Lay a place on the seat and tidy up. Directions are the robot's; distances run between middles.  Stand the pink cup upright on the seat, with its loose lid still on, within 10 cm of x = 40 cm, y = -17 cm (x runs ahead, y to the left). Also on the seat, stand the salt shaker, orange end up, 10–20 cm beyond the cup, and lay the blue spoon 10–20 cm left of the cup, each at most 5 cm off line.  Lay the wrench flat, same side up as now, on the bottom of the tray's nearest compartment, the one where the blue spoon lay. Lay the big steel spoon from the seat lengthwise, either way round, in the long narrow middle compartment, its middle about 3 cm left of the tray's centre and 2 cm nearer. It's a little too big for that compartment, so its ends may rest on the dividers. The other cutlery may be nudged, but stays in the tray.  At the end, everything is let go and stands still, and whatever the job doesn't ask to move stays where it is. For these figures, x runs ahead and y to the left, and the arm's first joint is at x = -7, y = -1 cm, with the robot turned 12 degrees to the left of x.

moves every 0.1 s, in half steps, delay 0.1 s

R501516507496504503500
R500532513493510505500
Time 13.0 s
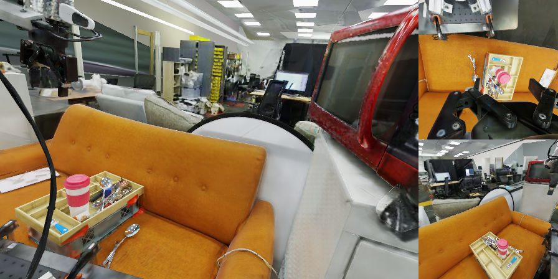C520 R398528382478598504407478529087e388451263

R501566529487520514500
R503594544482528520500
R507624559476536526500
R509642569470542530500
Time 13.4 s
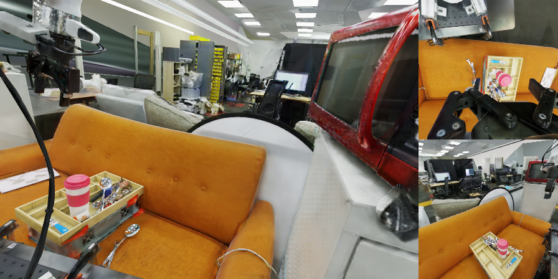C520 R397538385472596500412474539087e390447272

R511656574467546533500
R513660579464548534500
R515660585462548533500
R517660590462548533500
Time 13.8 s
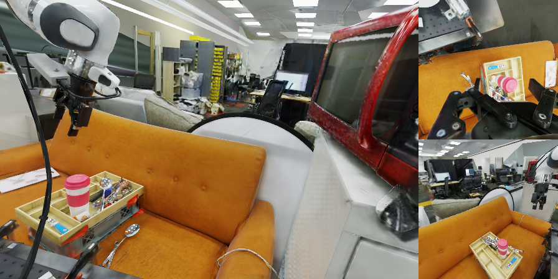C520 R397560393455589494428468562087e396442298

R517662595463546531500
R517664595463546531500
R517668595465544532500
R519670594467544533500
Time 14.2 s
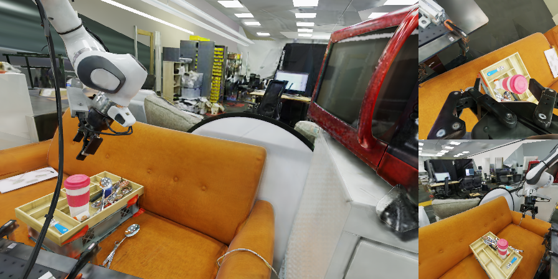C520 R397582403439579491451472583087e403446330

R520670592468544534500
R517666590467542535500
R512664590468542538500
R510662591468544538500
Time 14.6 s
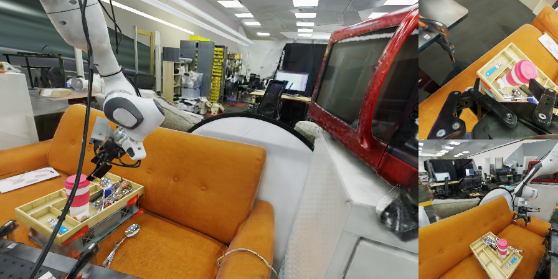C520 R400606412427568495475480595087e412463356

R506662594466546539500
R506660594466546539500
R495656593467544537500
R487652591469542536500
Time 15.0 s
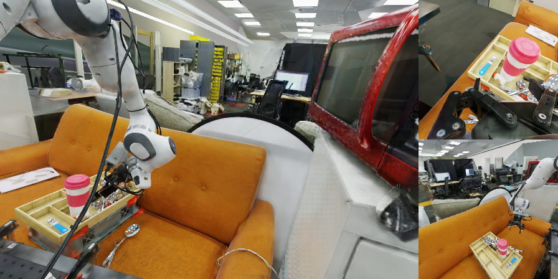C520 R400632423416554504502496600087e422490373

R461628581476532531500
R442606570482524523500
R430572557490514515500
R428546548493508510500
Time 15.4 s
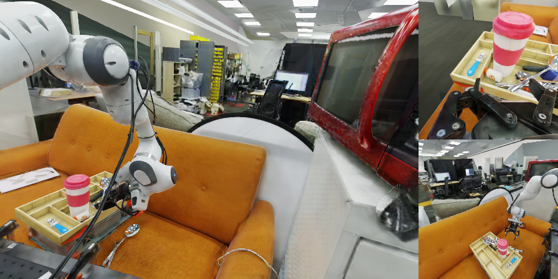C520 R391648430411545509513504599087e426508378

R446528538496506505500
R460520532
R482512524
R493508519
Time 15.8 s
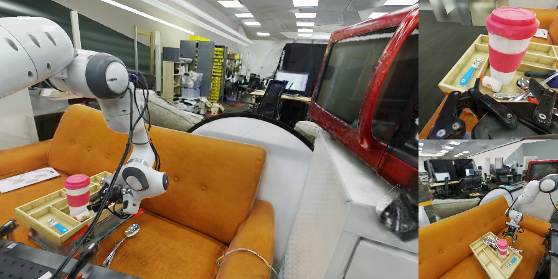C520 R385650432410543510513505599087e424513379

R501506516
R504506515
R504506515
R504506515
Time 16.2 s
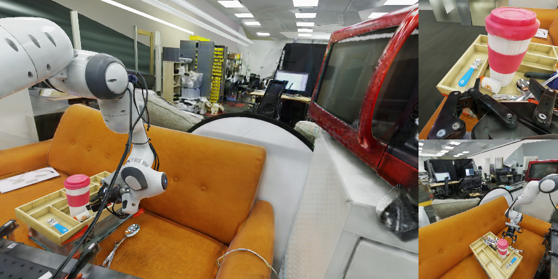C520 R385650433411544510514505599087e424513380

R501506512
R500506509
R498504504
R497502501
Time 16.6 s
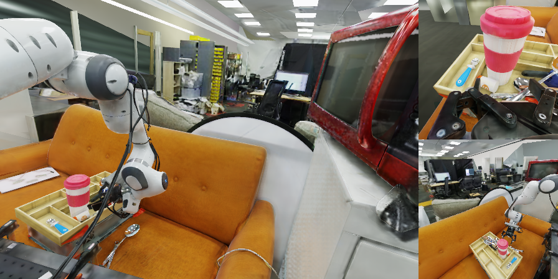C520 R385651434411544511515506599087e424514380

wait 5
R486508502
R469516505
R449526509501500503500
R436534509
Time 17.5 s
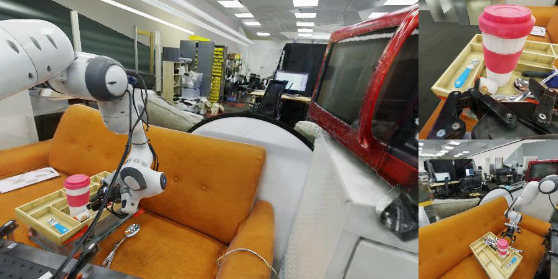C520 R382652435411544511516506599087e422515380

R433536510503498504500
R435538511
R441532512
R447526512
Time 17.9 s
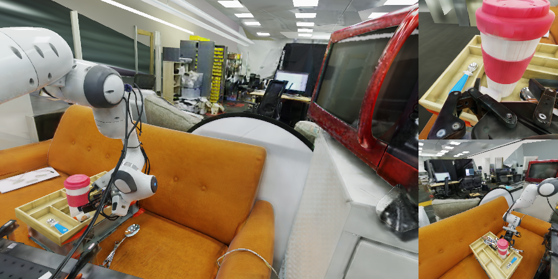C520 R371657436410543511515507599087e419519382

R457518511
R463514509
R472510509
R479508508
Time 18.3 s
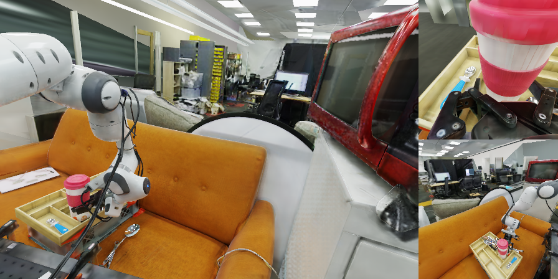C520 R365659437410543511515507599087e416522382

R484506506
R487506505
R492504503
R495504502
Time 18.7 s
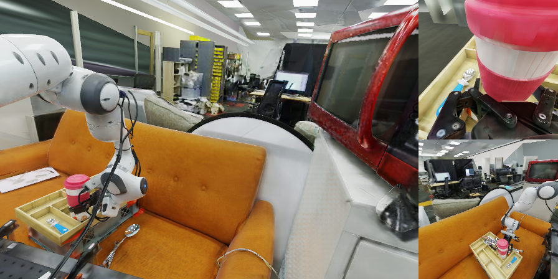C520 R362659438410542511515507599087e415522383

R497504501
hold
R499502502504500500460
R499502502504500500460
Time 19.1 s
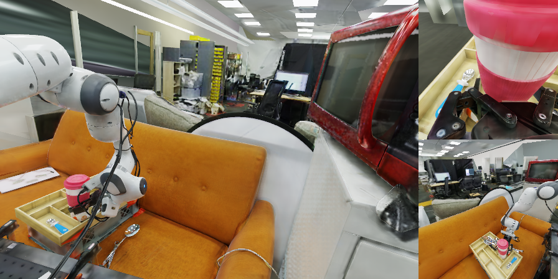C520 R362660438410543511515507599081e415523383

R499502502504500500460
R500502500504500502460
R500502500504500502460
R500502500504500502460
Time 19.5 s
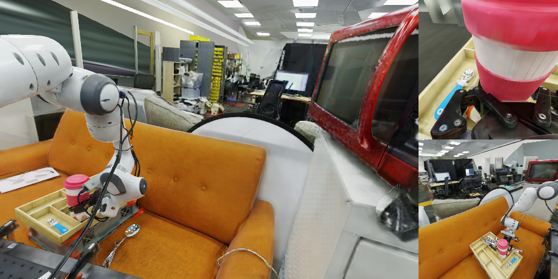C520 R362660438410542511515506599077e415523383

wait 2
R500482500
R502464501
R504432502
R506400501
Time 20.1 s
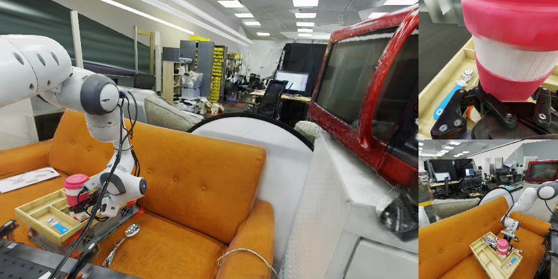C520 R362659439410542512515505599077e415521383

R526376483502486501490
R545364462500472500490
R576390425499450502490
R601422400495434502490
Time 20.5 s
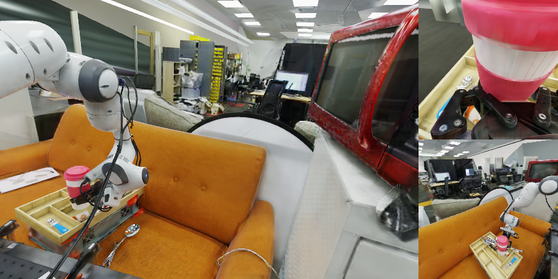C520 R365646439410543504505501600077e416514382

R616456383492424503490
R623480382492418503490
R623494388492416503490
R622504394495414502490
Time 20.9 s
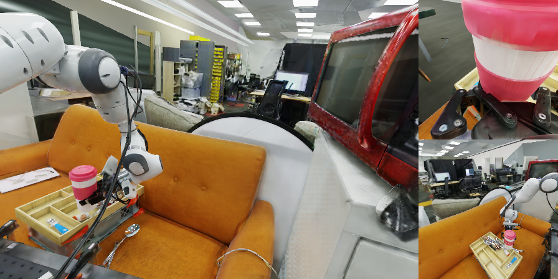C520 R382641423415544470467501594077e418513381

R624512398496414503490
R627516401496412503490
R632518406496410503490
R635518412495410502490
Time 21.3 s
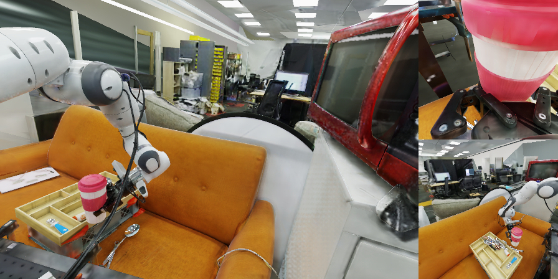C520 R399645410434544439432500573077e418521382

R639518418496410500490
R644518423494410499490
R647516429494410499490
R650514432492410498490
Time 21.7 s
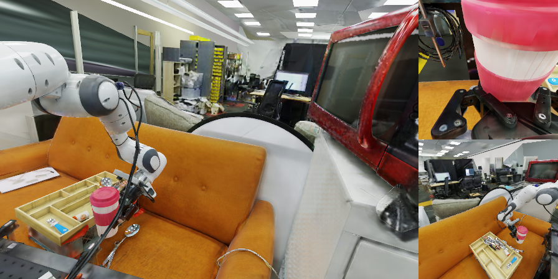C520 R417651399466546418407499537077e413528383

R652514438492410498490
R654520443494412499490
R656522444494412499490
R657522445494412499490
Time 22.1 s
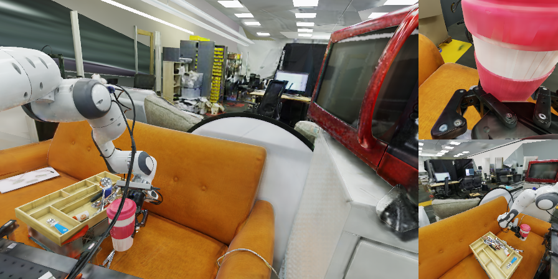C520 R436657391505546411400499494077e407531384

R659518446494412499490
R657516445491414500490
R655512446491414500490
R652510447491416500490
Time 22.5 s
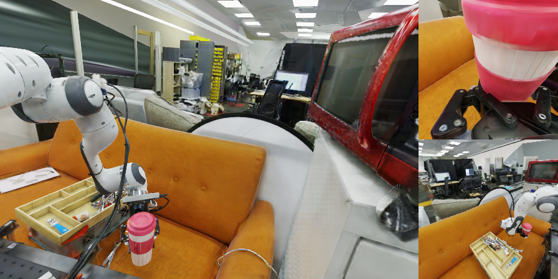C520 R457666386542546422412499453077e401531384

R641514450492420498490
R632518452492426498490
R603532461492442498490e484530497
R579546469495458497490e499548493
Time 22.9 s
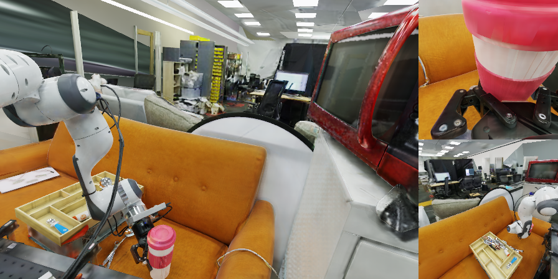C520 R475673380567546442436496423077e397534384

R551552482498476495490
R537554493499486493490
R530546501499492493490
R528540507501494494490e531548486
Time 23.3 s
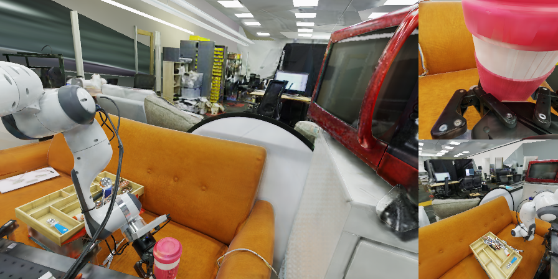C520 R478682377572546448444494417077e397542383

R527528504501498494490e536534489
R526518501501500494490
R527506500500502491490
R525502499500502491490
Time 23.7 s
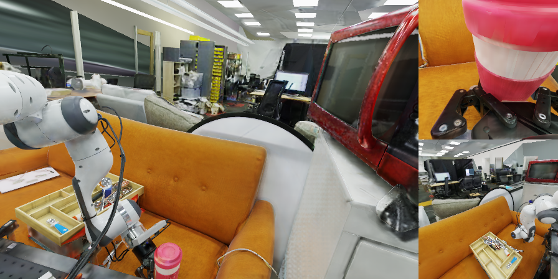C520 R479687378573546450446495416077e399547381

R521502497499502493490e536508495
R520502494501502494490e533504496
R520502494
R520500494
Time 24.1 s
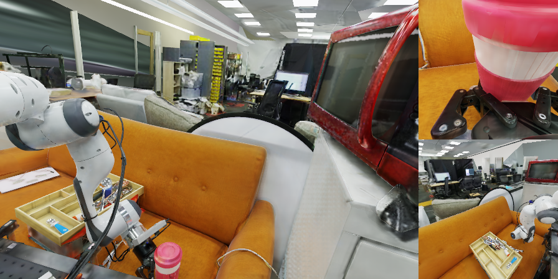C520 R479687379574545449446495416077e400547381

R520500494
R520500494
R517500493
R512500493
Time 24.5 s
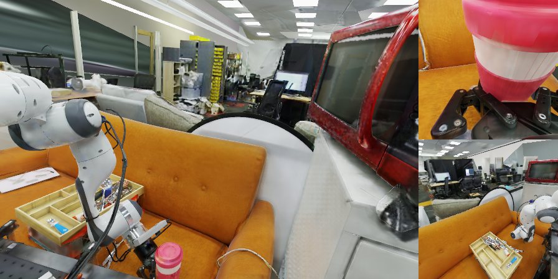C520 R481687379574544449445496417077e402547381

R505500494
R500500500
R500500500
hold
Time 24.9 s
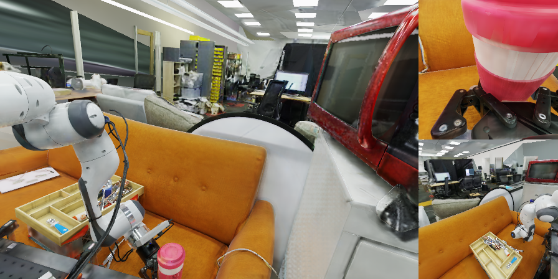C520 R482688378573545449444496417077e404547381

hold
R500500500500500500514
R497500501500500500511
R497500501500500500511
R497498501500500500506
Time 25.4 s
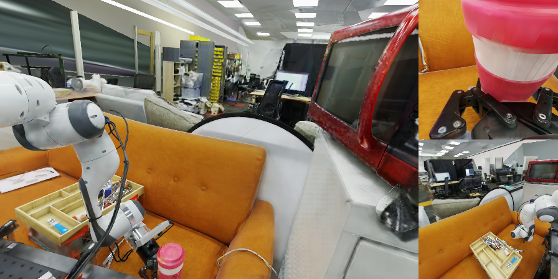C520 R482688378573545449444496417088e404548380

R483490512e503488504
R469484523e497480507
R444468538
R427450549
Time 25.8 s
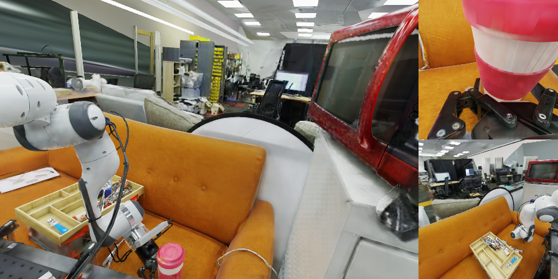C520 R479689380573546449444497417087e404547381

R410428563502506501500
R399414571506510501500
R393420571516528508491
R392432563526544515491e514400518
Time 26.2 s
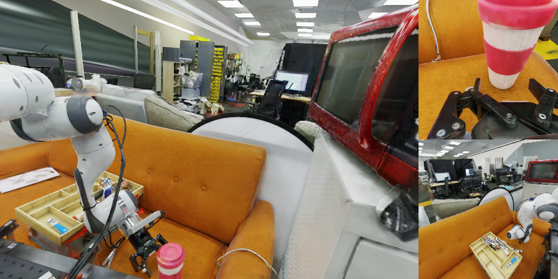C520 R467683392570550449442500419085e403541382

R399450554533556523485
R407464546536564526492
R413474543539566530487
R411484546542566529493
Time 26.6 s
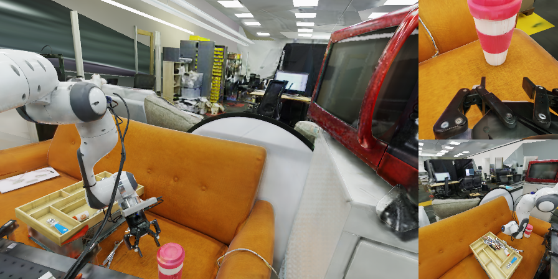C520 R454679403549566444421506439068e407531384

R407490551543564530487
R401492550543564530493
R398490551543564530487
R398488551543564530493
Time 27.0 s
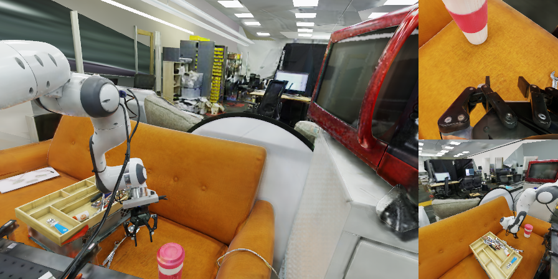C520 R443680414521584450405505469054e417525382

R398486551544562528487
R400484552544562528493
R399486549542562527487
R401488545540560528493
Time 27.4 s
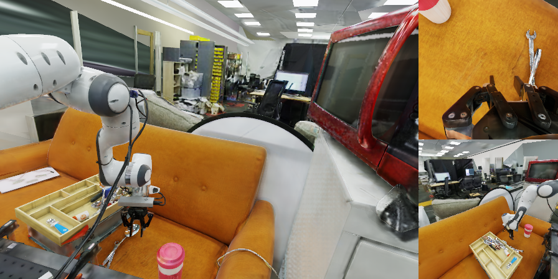C520 R431681425495595470400495501039e426522379

R408498538537554524490
R414508532533550523495
R430530515524534516495
R442550501514522511500
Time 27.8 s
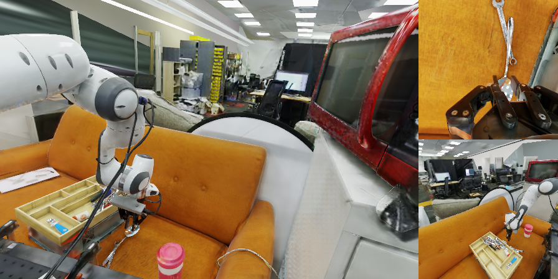C520 R422682433479598492405482524029e432523376

R455554492505510507500
R464550492503506504500
R474534499
R481520502
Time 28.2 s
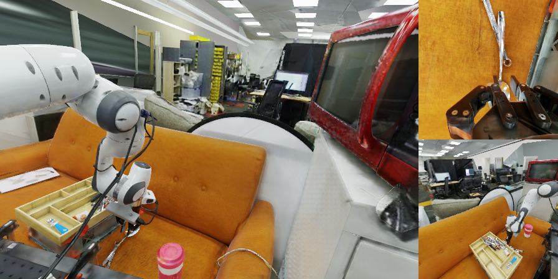C520 R418689432476597496406479528028e433528376

R484510501
R483504498
R481504498
R480504495
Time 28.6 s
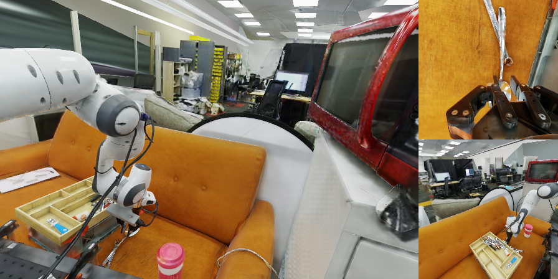C520 R418690433476597496407478529028e433530376

R483504494
R487502494
R494502495
R501500494
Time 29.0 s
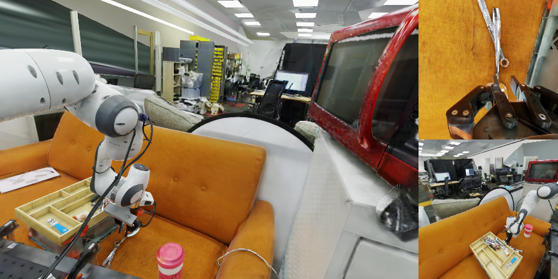C520 R415690433476597496407478529028e432530376

R508498493
R508498493
R507496495
R502496496
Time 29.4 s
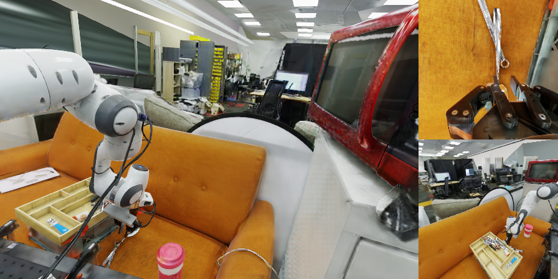C520 R416691432476597496407478529028e432530376

R500494500
R500494500
R500494500
R500494500
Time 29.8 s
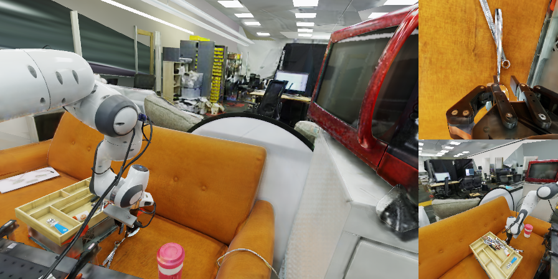C520 R416691432476597496407478528028e432530376

R498494499
R498496499
hold
hold
hold
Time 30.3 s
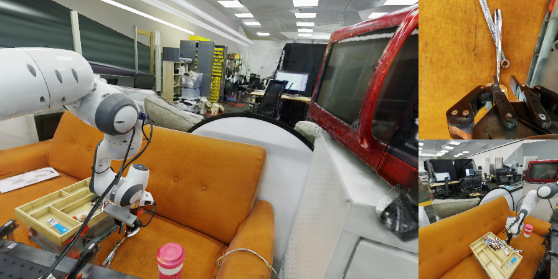C520 R416690432476597496407478528028e432530376

hold
R501512498
R501524498
R501524498
R501534498
R500538500
R501538503
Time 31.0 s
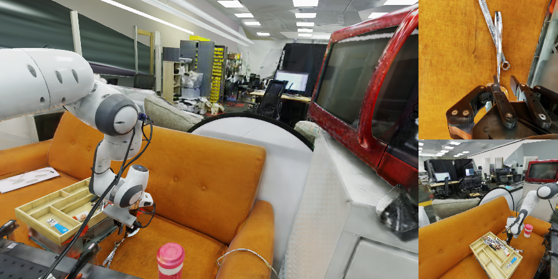C520 R416691430476597495407478528028e432530376

R501540507
R502540510
R503538512
R503536512
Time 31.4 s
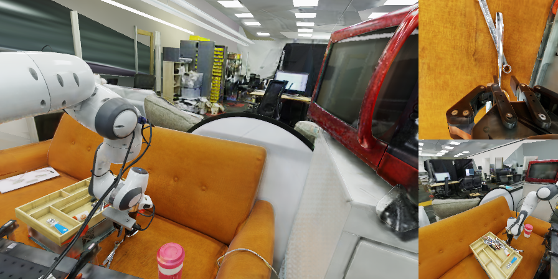C520 R415694430476597495407478529028e431532376

R503534512
R502532510
R502528510
R505526509
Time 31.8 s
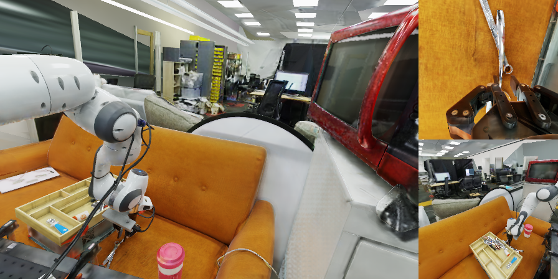C520 R415695430476597495407478529028e431534376

R504524511
R504522511e485524504
R505522509501498498472e485522504
R505520509501498498472
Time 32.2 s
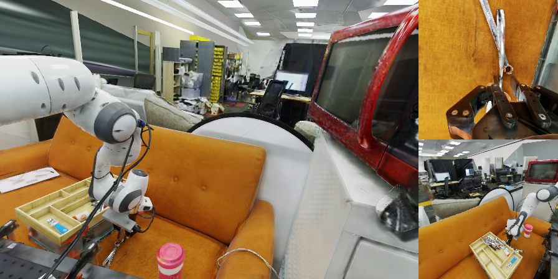C520 R415696430476597495407478529025e430535376

R503518508501498498475
R502514505500500500484
R501512503500500500490
R501512498499500502492
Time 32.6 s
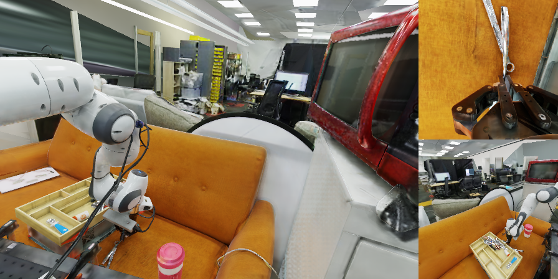C520 R416697432477597496406479528007e429536377

R500514496499500502493
R500514496497500501494
R499514493497500501495
R496514494
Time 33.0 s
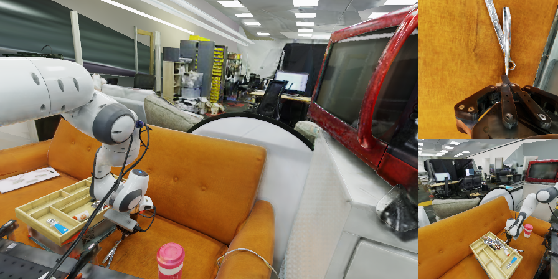C520 R416697432477597496406479528000e429536377

R496512494
R496512494
R496502494
R496490494
R495486496500498496514
R493480497501498489510
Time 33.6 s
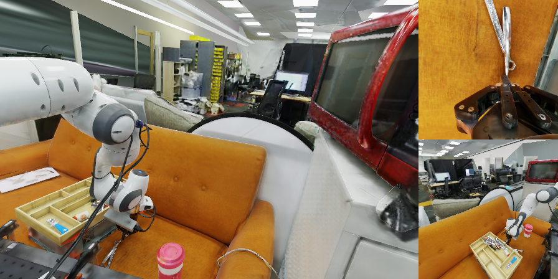C520 R416697432477597496406479528002e428536377

R491474500502496481518
R489466499502498477510
R491462496502500477514
R495462493502502481506
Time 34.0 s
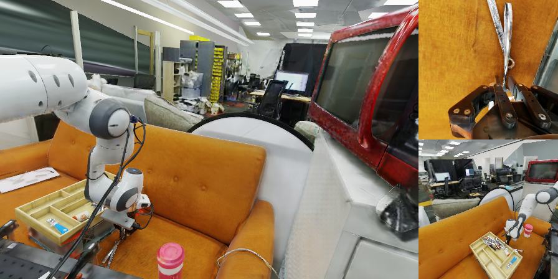C520 R415696434486599498404487523021e423534379

R501466489501504489500
R507472486498506495500
R510476483499506497500
R510478483498506499500
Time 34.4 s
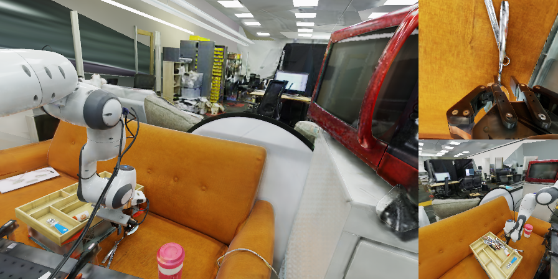C520 R414694435491600499403491522027e417531382

R506480483498506499500
R501482485497506501500
R497488488
R496494489
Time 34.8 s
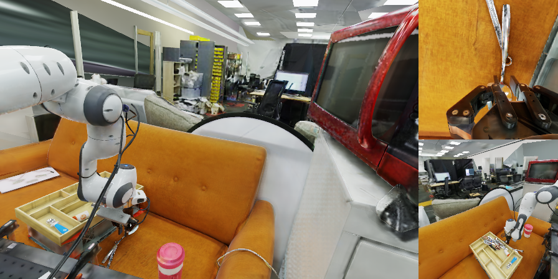C520 R415692434491600499403492524027e418529382

R498498495
hold
R499504502
R498504504
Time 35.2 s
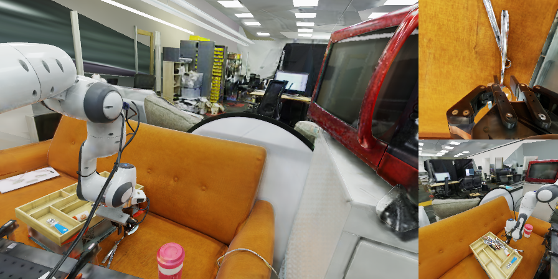C520 R415691432491600498404492525027e418528382

R496504505
R496504505
R496504505
R498504504
R498504504
R501504503
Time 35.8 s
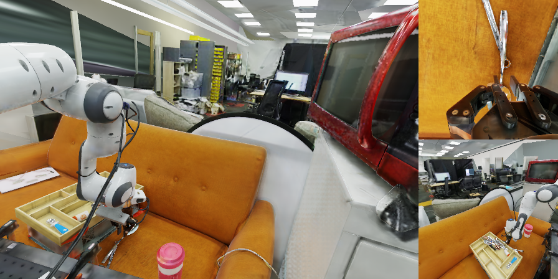C520 R415691433491600498404491525027e418528382

R501504503
R501504503
R501504503
R501504503
R501504503
R501504503
R499504502
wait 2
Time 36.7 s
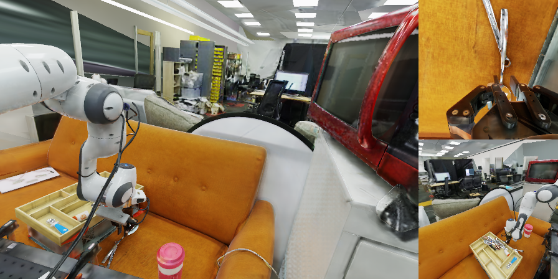C520 R415692433491600498404491525027e418528382

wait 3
R498512499
R497522501501496498500
R497522501
R497526501
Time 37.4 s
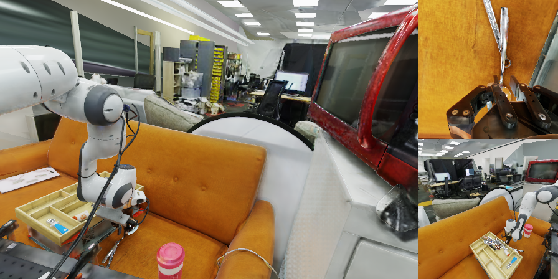C520 R414693433491600498403491524027e418530382

R496526503
R496524505
R497522505
R497520505
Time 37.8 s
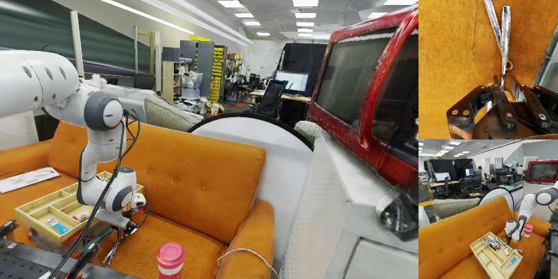C520 R414697433491600499403491524027e418533381

R497518505
R498516504
R496514503
R496512503
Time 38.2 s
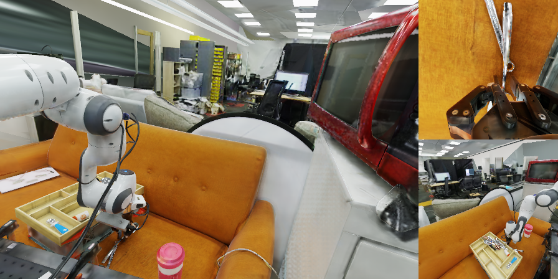C520 R414699433491600499403491525027e418536381

R496510503
R499506502
R499504502
hold
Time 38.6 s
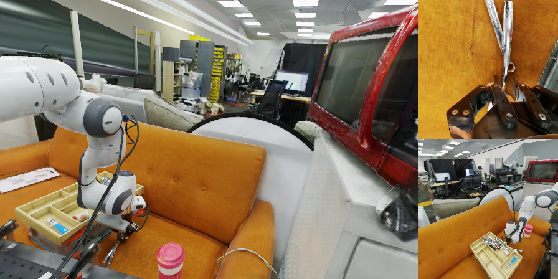C520 R414700433491600499403491525027e418537381

R499500502498496499473
R499500502498496499473
R497500501498498499477
R498502499498498499486
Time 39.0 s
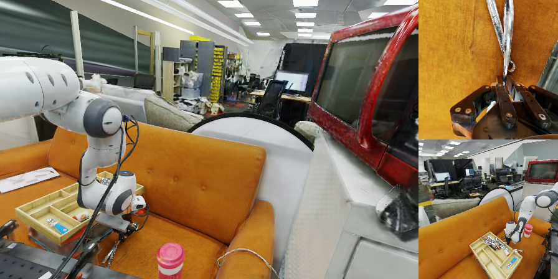C520 R414700433491600499403491524013e417537381

R499502497498500499487
R502502496498500499487
R504502497498500499487
R504502495
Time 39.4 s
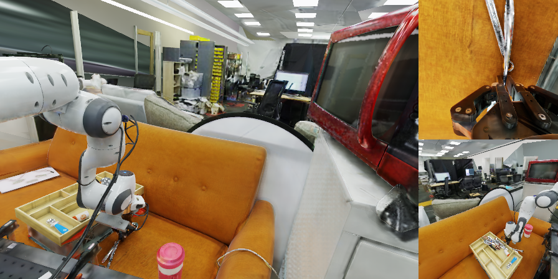C520 R413700434491600499403491523013e417536381

R504502495
R504502495
R504502495
R503502495
R503490495
R502480496
R504464495
R507448495
R509432491
R510420489
R509424486
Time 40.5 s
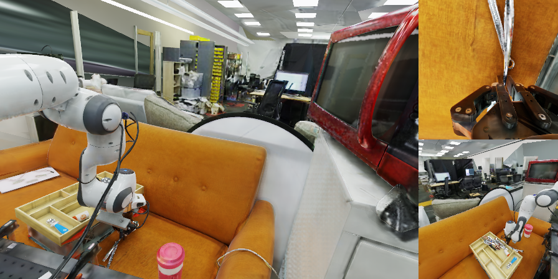C520 R415696434492600499403492522013e417533381

R508430484
R504446482
R500458482
R499468484
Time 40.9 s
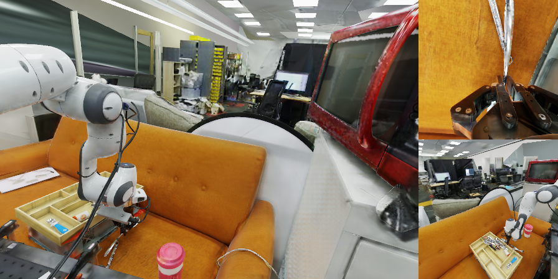C520 R416691434492600499403493522013e417528382

R497472488
R498474490
R500474491
R499476493
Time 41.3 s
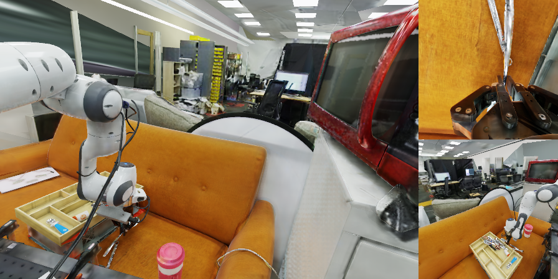C520 R416690433492600498403493522013e418526382

R497482492
R494490495
R493498497
R493502501
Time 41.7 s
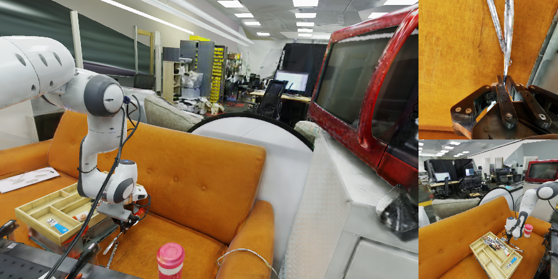C520 R416687432491600498403492523013e419523382

R495506502
R498506504
R500506504
R502506505
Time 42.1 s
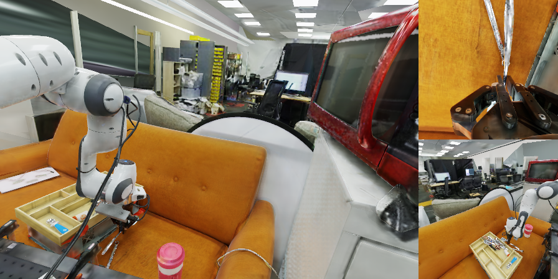C520 R415687432491600498403492523013e419523382

R502506505
R502506505
R500506504
R500506504
R500506504
R501506503
R501506503
R501504503
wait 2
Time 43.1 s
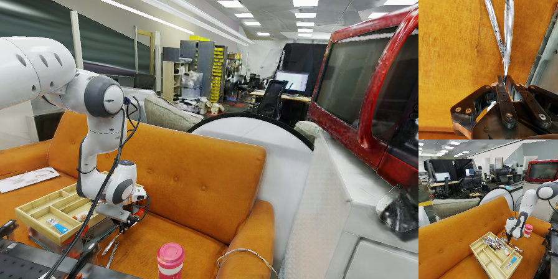C520 R416687432491600499403492523013e419524382

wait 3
R497480492
R495462487498502499490
R490424475498504499490
R487386463498506499490
R481344447496510500490
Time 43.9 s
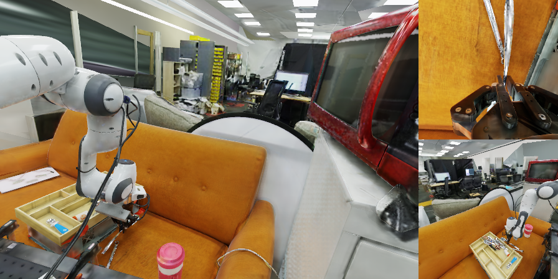C520 R415682432491600500403491524013e418516381

R478316434494512499490
R461302428492514498490
R445300425492516498490
R406330437493516497490
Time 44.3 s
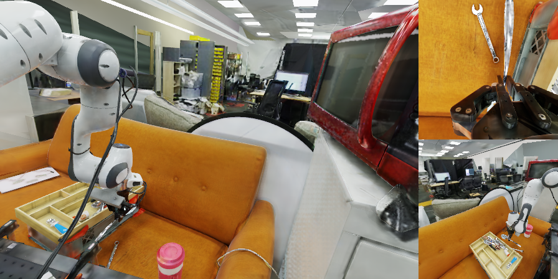C520 R411662429490600500405491528013e415500379

R374362448492516494490
R347416471493516492490
R334458489494514490490
R340488510491514491490
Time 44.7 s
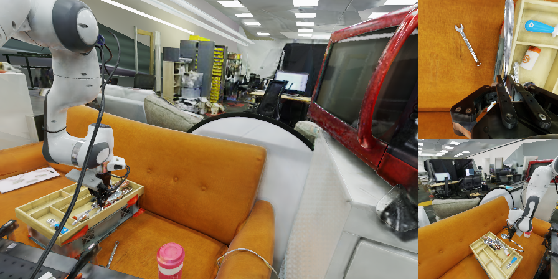C520 R389647428491600501406491534013e403486376

R353504529491512491490
R368506559492512494490
R376508583491512496490
R392510599492512498490
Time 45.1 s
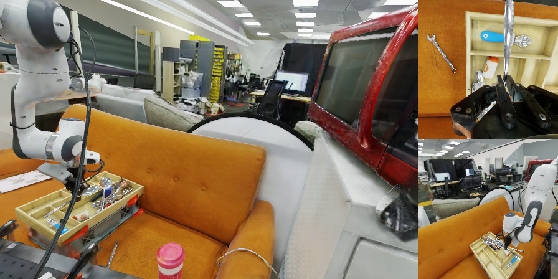C520 R364646434491600499407493537013e387487377

R403512609490510502490
R431532602490508502490
R451552592490508502490
R478574569491508500490
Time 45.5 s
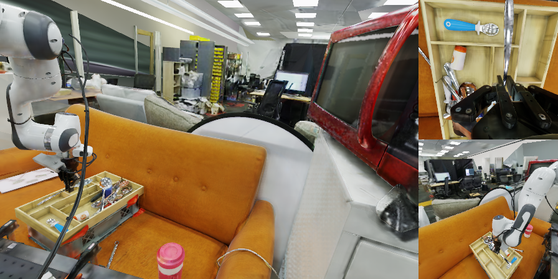C520 R351649450489599496408492539013e381498380

R495586551494506499490
R504580538495506497490
R511568532495504497490
R515550529495504496490
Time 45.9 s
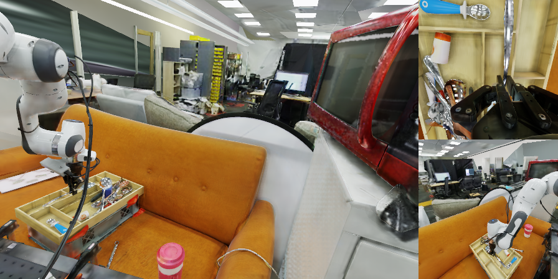C520 R351659455488599495409491541013e381508383

R516534527495502496490
R516522521
R515516516
R512512512
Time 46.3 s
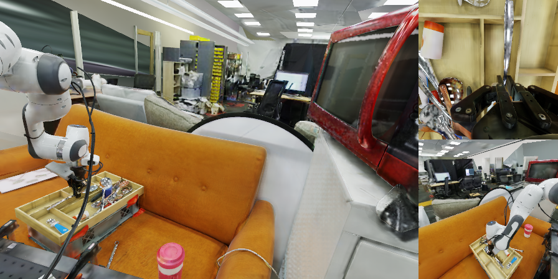C520 R352663458488599495410491542013e381514383

R511512510
R510512507
R509512504
R508512502
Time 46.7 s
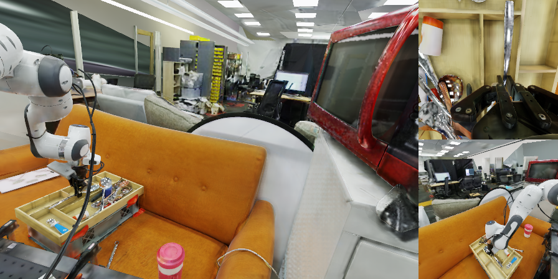C520 R352663459488599495410492542013e382515384

R509512500
R509512500
R509512500
R509512500
R509512500
R512512499
R513512500
R516510499
R518510500
R518510500
R516510499
R514510498497498496514
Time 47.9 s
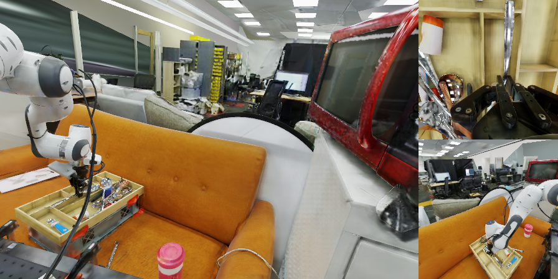C520 R353663459488599495410492543013e382516384

R512508497497498496512
R512508497497498496512
R510504498497498496505
R507482499
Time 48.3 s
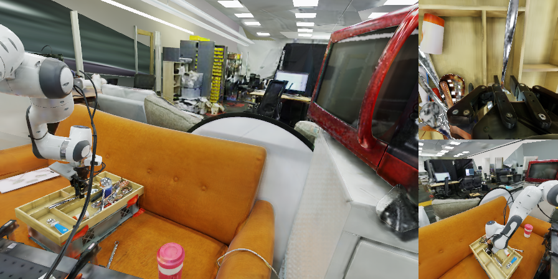C520 R354665459489599494410492543025e382516384

R504460500
R505428494501490498500
R507402481501482498500
R511402450501460498500
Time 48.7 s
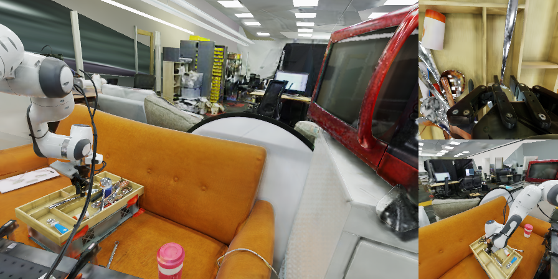C520 R354660461489599496409492540025e382513383

R514412420501444498500
R514432396500430500500
R513448384502422501500
R512458384505420503500
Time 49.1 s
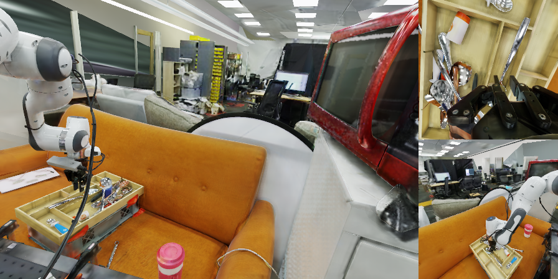C520 R356652453493599493401493509025e385503382

R510460383507418503500
R507460384508416506500
R506456385508416506500
R507454388508416506505
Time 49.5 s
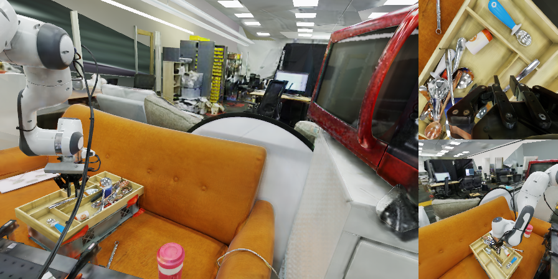C520 R358651438495600492408493463026e388495380

R507454388509416504505
R506458390509418504500
R504460391508418506500
R505470398508426506500
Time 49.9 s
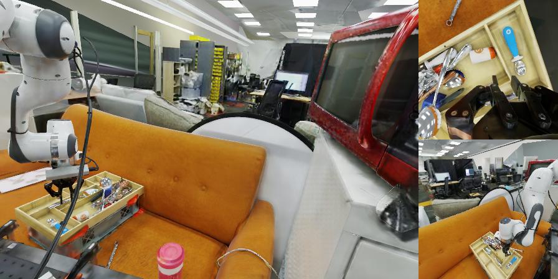C520 R359650427497600493428493431031e390490378

R505480407508432506500
R504502427506450505500
R502524445505466504500
R497528465505482503500
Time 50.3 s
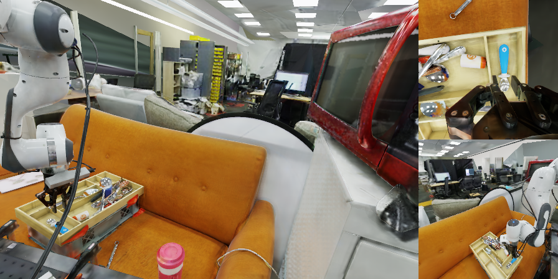C520 R361651417498600493450493414031e390488378

R491530478505490503500e471520506
R487520485505494504500
R487508494505496504500
R489498499505498504500
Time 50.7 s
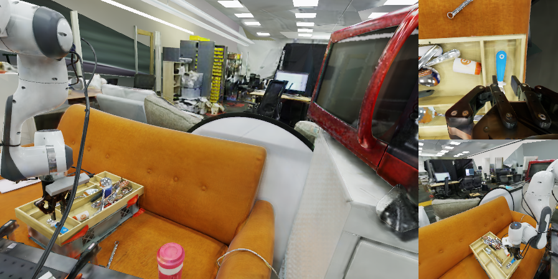C520 R361656414498600493453493412031e389490379

R490494502505498503500
R491492500505500504500
R490492497505500504500
R491494496
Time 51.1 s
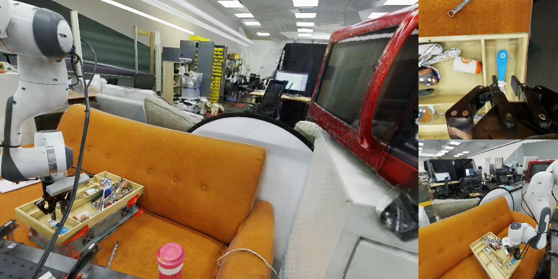C520 R360655415497600494454494412031e388491379

R495494491
R498496490
R501496494
R502494496
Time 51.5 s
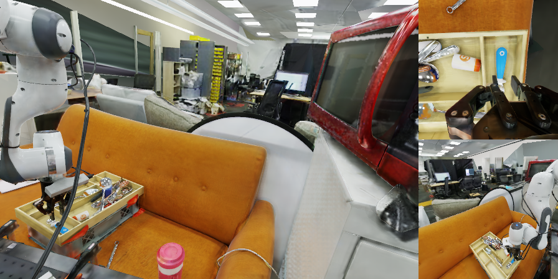C520 R359656414496600495454494411031e388491379

R503494499
R502494501
R502494501
R500494500
R500494500
R501496498
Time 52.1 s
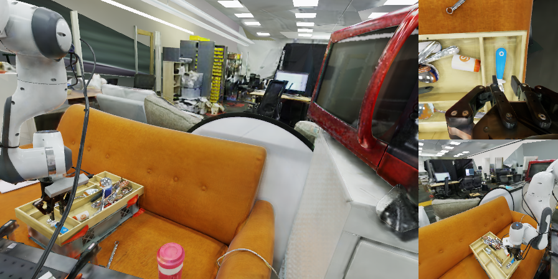C520 R360655414496600495454494412031e388490378

hold
hold
hold
hold
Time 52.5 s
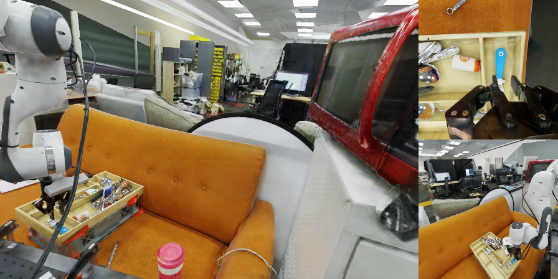C520 R360655414496600495454494412031e388491379

hold
R498516499
R498532499498498499500
R496548498
R496560500
R496556505
R495556511
R494554513
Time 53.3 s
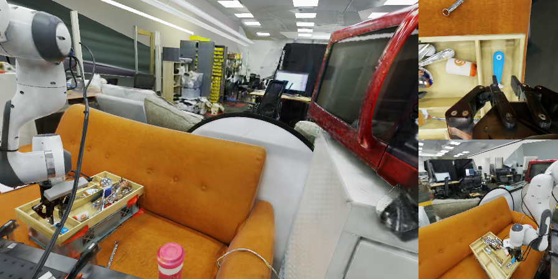C520 R360660412497600493454493411031e387494380

R493548514
R493544514
R494542513
R494536513
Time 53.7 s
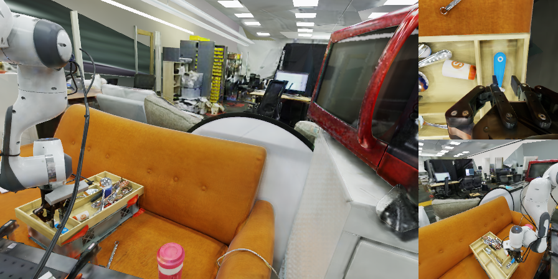C520 R360663412497600493454493411031e386497381

R494534513
R492532512
R492532512
R492530512
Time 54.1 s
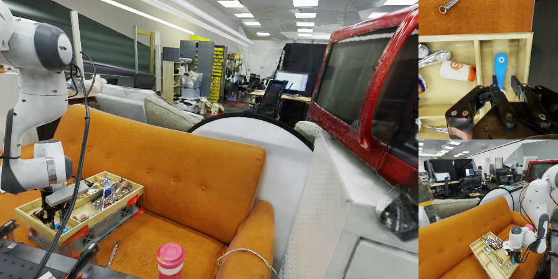C520 R360665412497600493455493411031e386499381

R495530511
R495530511
R495528511
R495526511
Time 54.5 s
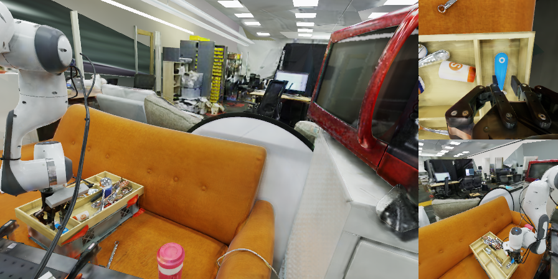C520 R360666412497600493455493411031e385500381

R495524511
R495522511
R496520509504500502470
R495516506502500501470
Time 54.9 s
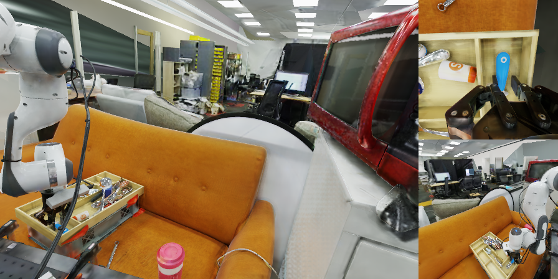C520 R359668413497600494455493411028e385501382

R496510503502500501473
R496504503500500500480
R496504503500500500481
R496504503500500500481
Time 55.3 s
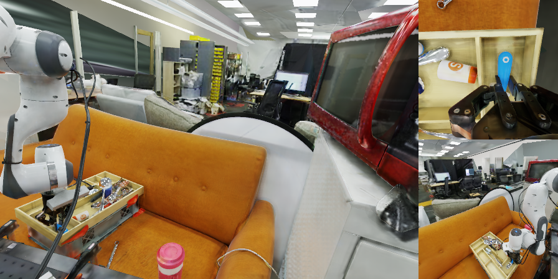C520 R359668413497600495455494411020e385502382

R496504503
R497504501
R497504501
R497504501
R497504501
R499504502
R499484502
R501464503
R503430504
R505396503
R534372490498514499490
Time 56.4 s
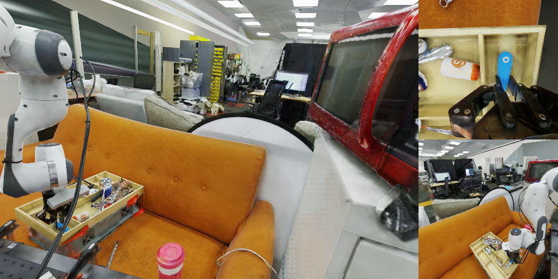C520 R358666416496600497455495411020e386499381

R567360472496526498490
R620384449494550495490
R654412430494566495490
R675448418494578495490
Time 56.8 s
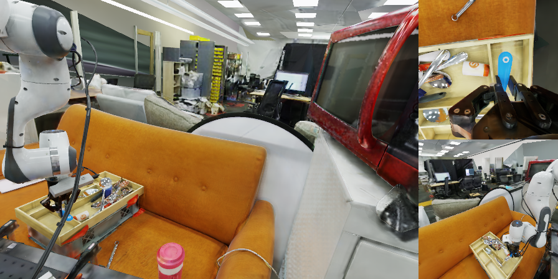C520 R370653416497600498440496420020e391489378

R676472416495584496490
R668500419497588496490
R658518425497590496490
R646542431496590498490
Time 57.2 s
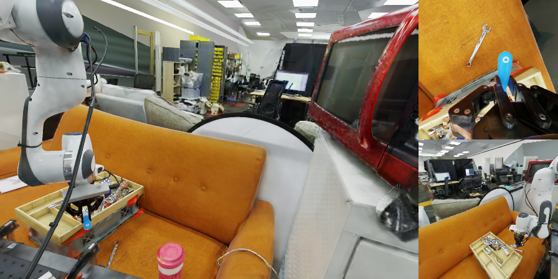C520 R398653407500600498412499452020e401487377

R638566435496590498490
R631588441498590499490
R627604448498590499490
R618612457498586499490
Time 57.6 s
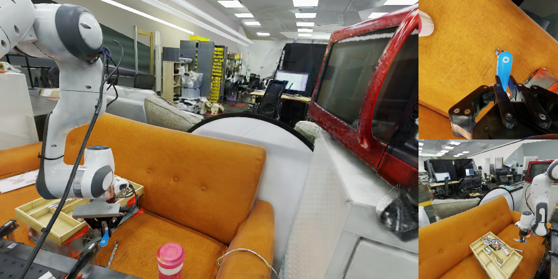C520 R420663398501600497400501494020e413495378

R613616463498582499490
R593614473500570500490
R574612480501560503490
R540606490501542503490
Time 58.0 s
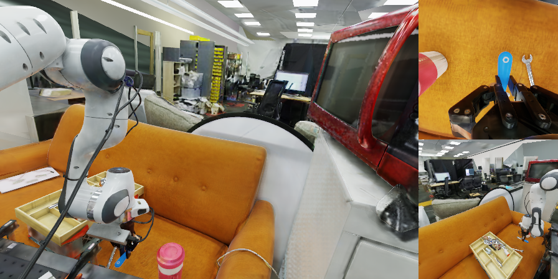C520 R438680392502600495404504529020e424511379

R513600500503528504490
R495584506503516504490
R484570510502512505490
R484550510502508505490
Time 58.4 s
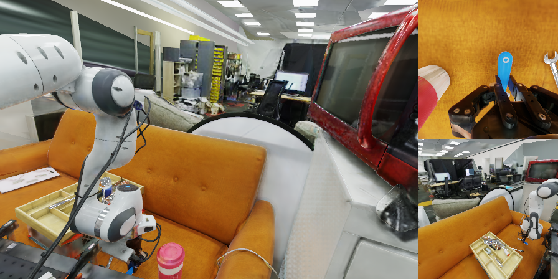C520 R441693391502600495407504537020e428524378

R489534508502508505490
R490520506500508504490
R491512505500508504490
R489506504500508504490
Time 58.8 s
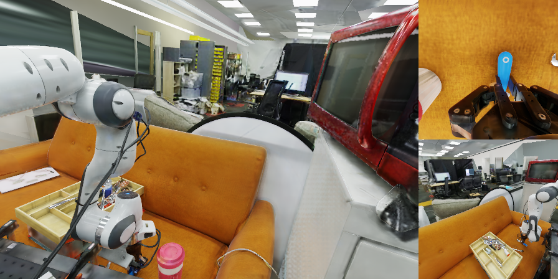C520 R441698392502600496407504537020e428529378

R488500501500508504490
R489498499500508504490
R489496499500508504490
R489496499500508504490
R489496499500508504490
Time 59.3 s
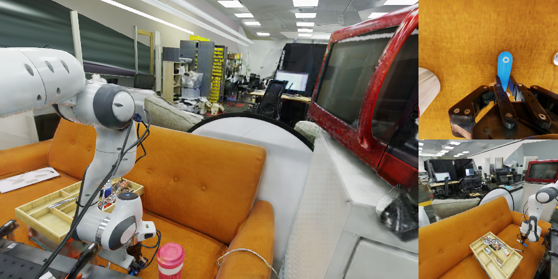C520 R441699392502600496407504537020e428530378

R489496499500508504490
R487496498500506504490
R487496500500504504490
R487496500
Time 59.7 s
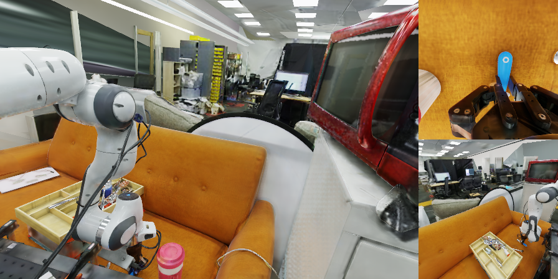C520 R441699392502600496408503539020e429530377

R487496500
R487496500
R487496498
R490496497
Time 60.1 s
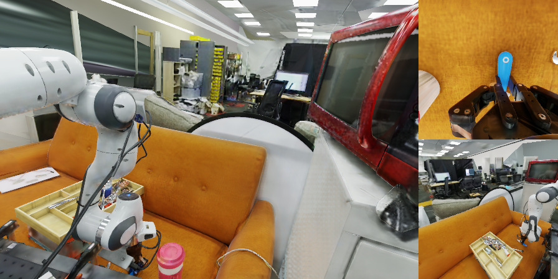C520 R440699392501600496408502540020e429530377

R495496496
R501496494
R501496494
R501496494
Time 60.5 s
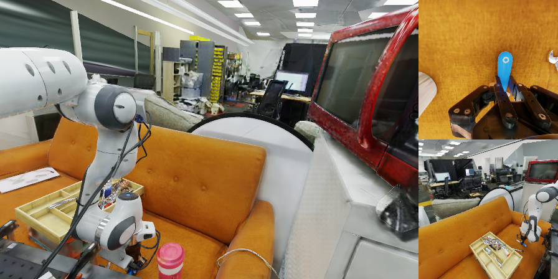C520 R440699393500600497408501540020e430530377

R501496494
R501496494
R501496494
R502496496
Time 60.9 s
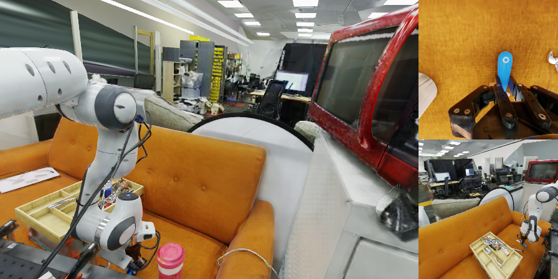C520 R439699392500600496409501540020e430530377

R503496499
R502496501
R504496502
R503496504
R503496504
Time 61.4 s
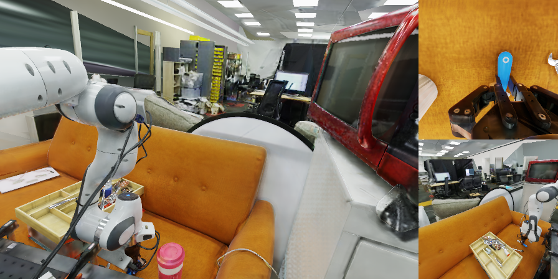C520 R439698392500600496409501541020e430530377

R504498502
hold
hold
hold
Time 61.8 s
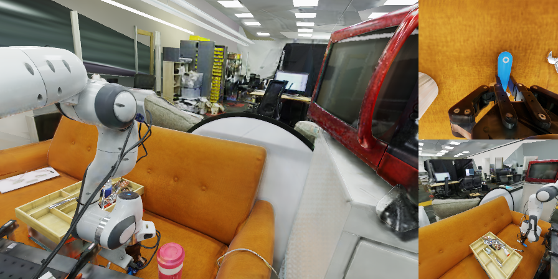C520 R440698392500600496408501540020e430529377

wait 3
R500500500500500500519
R499500502500500500519
R499500502500500500519
R499498502500500500511
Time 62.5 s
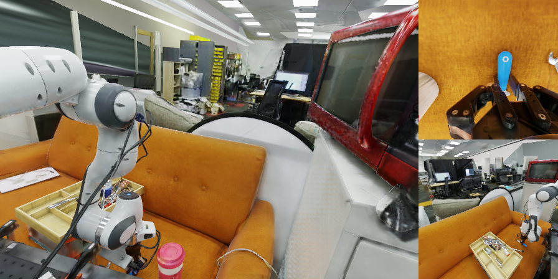C520 R440698392500600496408501540037e430529377

R499484502
R499468502
R488442507500494500500
R476418513500486500500
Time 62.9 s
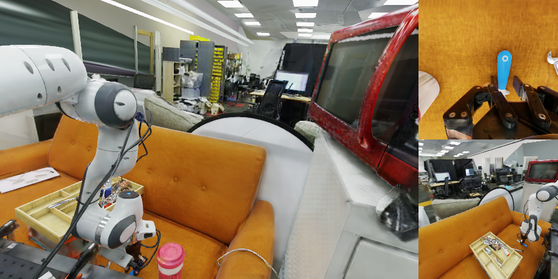C520 R440696392500600496408501540038e429526378

R439420531501466503500
R408430544500448504500
R385450554500436504500
R377468558500432504500
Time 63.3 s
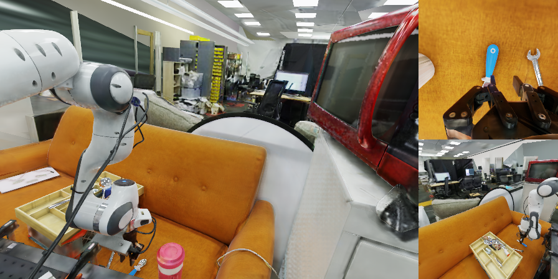C520 R430686398498600497402499520038e424518380

R388492553500436504494
R404512547500442504494
R441538531501462503500
R471558524501478503500
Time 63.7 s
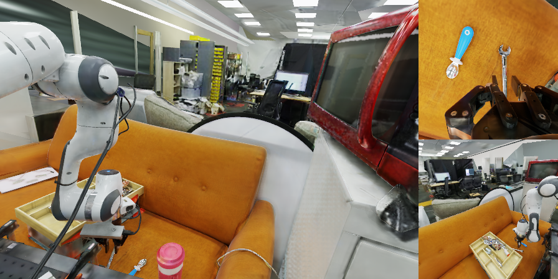C520 R414684405497600496400497491031e415517383

R490564515502490501500
R497566510504494502500
R497552510
R498538513
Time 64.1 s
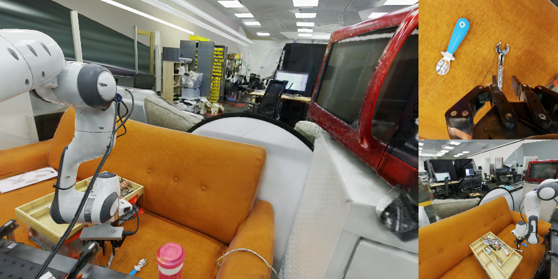C520 R413690404498600494401497488031e413520383

R498526517
R498520517
R498518514
R497516512
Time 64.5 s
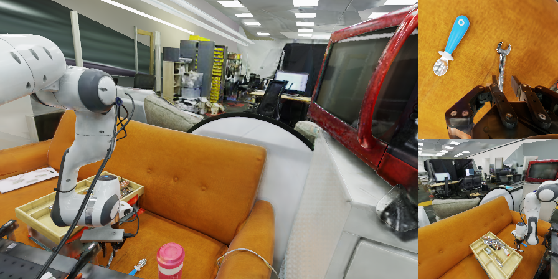C520 R413692405498600495401497487031e413523383

R497514507
R496508505
R496504505
R496500503
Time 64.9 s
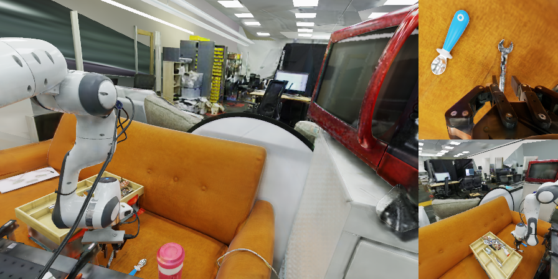C520 R413694406497600496401497486031e413525383

R499496502
R500496500
R500496500
R501496498
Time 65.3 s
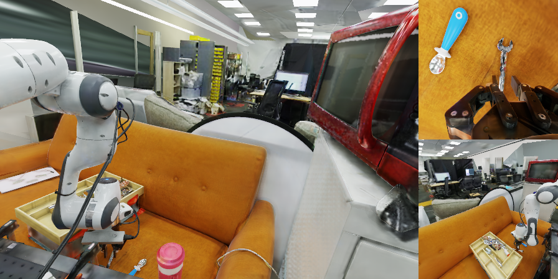C520 R413694407497600497401496486031e414526383

R499496497
R499496497
R499496497
R501496498
R501496498
R501496498
R501496498
R501496498
R501496498
R501496498
R501496498
R500502496
R498508495498502499500
R499512493
R500518496
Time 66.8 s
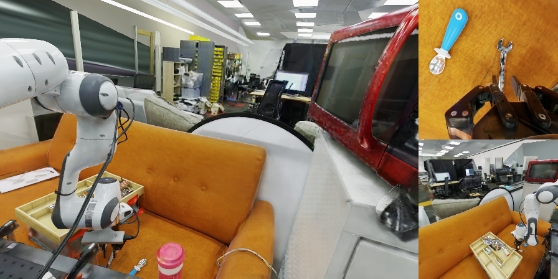C520 R413694406497600497401496486031e414525383

R500522496
R499526497
R499530497
R500530500
R501532503
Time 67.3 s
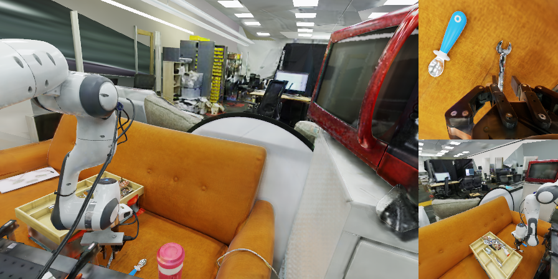C520 R413695405497600496401496486031e414526383

R502532505
R501532507
R501530507
R501530507
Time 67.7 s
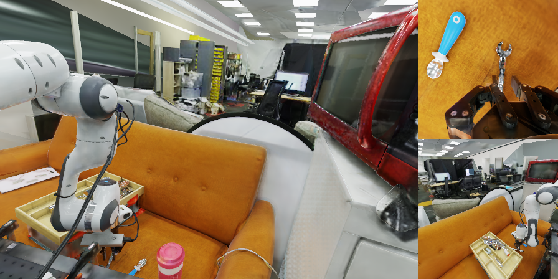C520 R413696405497600496401496486031e414527383

R501530507
R501530507
R502530505
R500530504
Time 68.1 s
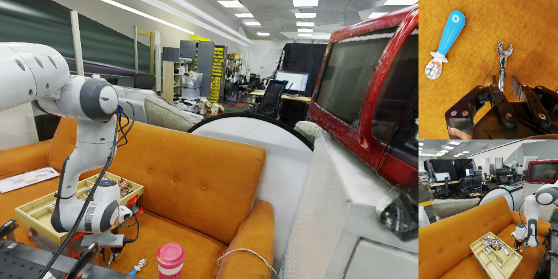C520 R413697405497600496401496486031e414528383

R500530504
R501530507
R501528507
R501526507
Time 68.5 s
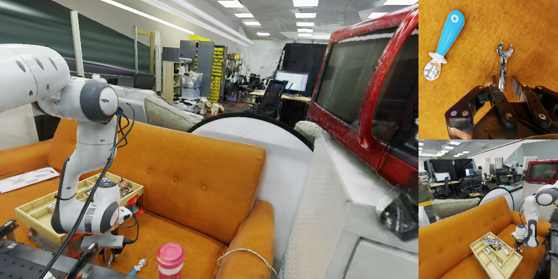C520 R413698405497600496401496486031e414529383

R501524507
R501524507
R501524507
R500522504
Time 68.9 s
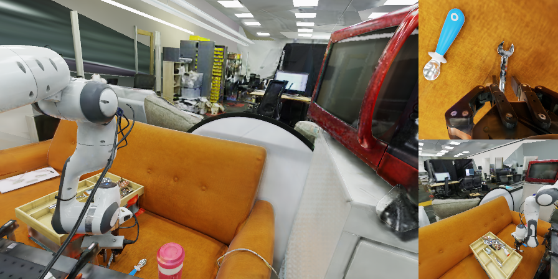C520 R413699405497600496401496487031e414530383

R499516502
R497510501
R500500500
hold
R500498500
R500496500
R499494497
R499494497
R499496497500500500493
R499498497500500500493
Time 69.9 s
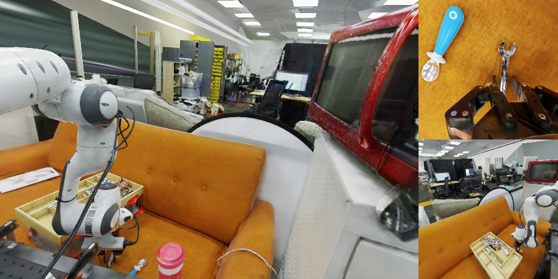C520 R413699405497600497401496487030e414531383

R499498497500500500488
R497498496500500500494
R497498496500500500487
R496494494500500500492
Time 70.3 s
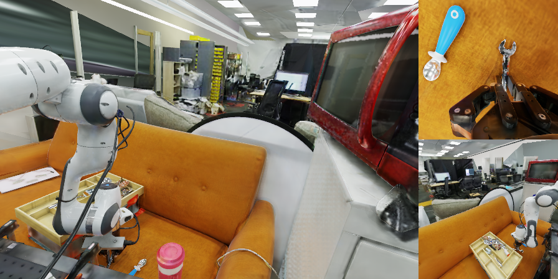C520 R413699406497600497401497488016e414531383

R496494494500500500484
R498492495500500500488
R496492494500500500489
R496492494500500500489
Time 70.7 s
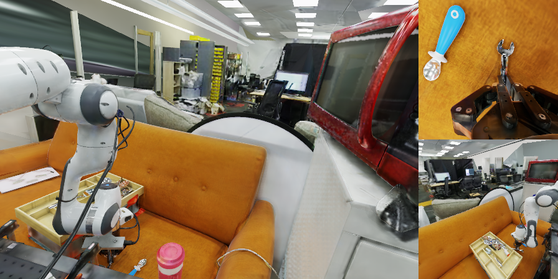C520 R413699406497600497401497488011e414531383

R496492494
R496492494
R498492495
R498492495
R498492495
R498492495
R498494495
R499494497
R500494500
R503494504
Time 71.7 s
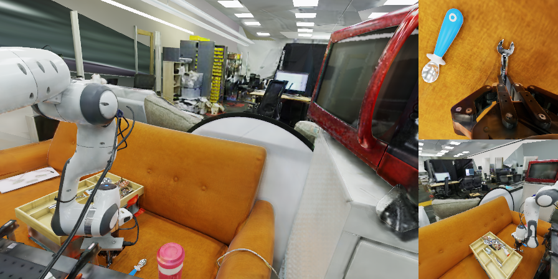C520 R413699405497600497401496488011e414531383

R505494504
R505494504
R504496502
hold
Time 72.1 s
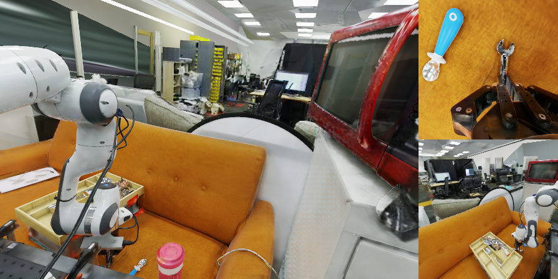C520 R413698405497600497401496488011e413530383

hold
R503502499
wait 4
R500484500
R500466500
R498432499
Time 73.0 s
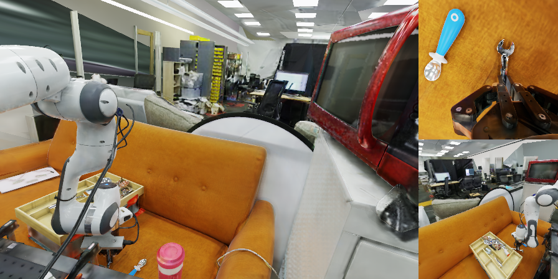C520 R413698405497600497401497488011e413528383

R495402497500498500490
R486370489499494502490
R476350482499490502490
R461332470499484502490
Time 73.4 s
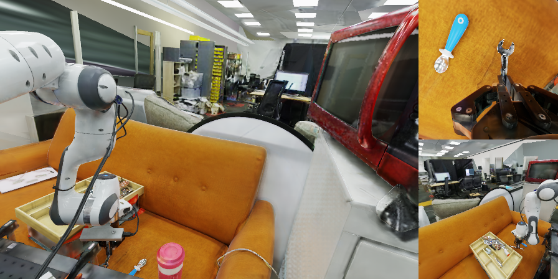C520 R412685406497600497401497487011e412516383

R452322461499478502490
R445316458499474502490
R441316456499472502490
R428324465499460502490
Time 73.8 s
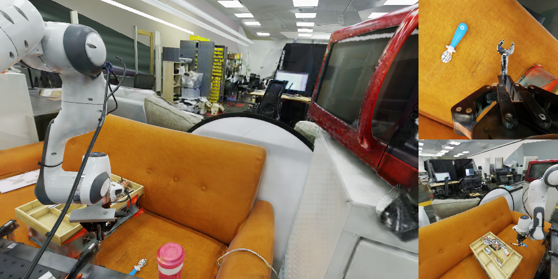C520 R405662403497600498402496479011e408494379

R414332472499452502490
R390370494499436502490
R374404513499424502490
R366456533499416502490
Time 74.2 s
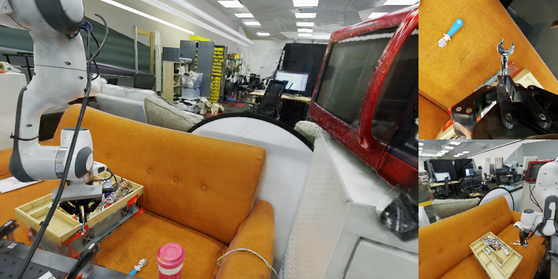C520 R389642402496600498411495455011e401477371

R367496551499414502490
R374530564499416502490
R380550574501418503490
R399572571501428503490
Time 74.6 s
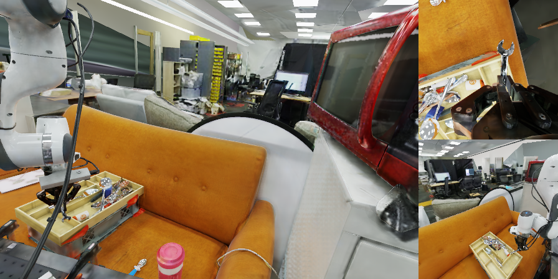C520 R369639407496600496436494423011e393475370

R414588563501440503490
R446598547499458502490
R468602534499472502490
R485594526500484500490
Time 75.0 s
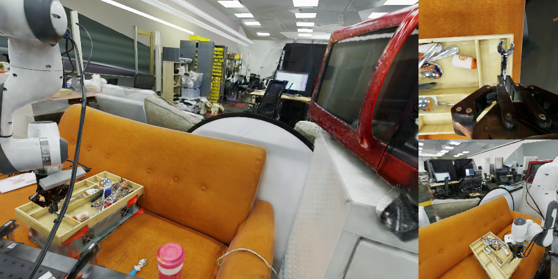C520 R358649411496600495454493411011e389484376

R496586522500488500490
R499572524503490499490
R497560525504492502490
R495552524505492503490
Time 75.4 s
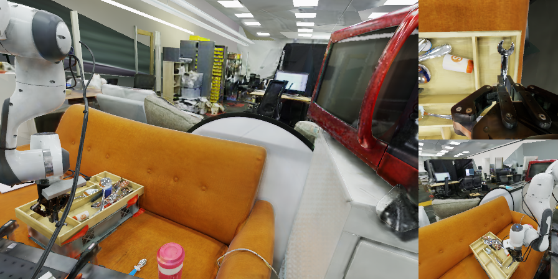C520 R358659411497600492456492411011e387493379

R495548524505492503490
R496546522505492503490
R494544522505494503490
R494540522505494503490
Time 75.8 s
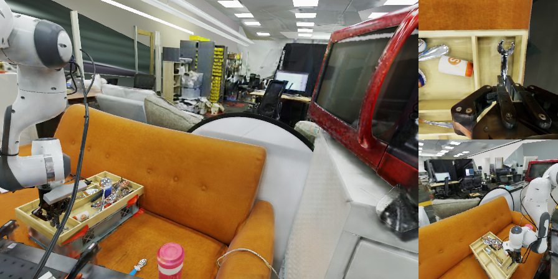C520 R358664411497600492456492410011e386498381

R494538522505494503490
R494534522505494503490
R494530522505494503490
R495524520505494503490
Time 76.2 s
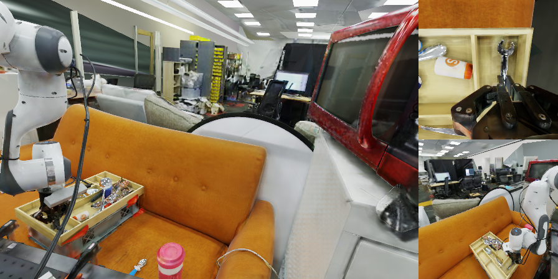C520 R358666411497600493457492410011e385500381

R495520520505494503490
R495516520505494503490
R495516520505494503490
R495514520505494503490
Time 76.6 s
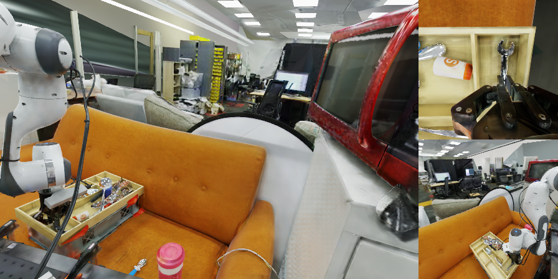C520 R358667412497600493457492410011e385501382

R497514516504496502490
R497512510
R499508506
hold
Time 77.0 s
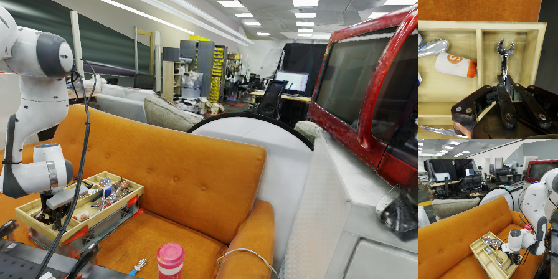C520 R357669414496600495459494409011e385503382

hold
hold
hold
hold
R501500498500500500517
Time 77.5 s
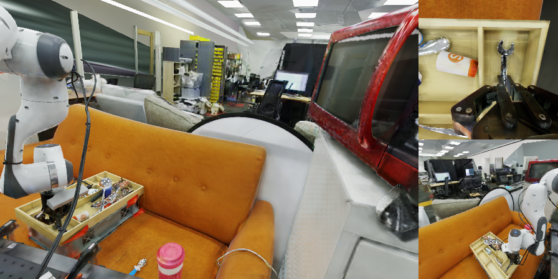C520 R357669414496600495459494409011e385503382

R501498498500500500517
R501498498500500500517
R501498498500500500509
R500478500
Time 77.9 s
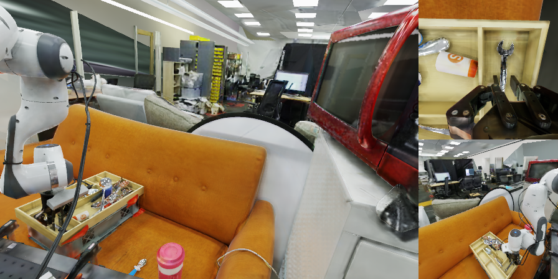C520 R357669414496600495459494409028e385503382

R502460501
R503428504502504501500
R507396503502508501500
R512390503504526500500
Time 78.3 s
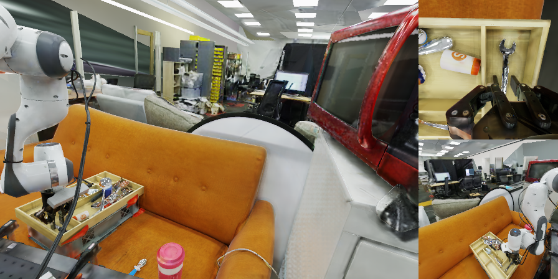C520 R357665416496600497459495409028e385500381

R518394500510544498500
R520412496512560497500
R522432495517568497500
R520446496517576497506
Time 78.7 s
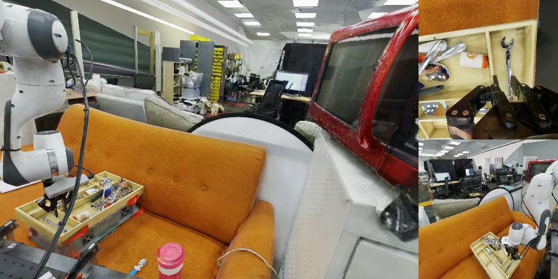C520 R360654420496600504439501421028e382492378

R519454498520578496506
R521460503521582497507
R522462506521584497500
R523464507521586497500
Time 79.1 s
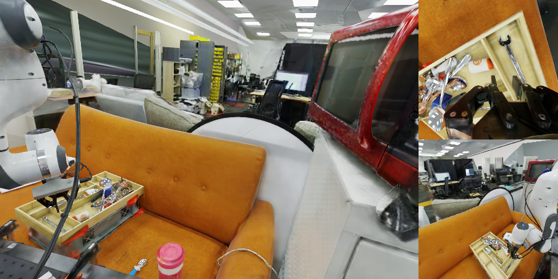C520 R363651423501599516414509450037e369489373

R525466508523586498500
R528470507524586496500
R531476506524586496500
R531482506524586496507
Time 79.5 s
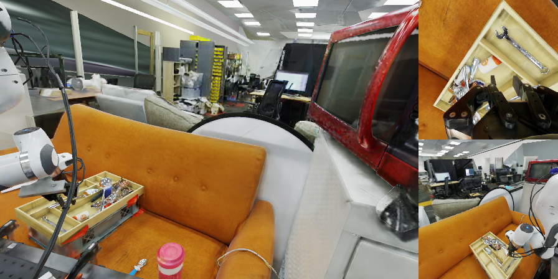C520 R366647426511596525401514490037e356489367

R531488508525586499507
R534494507523586498507
R533500509521586497500
R531510510520580496500
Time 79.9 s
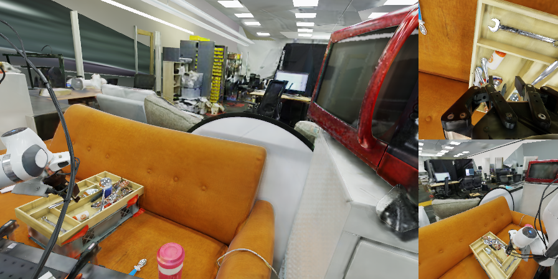C520 R370645429525592531408513536046e343494358

R526516510517574497500
R522538506512556497500
R521556501508542497500
R520560496503528499500
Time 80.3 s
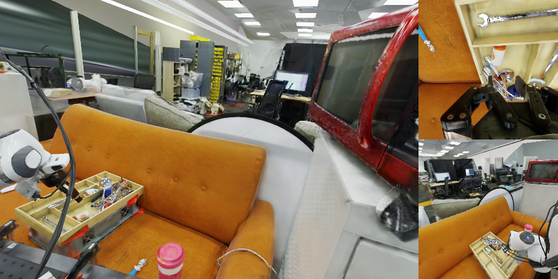C520 R371647431532589531419510557046e335500354

R520558494501520498500
R517540493498514499500
R511526492497512501500
R507514490497510501500
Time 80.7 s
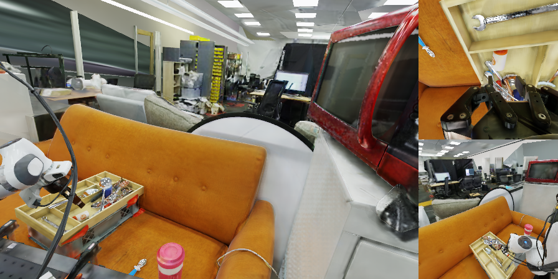C520 R373653432535588531421510561046e333507354

R506506487496510503500
R507504486496510503500
R508504484496510503500
R505506485496508503500
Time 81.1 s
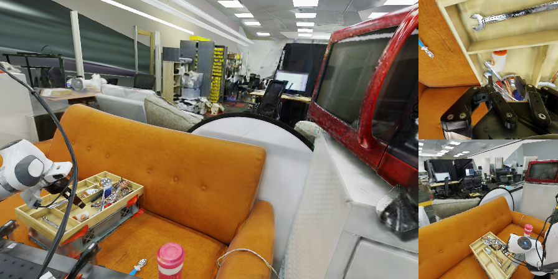C520 R373654432535588531422509562046e333508354

R502504487496506503500
R501504489
R499502493
R497500496
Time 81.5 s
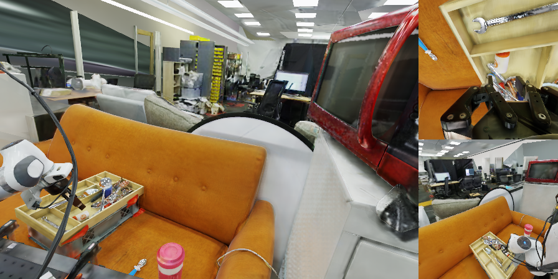C520 R374655430535589529424510564046e333508354

hold
R497496501
R496496500
R497496501
R498496499
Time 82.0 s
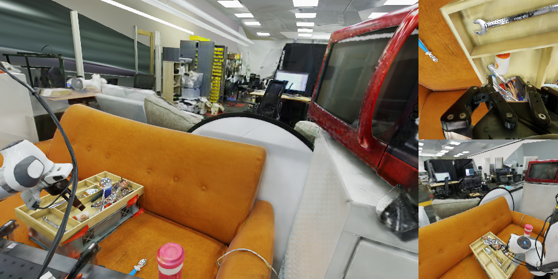C520 R373655430535589529424509564046e334508355

hold
hold
hold
hold
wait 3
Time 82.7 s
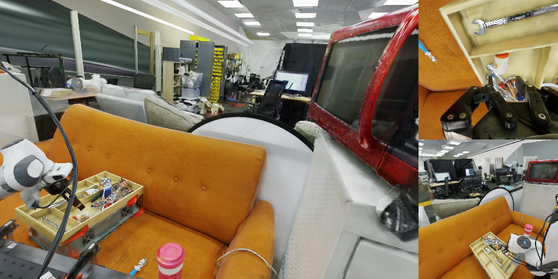C520 R373654430535589528424509564046e334507355

hold
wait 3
R504514502
R509530500
R511544501501498498500
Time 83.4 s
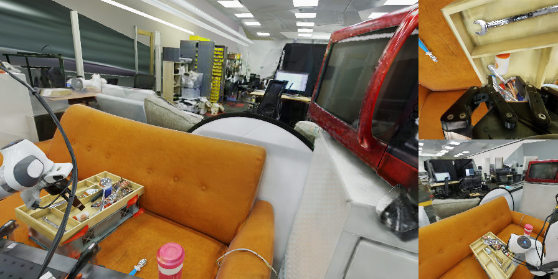C520 R373655429535590528424510564046e334508355

R511554505
R508550511
R504552515505496498500
R502550519505496498500
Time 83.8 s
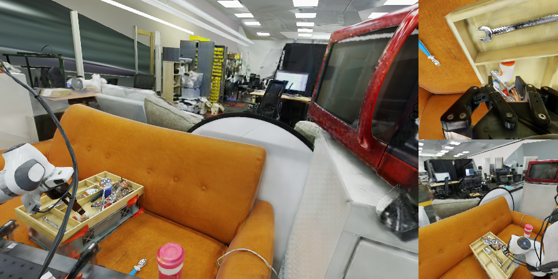C520 R375659427535590526424511564046e334510356

R501544521507496499500
R501540521507498499500
R501538521507498499500
R500534518507498499500
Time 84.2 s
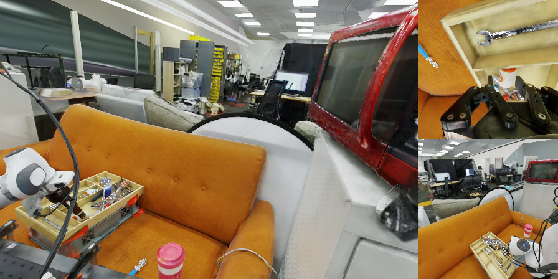C520 R375663427535590526424512563046e334513357

R500532518507498499500
R500530518507500499500
R501528516509500500500
R503528517509500500500
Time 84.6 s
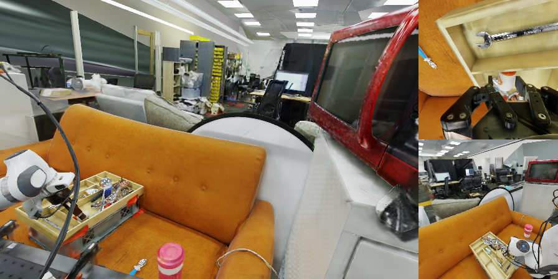C520 R374665428535590526423512563046e334515357

R503528517509500500500
R503528517509500500500
R501526516509500500500
R501524516508502502500
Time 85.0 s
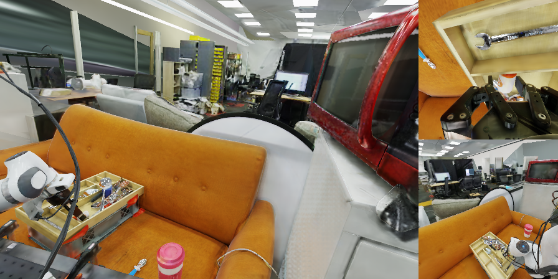C520 R374666427535590526423512562046e334516357

R501520516508502502500
R501518516508502502500
R503518517509502500460
R501518516509500500460
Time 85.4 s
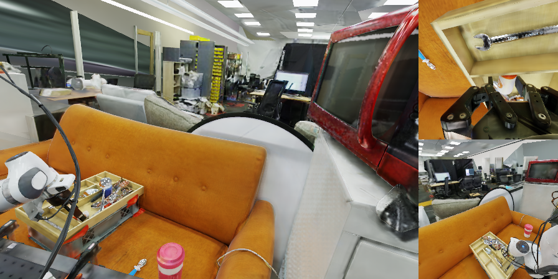C520 R374666428535590526423512563043e335517358

R501516512507500499460
R503514508504500500466
R502512505503500499470
R501512503503502499470
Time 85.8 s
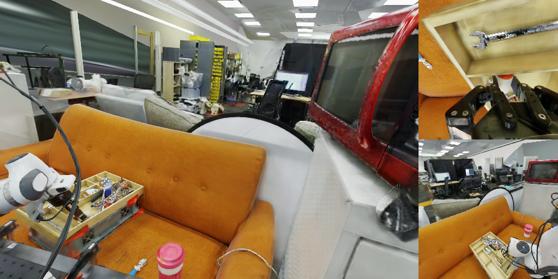C520 R374667429535589528423510563030e335518358

R501512503501502498470
R501512503
R501512503
R501512503
R501512503
R501512503
R501510503501500498514
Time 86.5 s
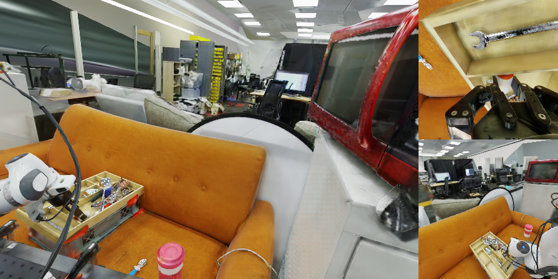C520 R374667429535589528423510563030e335518358

R501508503501500498510
R501510503501500498510
R500508500
R500506500
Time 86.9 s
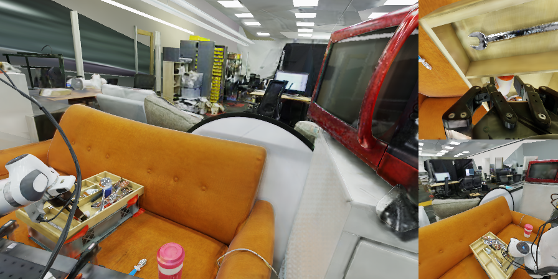C520 R375668429535589528423510563040e335519358

R498504499
hold
R496502498
hold
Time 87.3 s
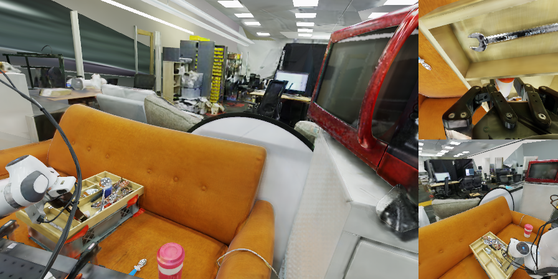C520 R375669429535589529423510563040e335520358

hold
hold
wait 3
R503496499
R504496500
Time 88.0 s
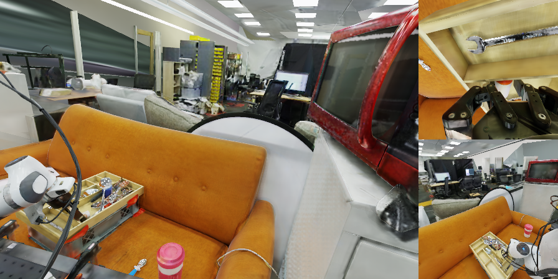C520 R374669429535589529423509563040e334520357

R506496501
R506496501
R504496500
R503498499
hold
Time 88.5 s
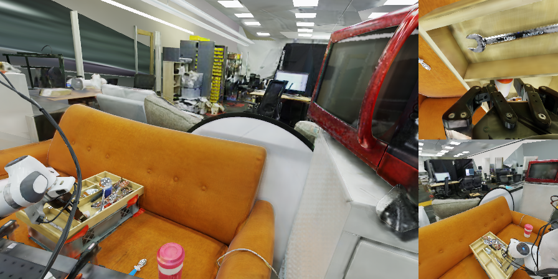C520 R374669430535589529423510563040e334521357

R502500496
R502500496
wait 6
R498498499500500500494
R498498499500500500494
R498498499500500500462
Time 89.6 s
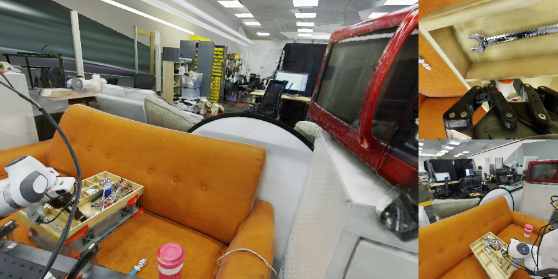C520 R374669429535589529423510563034e334521357

R500498500499500502466
R500500500499500502468
R500500500499500502469
R500500500499500502469
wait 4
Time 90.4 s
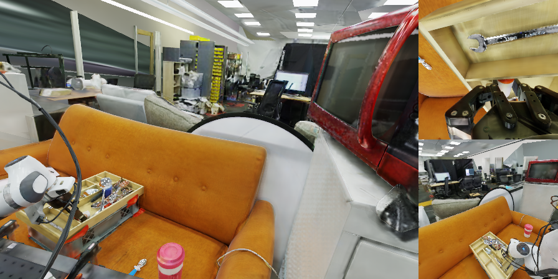C520 R375669429536589529423510563031e334521357

hold
R494500499
R494500499
R494500499
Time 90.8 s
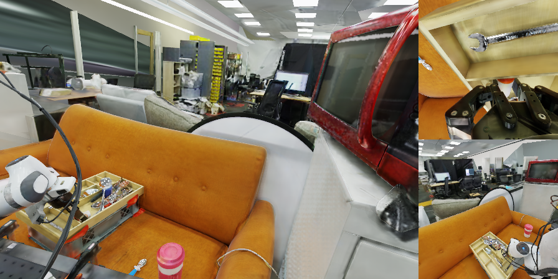C520 R375669429535589528424510564031e334520357

hold
hold
hold
hold
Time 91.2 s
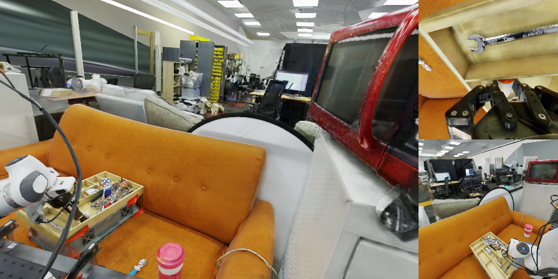C520 R374669429535589528424510564031e334520357

hold
R502480501
R504460502
R507428503
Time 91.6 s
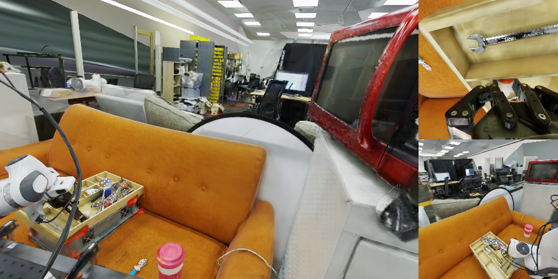C520 R374668429535589528423510563031e335518358

R511400505500498500490
R543392503490482502490
R573392495480468506490
R610418484466454510490
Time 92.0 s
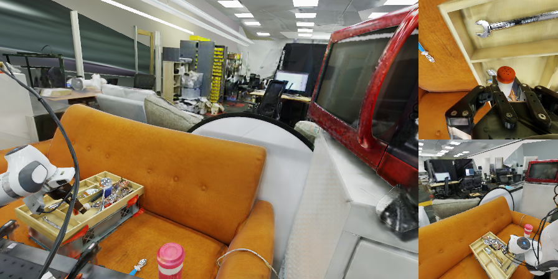C520 R377656430533590528418512556031e342507361

R634442480460444514490
R641460479456438517490
R641470479456434519490
R636480476455434516490
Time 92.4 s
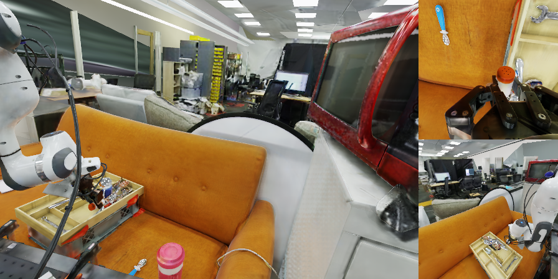C520 R399650428520597515405515526031e370491373

R629490471451432510490
R627502472449432504490
R624514477450432498490
R622530481450432494490
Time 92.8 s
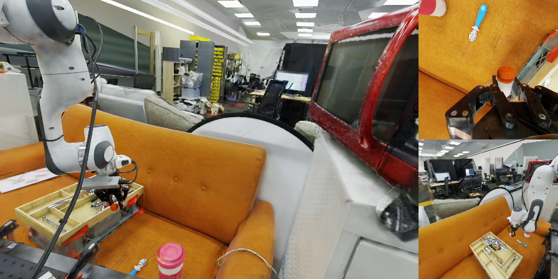C520 R420647423513599497402513487031e398485376

R626544483450432489490
R627560485451432483490
R629574486453432478490
R635588487456432472490
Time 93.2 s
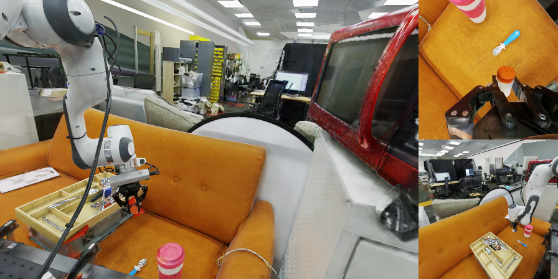C520 R439649420522596481414510450031e407489377

R637594488456430468490
R639596491458430462490
R639596496460430459490
R638596500462430455490
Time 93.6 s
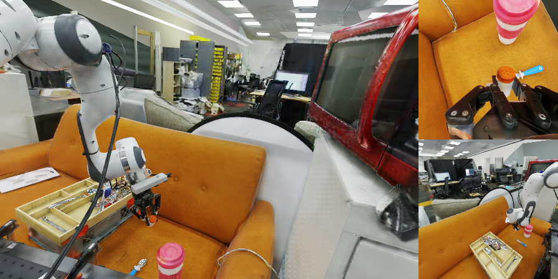C520 R458659416541587474438507422031e406502382

R639594502463428453490
R635594505466430455490
R633594510469434458490
R617596516476446466490
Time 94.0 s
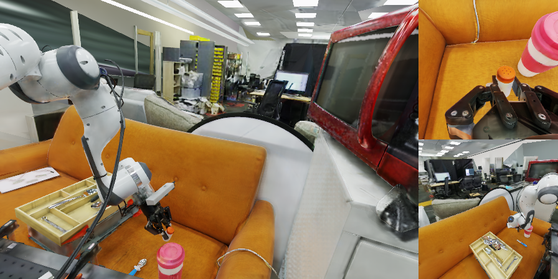C520 R476670412564573476467499406031e402521384

R601600522484456473490
R579600525493470481490
R562600528499478488490
R541590531502484492490
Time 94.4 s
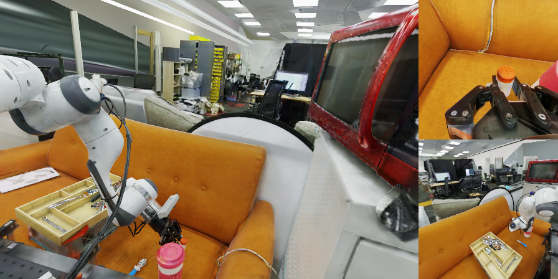C520 R488682410573566481481493402031e403538383

R528580529503490495490e542590469
R520562527504492495490e539568474
R513550524504494495490
R508538520505498494490
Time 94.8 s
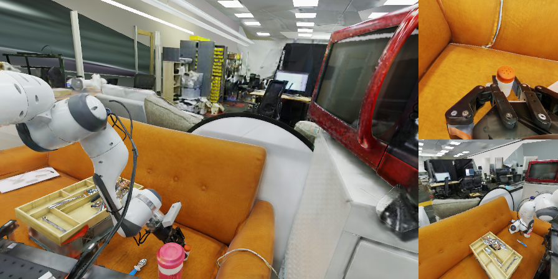C520 R491690412573566483485492401031e407546380

R505532518506498492490
R500526513504498491490
R497524512503498493490e508528488
R498520508503500493490e508524488
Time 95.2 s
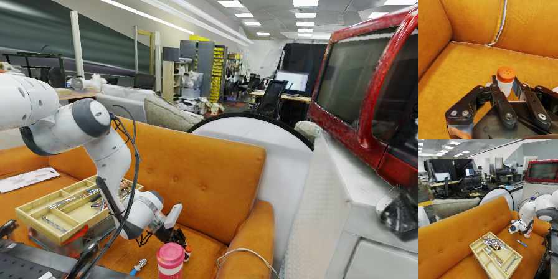C520 R492692413574566484486492401031e410548379

R500516509505502494490
R503514508505502494490
R501512507505502494490
R499512506505500494490
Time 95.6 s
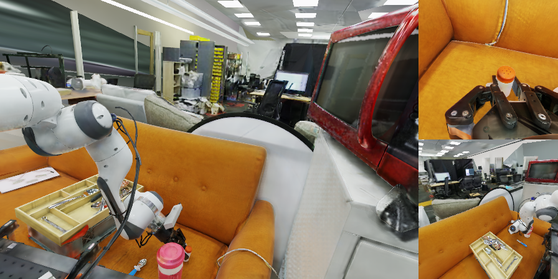C520 R492693413574565484485493401031e411549379

R496512503
R499508502
hold
hold
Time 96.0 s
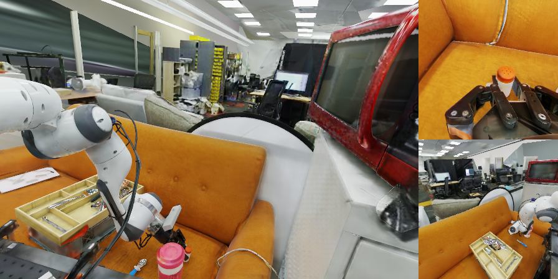C520 R492694414575564485485495401031e411551378

hold
hold
hold
R498500499500500500527
R497500501500500500527
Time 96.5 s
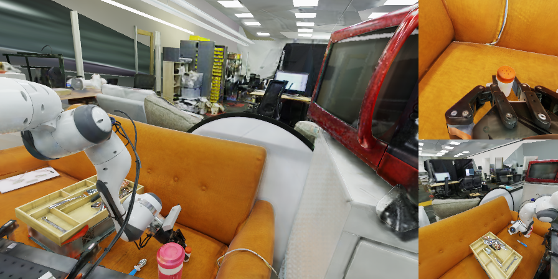C520 R492694414576564485485495401031e410551378

R497500501500500500527
R500498500500500500520
R485490504500500500512e508480506
R471482506e501466512
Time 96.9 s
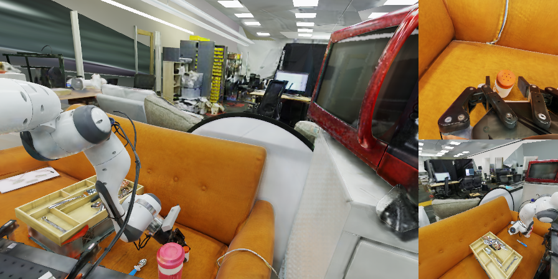C520 R491695414576564486486495401058e409551378

R443458508
R423432508
R420396504497506501500
R424370497496506500500
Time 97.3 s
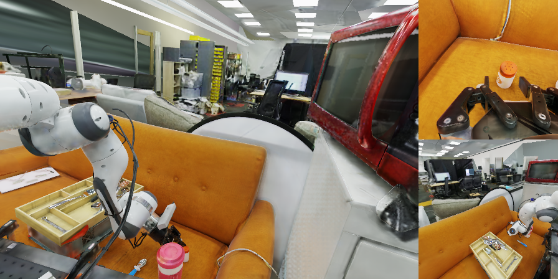C520 R484691418576564489487497401058e407546380

R444366487495506502500
R461372475493506501500
R475396468494506504500
R483416465494506504500
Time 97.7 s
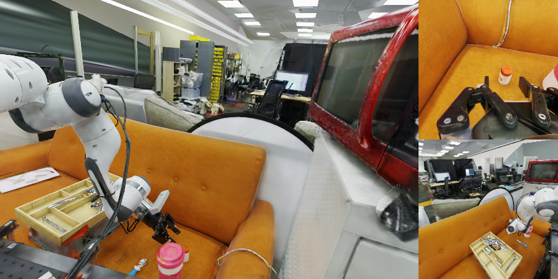C520 R479676420576563488487497401058e401533384

R485442466494504504500
R485462471495502502500
R483476474
R483482481
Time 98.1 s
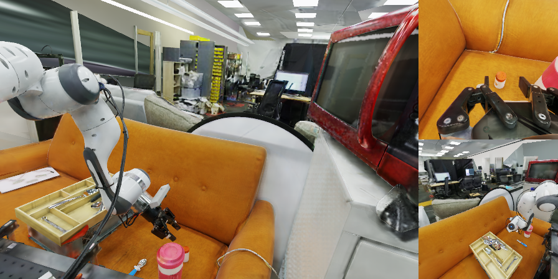C520 R479672418576563487486496401058e400526385

R485482484
R486482487
R489482490
R490486493
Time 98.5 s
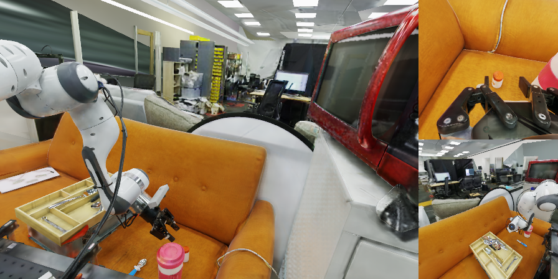C520 R478670417576563486486495401058e400525385

R494492495
R497496496
hold
R503504499
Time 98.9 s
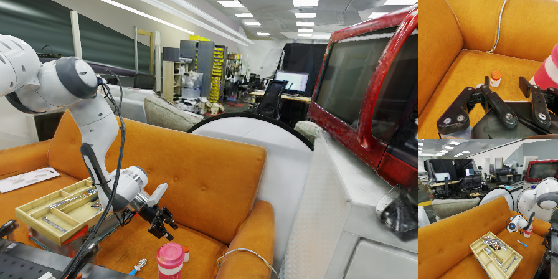C520 R477669416575564486486495401058e400523385

R504504500
R504504502
R504504502
R504506502
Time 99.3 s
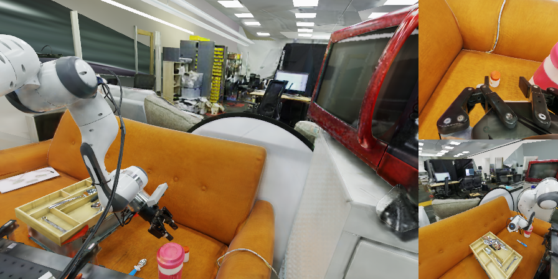C520 R477669416576564485486495401058e400522385

R503506504
R503506504
R503506504
R503504504
R502504505
R503504504
R501504503
R502504501
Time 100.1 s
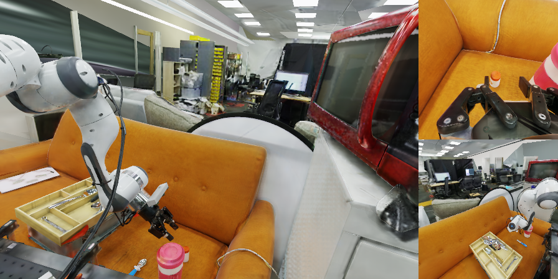C520 R477669416576564485485495401058e400523385

hold
hold
hold
hold
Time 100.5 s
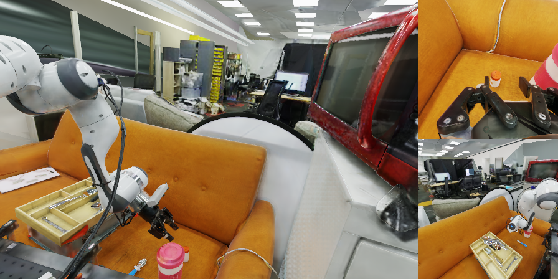C520 R477670416576564485485495401058e400523385

hold
hold
hold
hold
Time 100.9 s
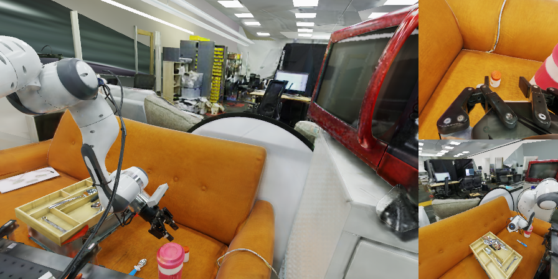C520 R477670416576564486485495401058e400523385

hold
hold
hold
hold
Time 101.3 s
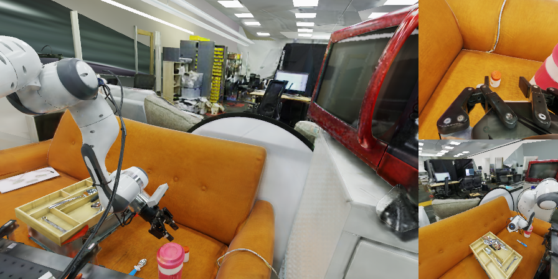C520 R477670416576564486485495401058e400523385

hold
hold
hold
hold
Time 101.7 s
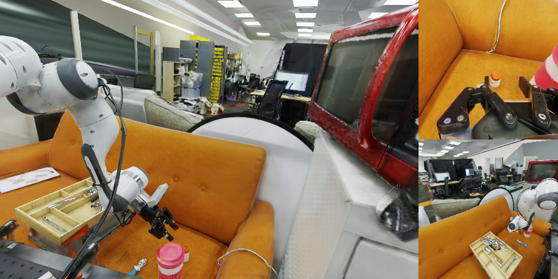C520 R477670416576564486485495401058e400523385

done
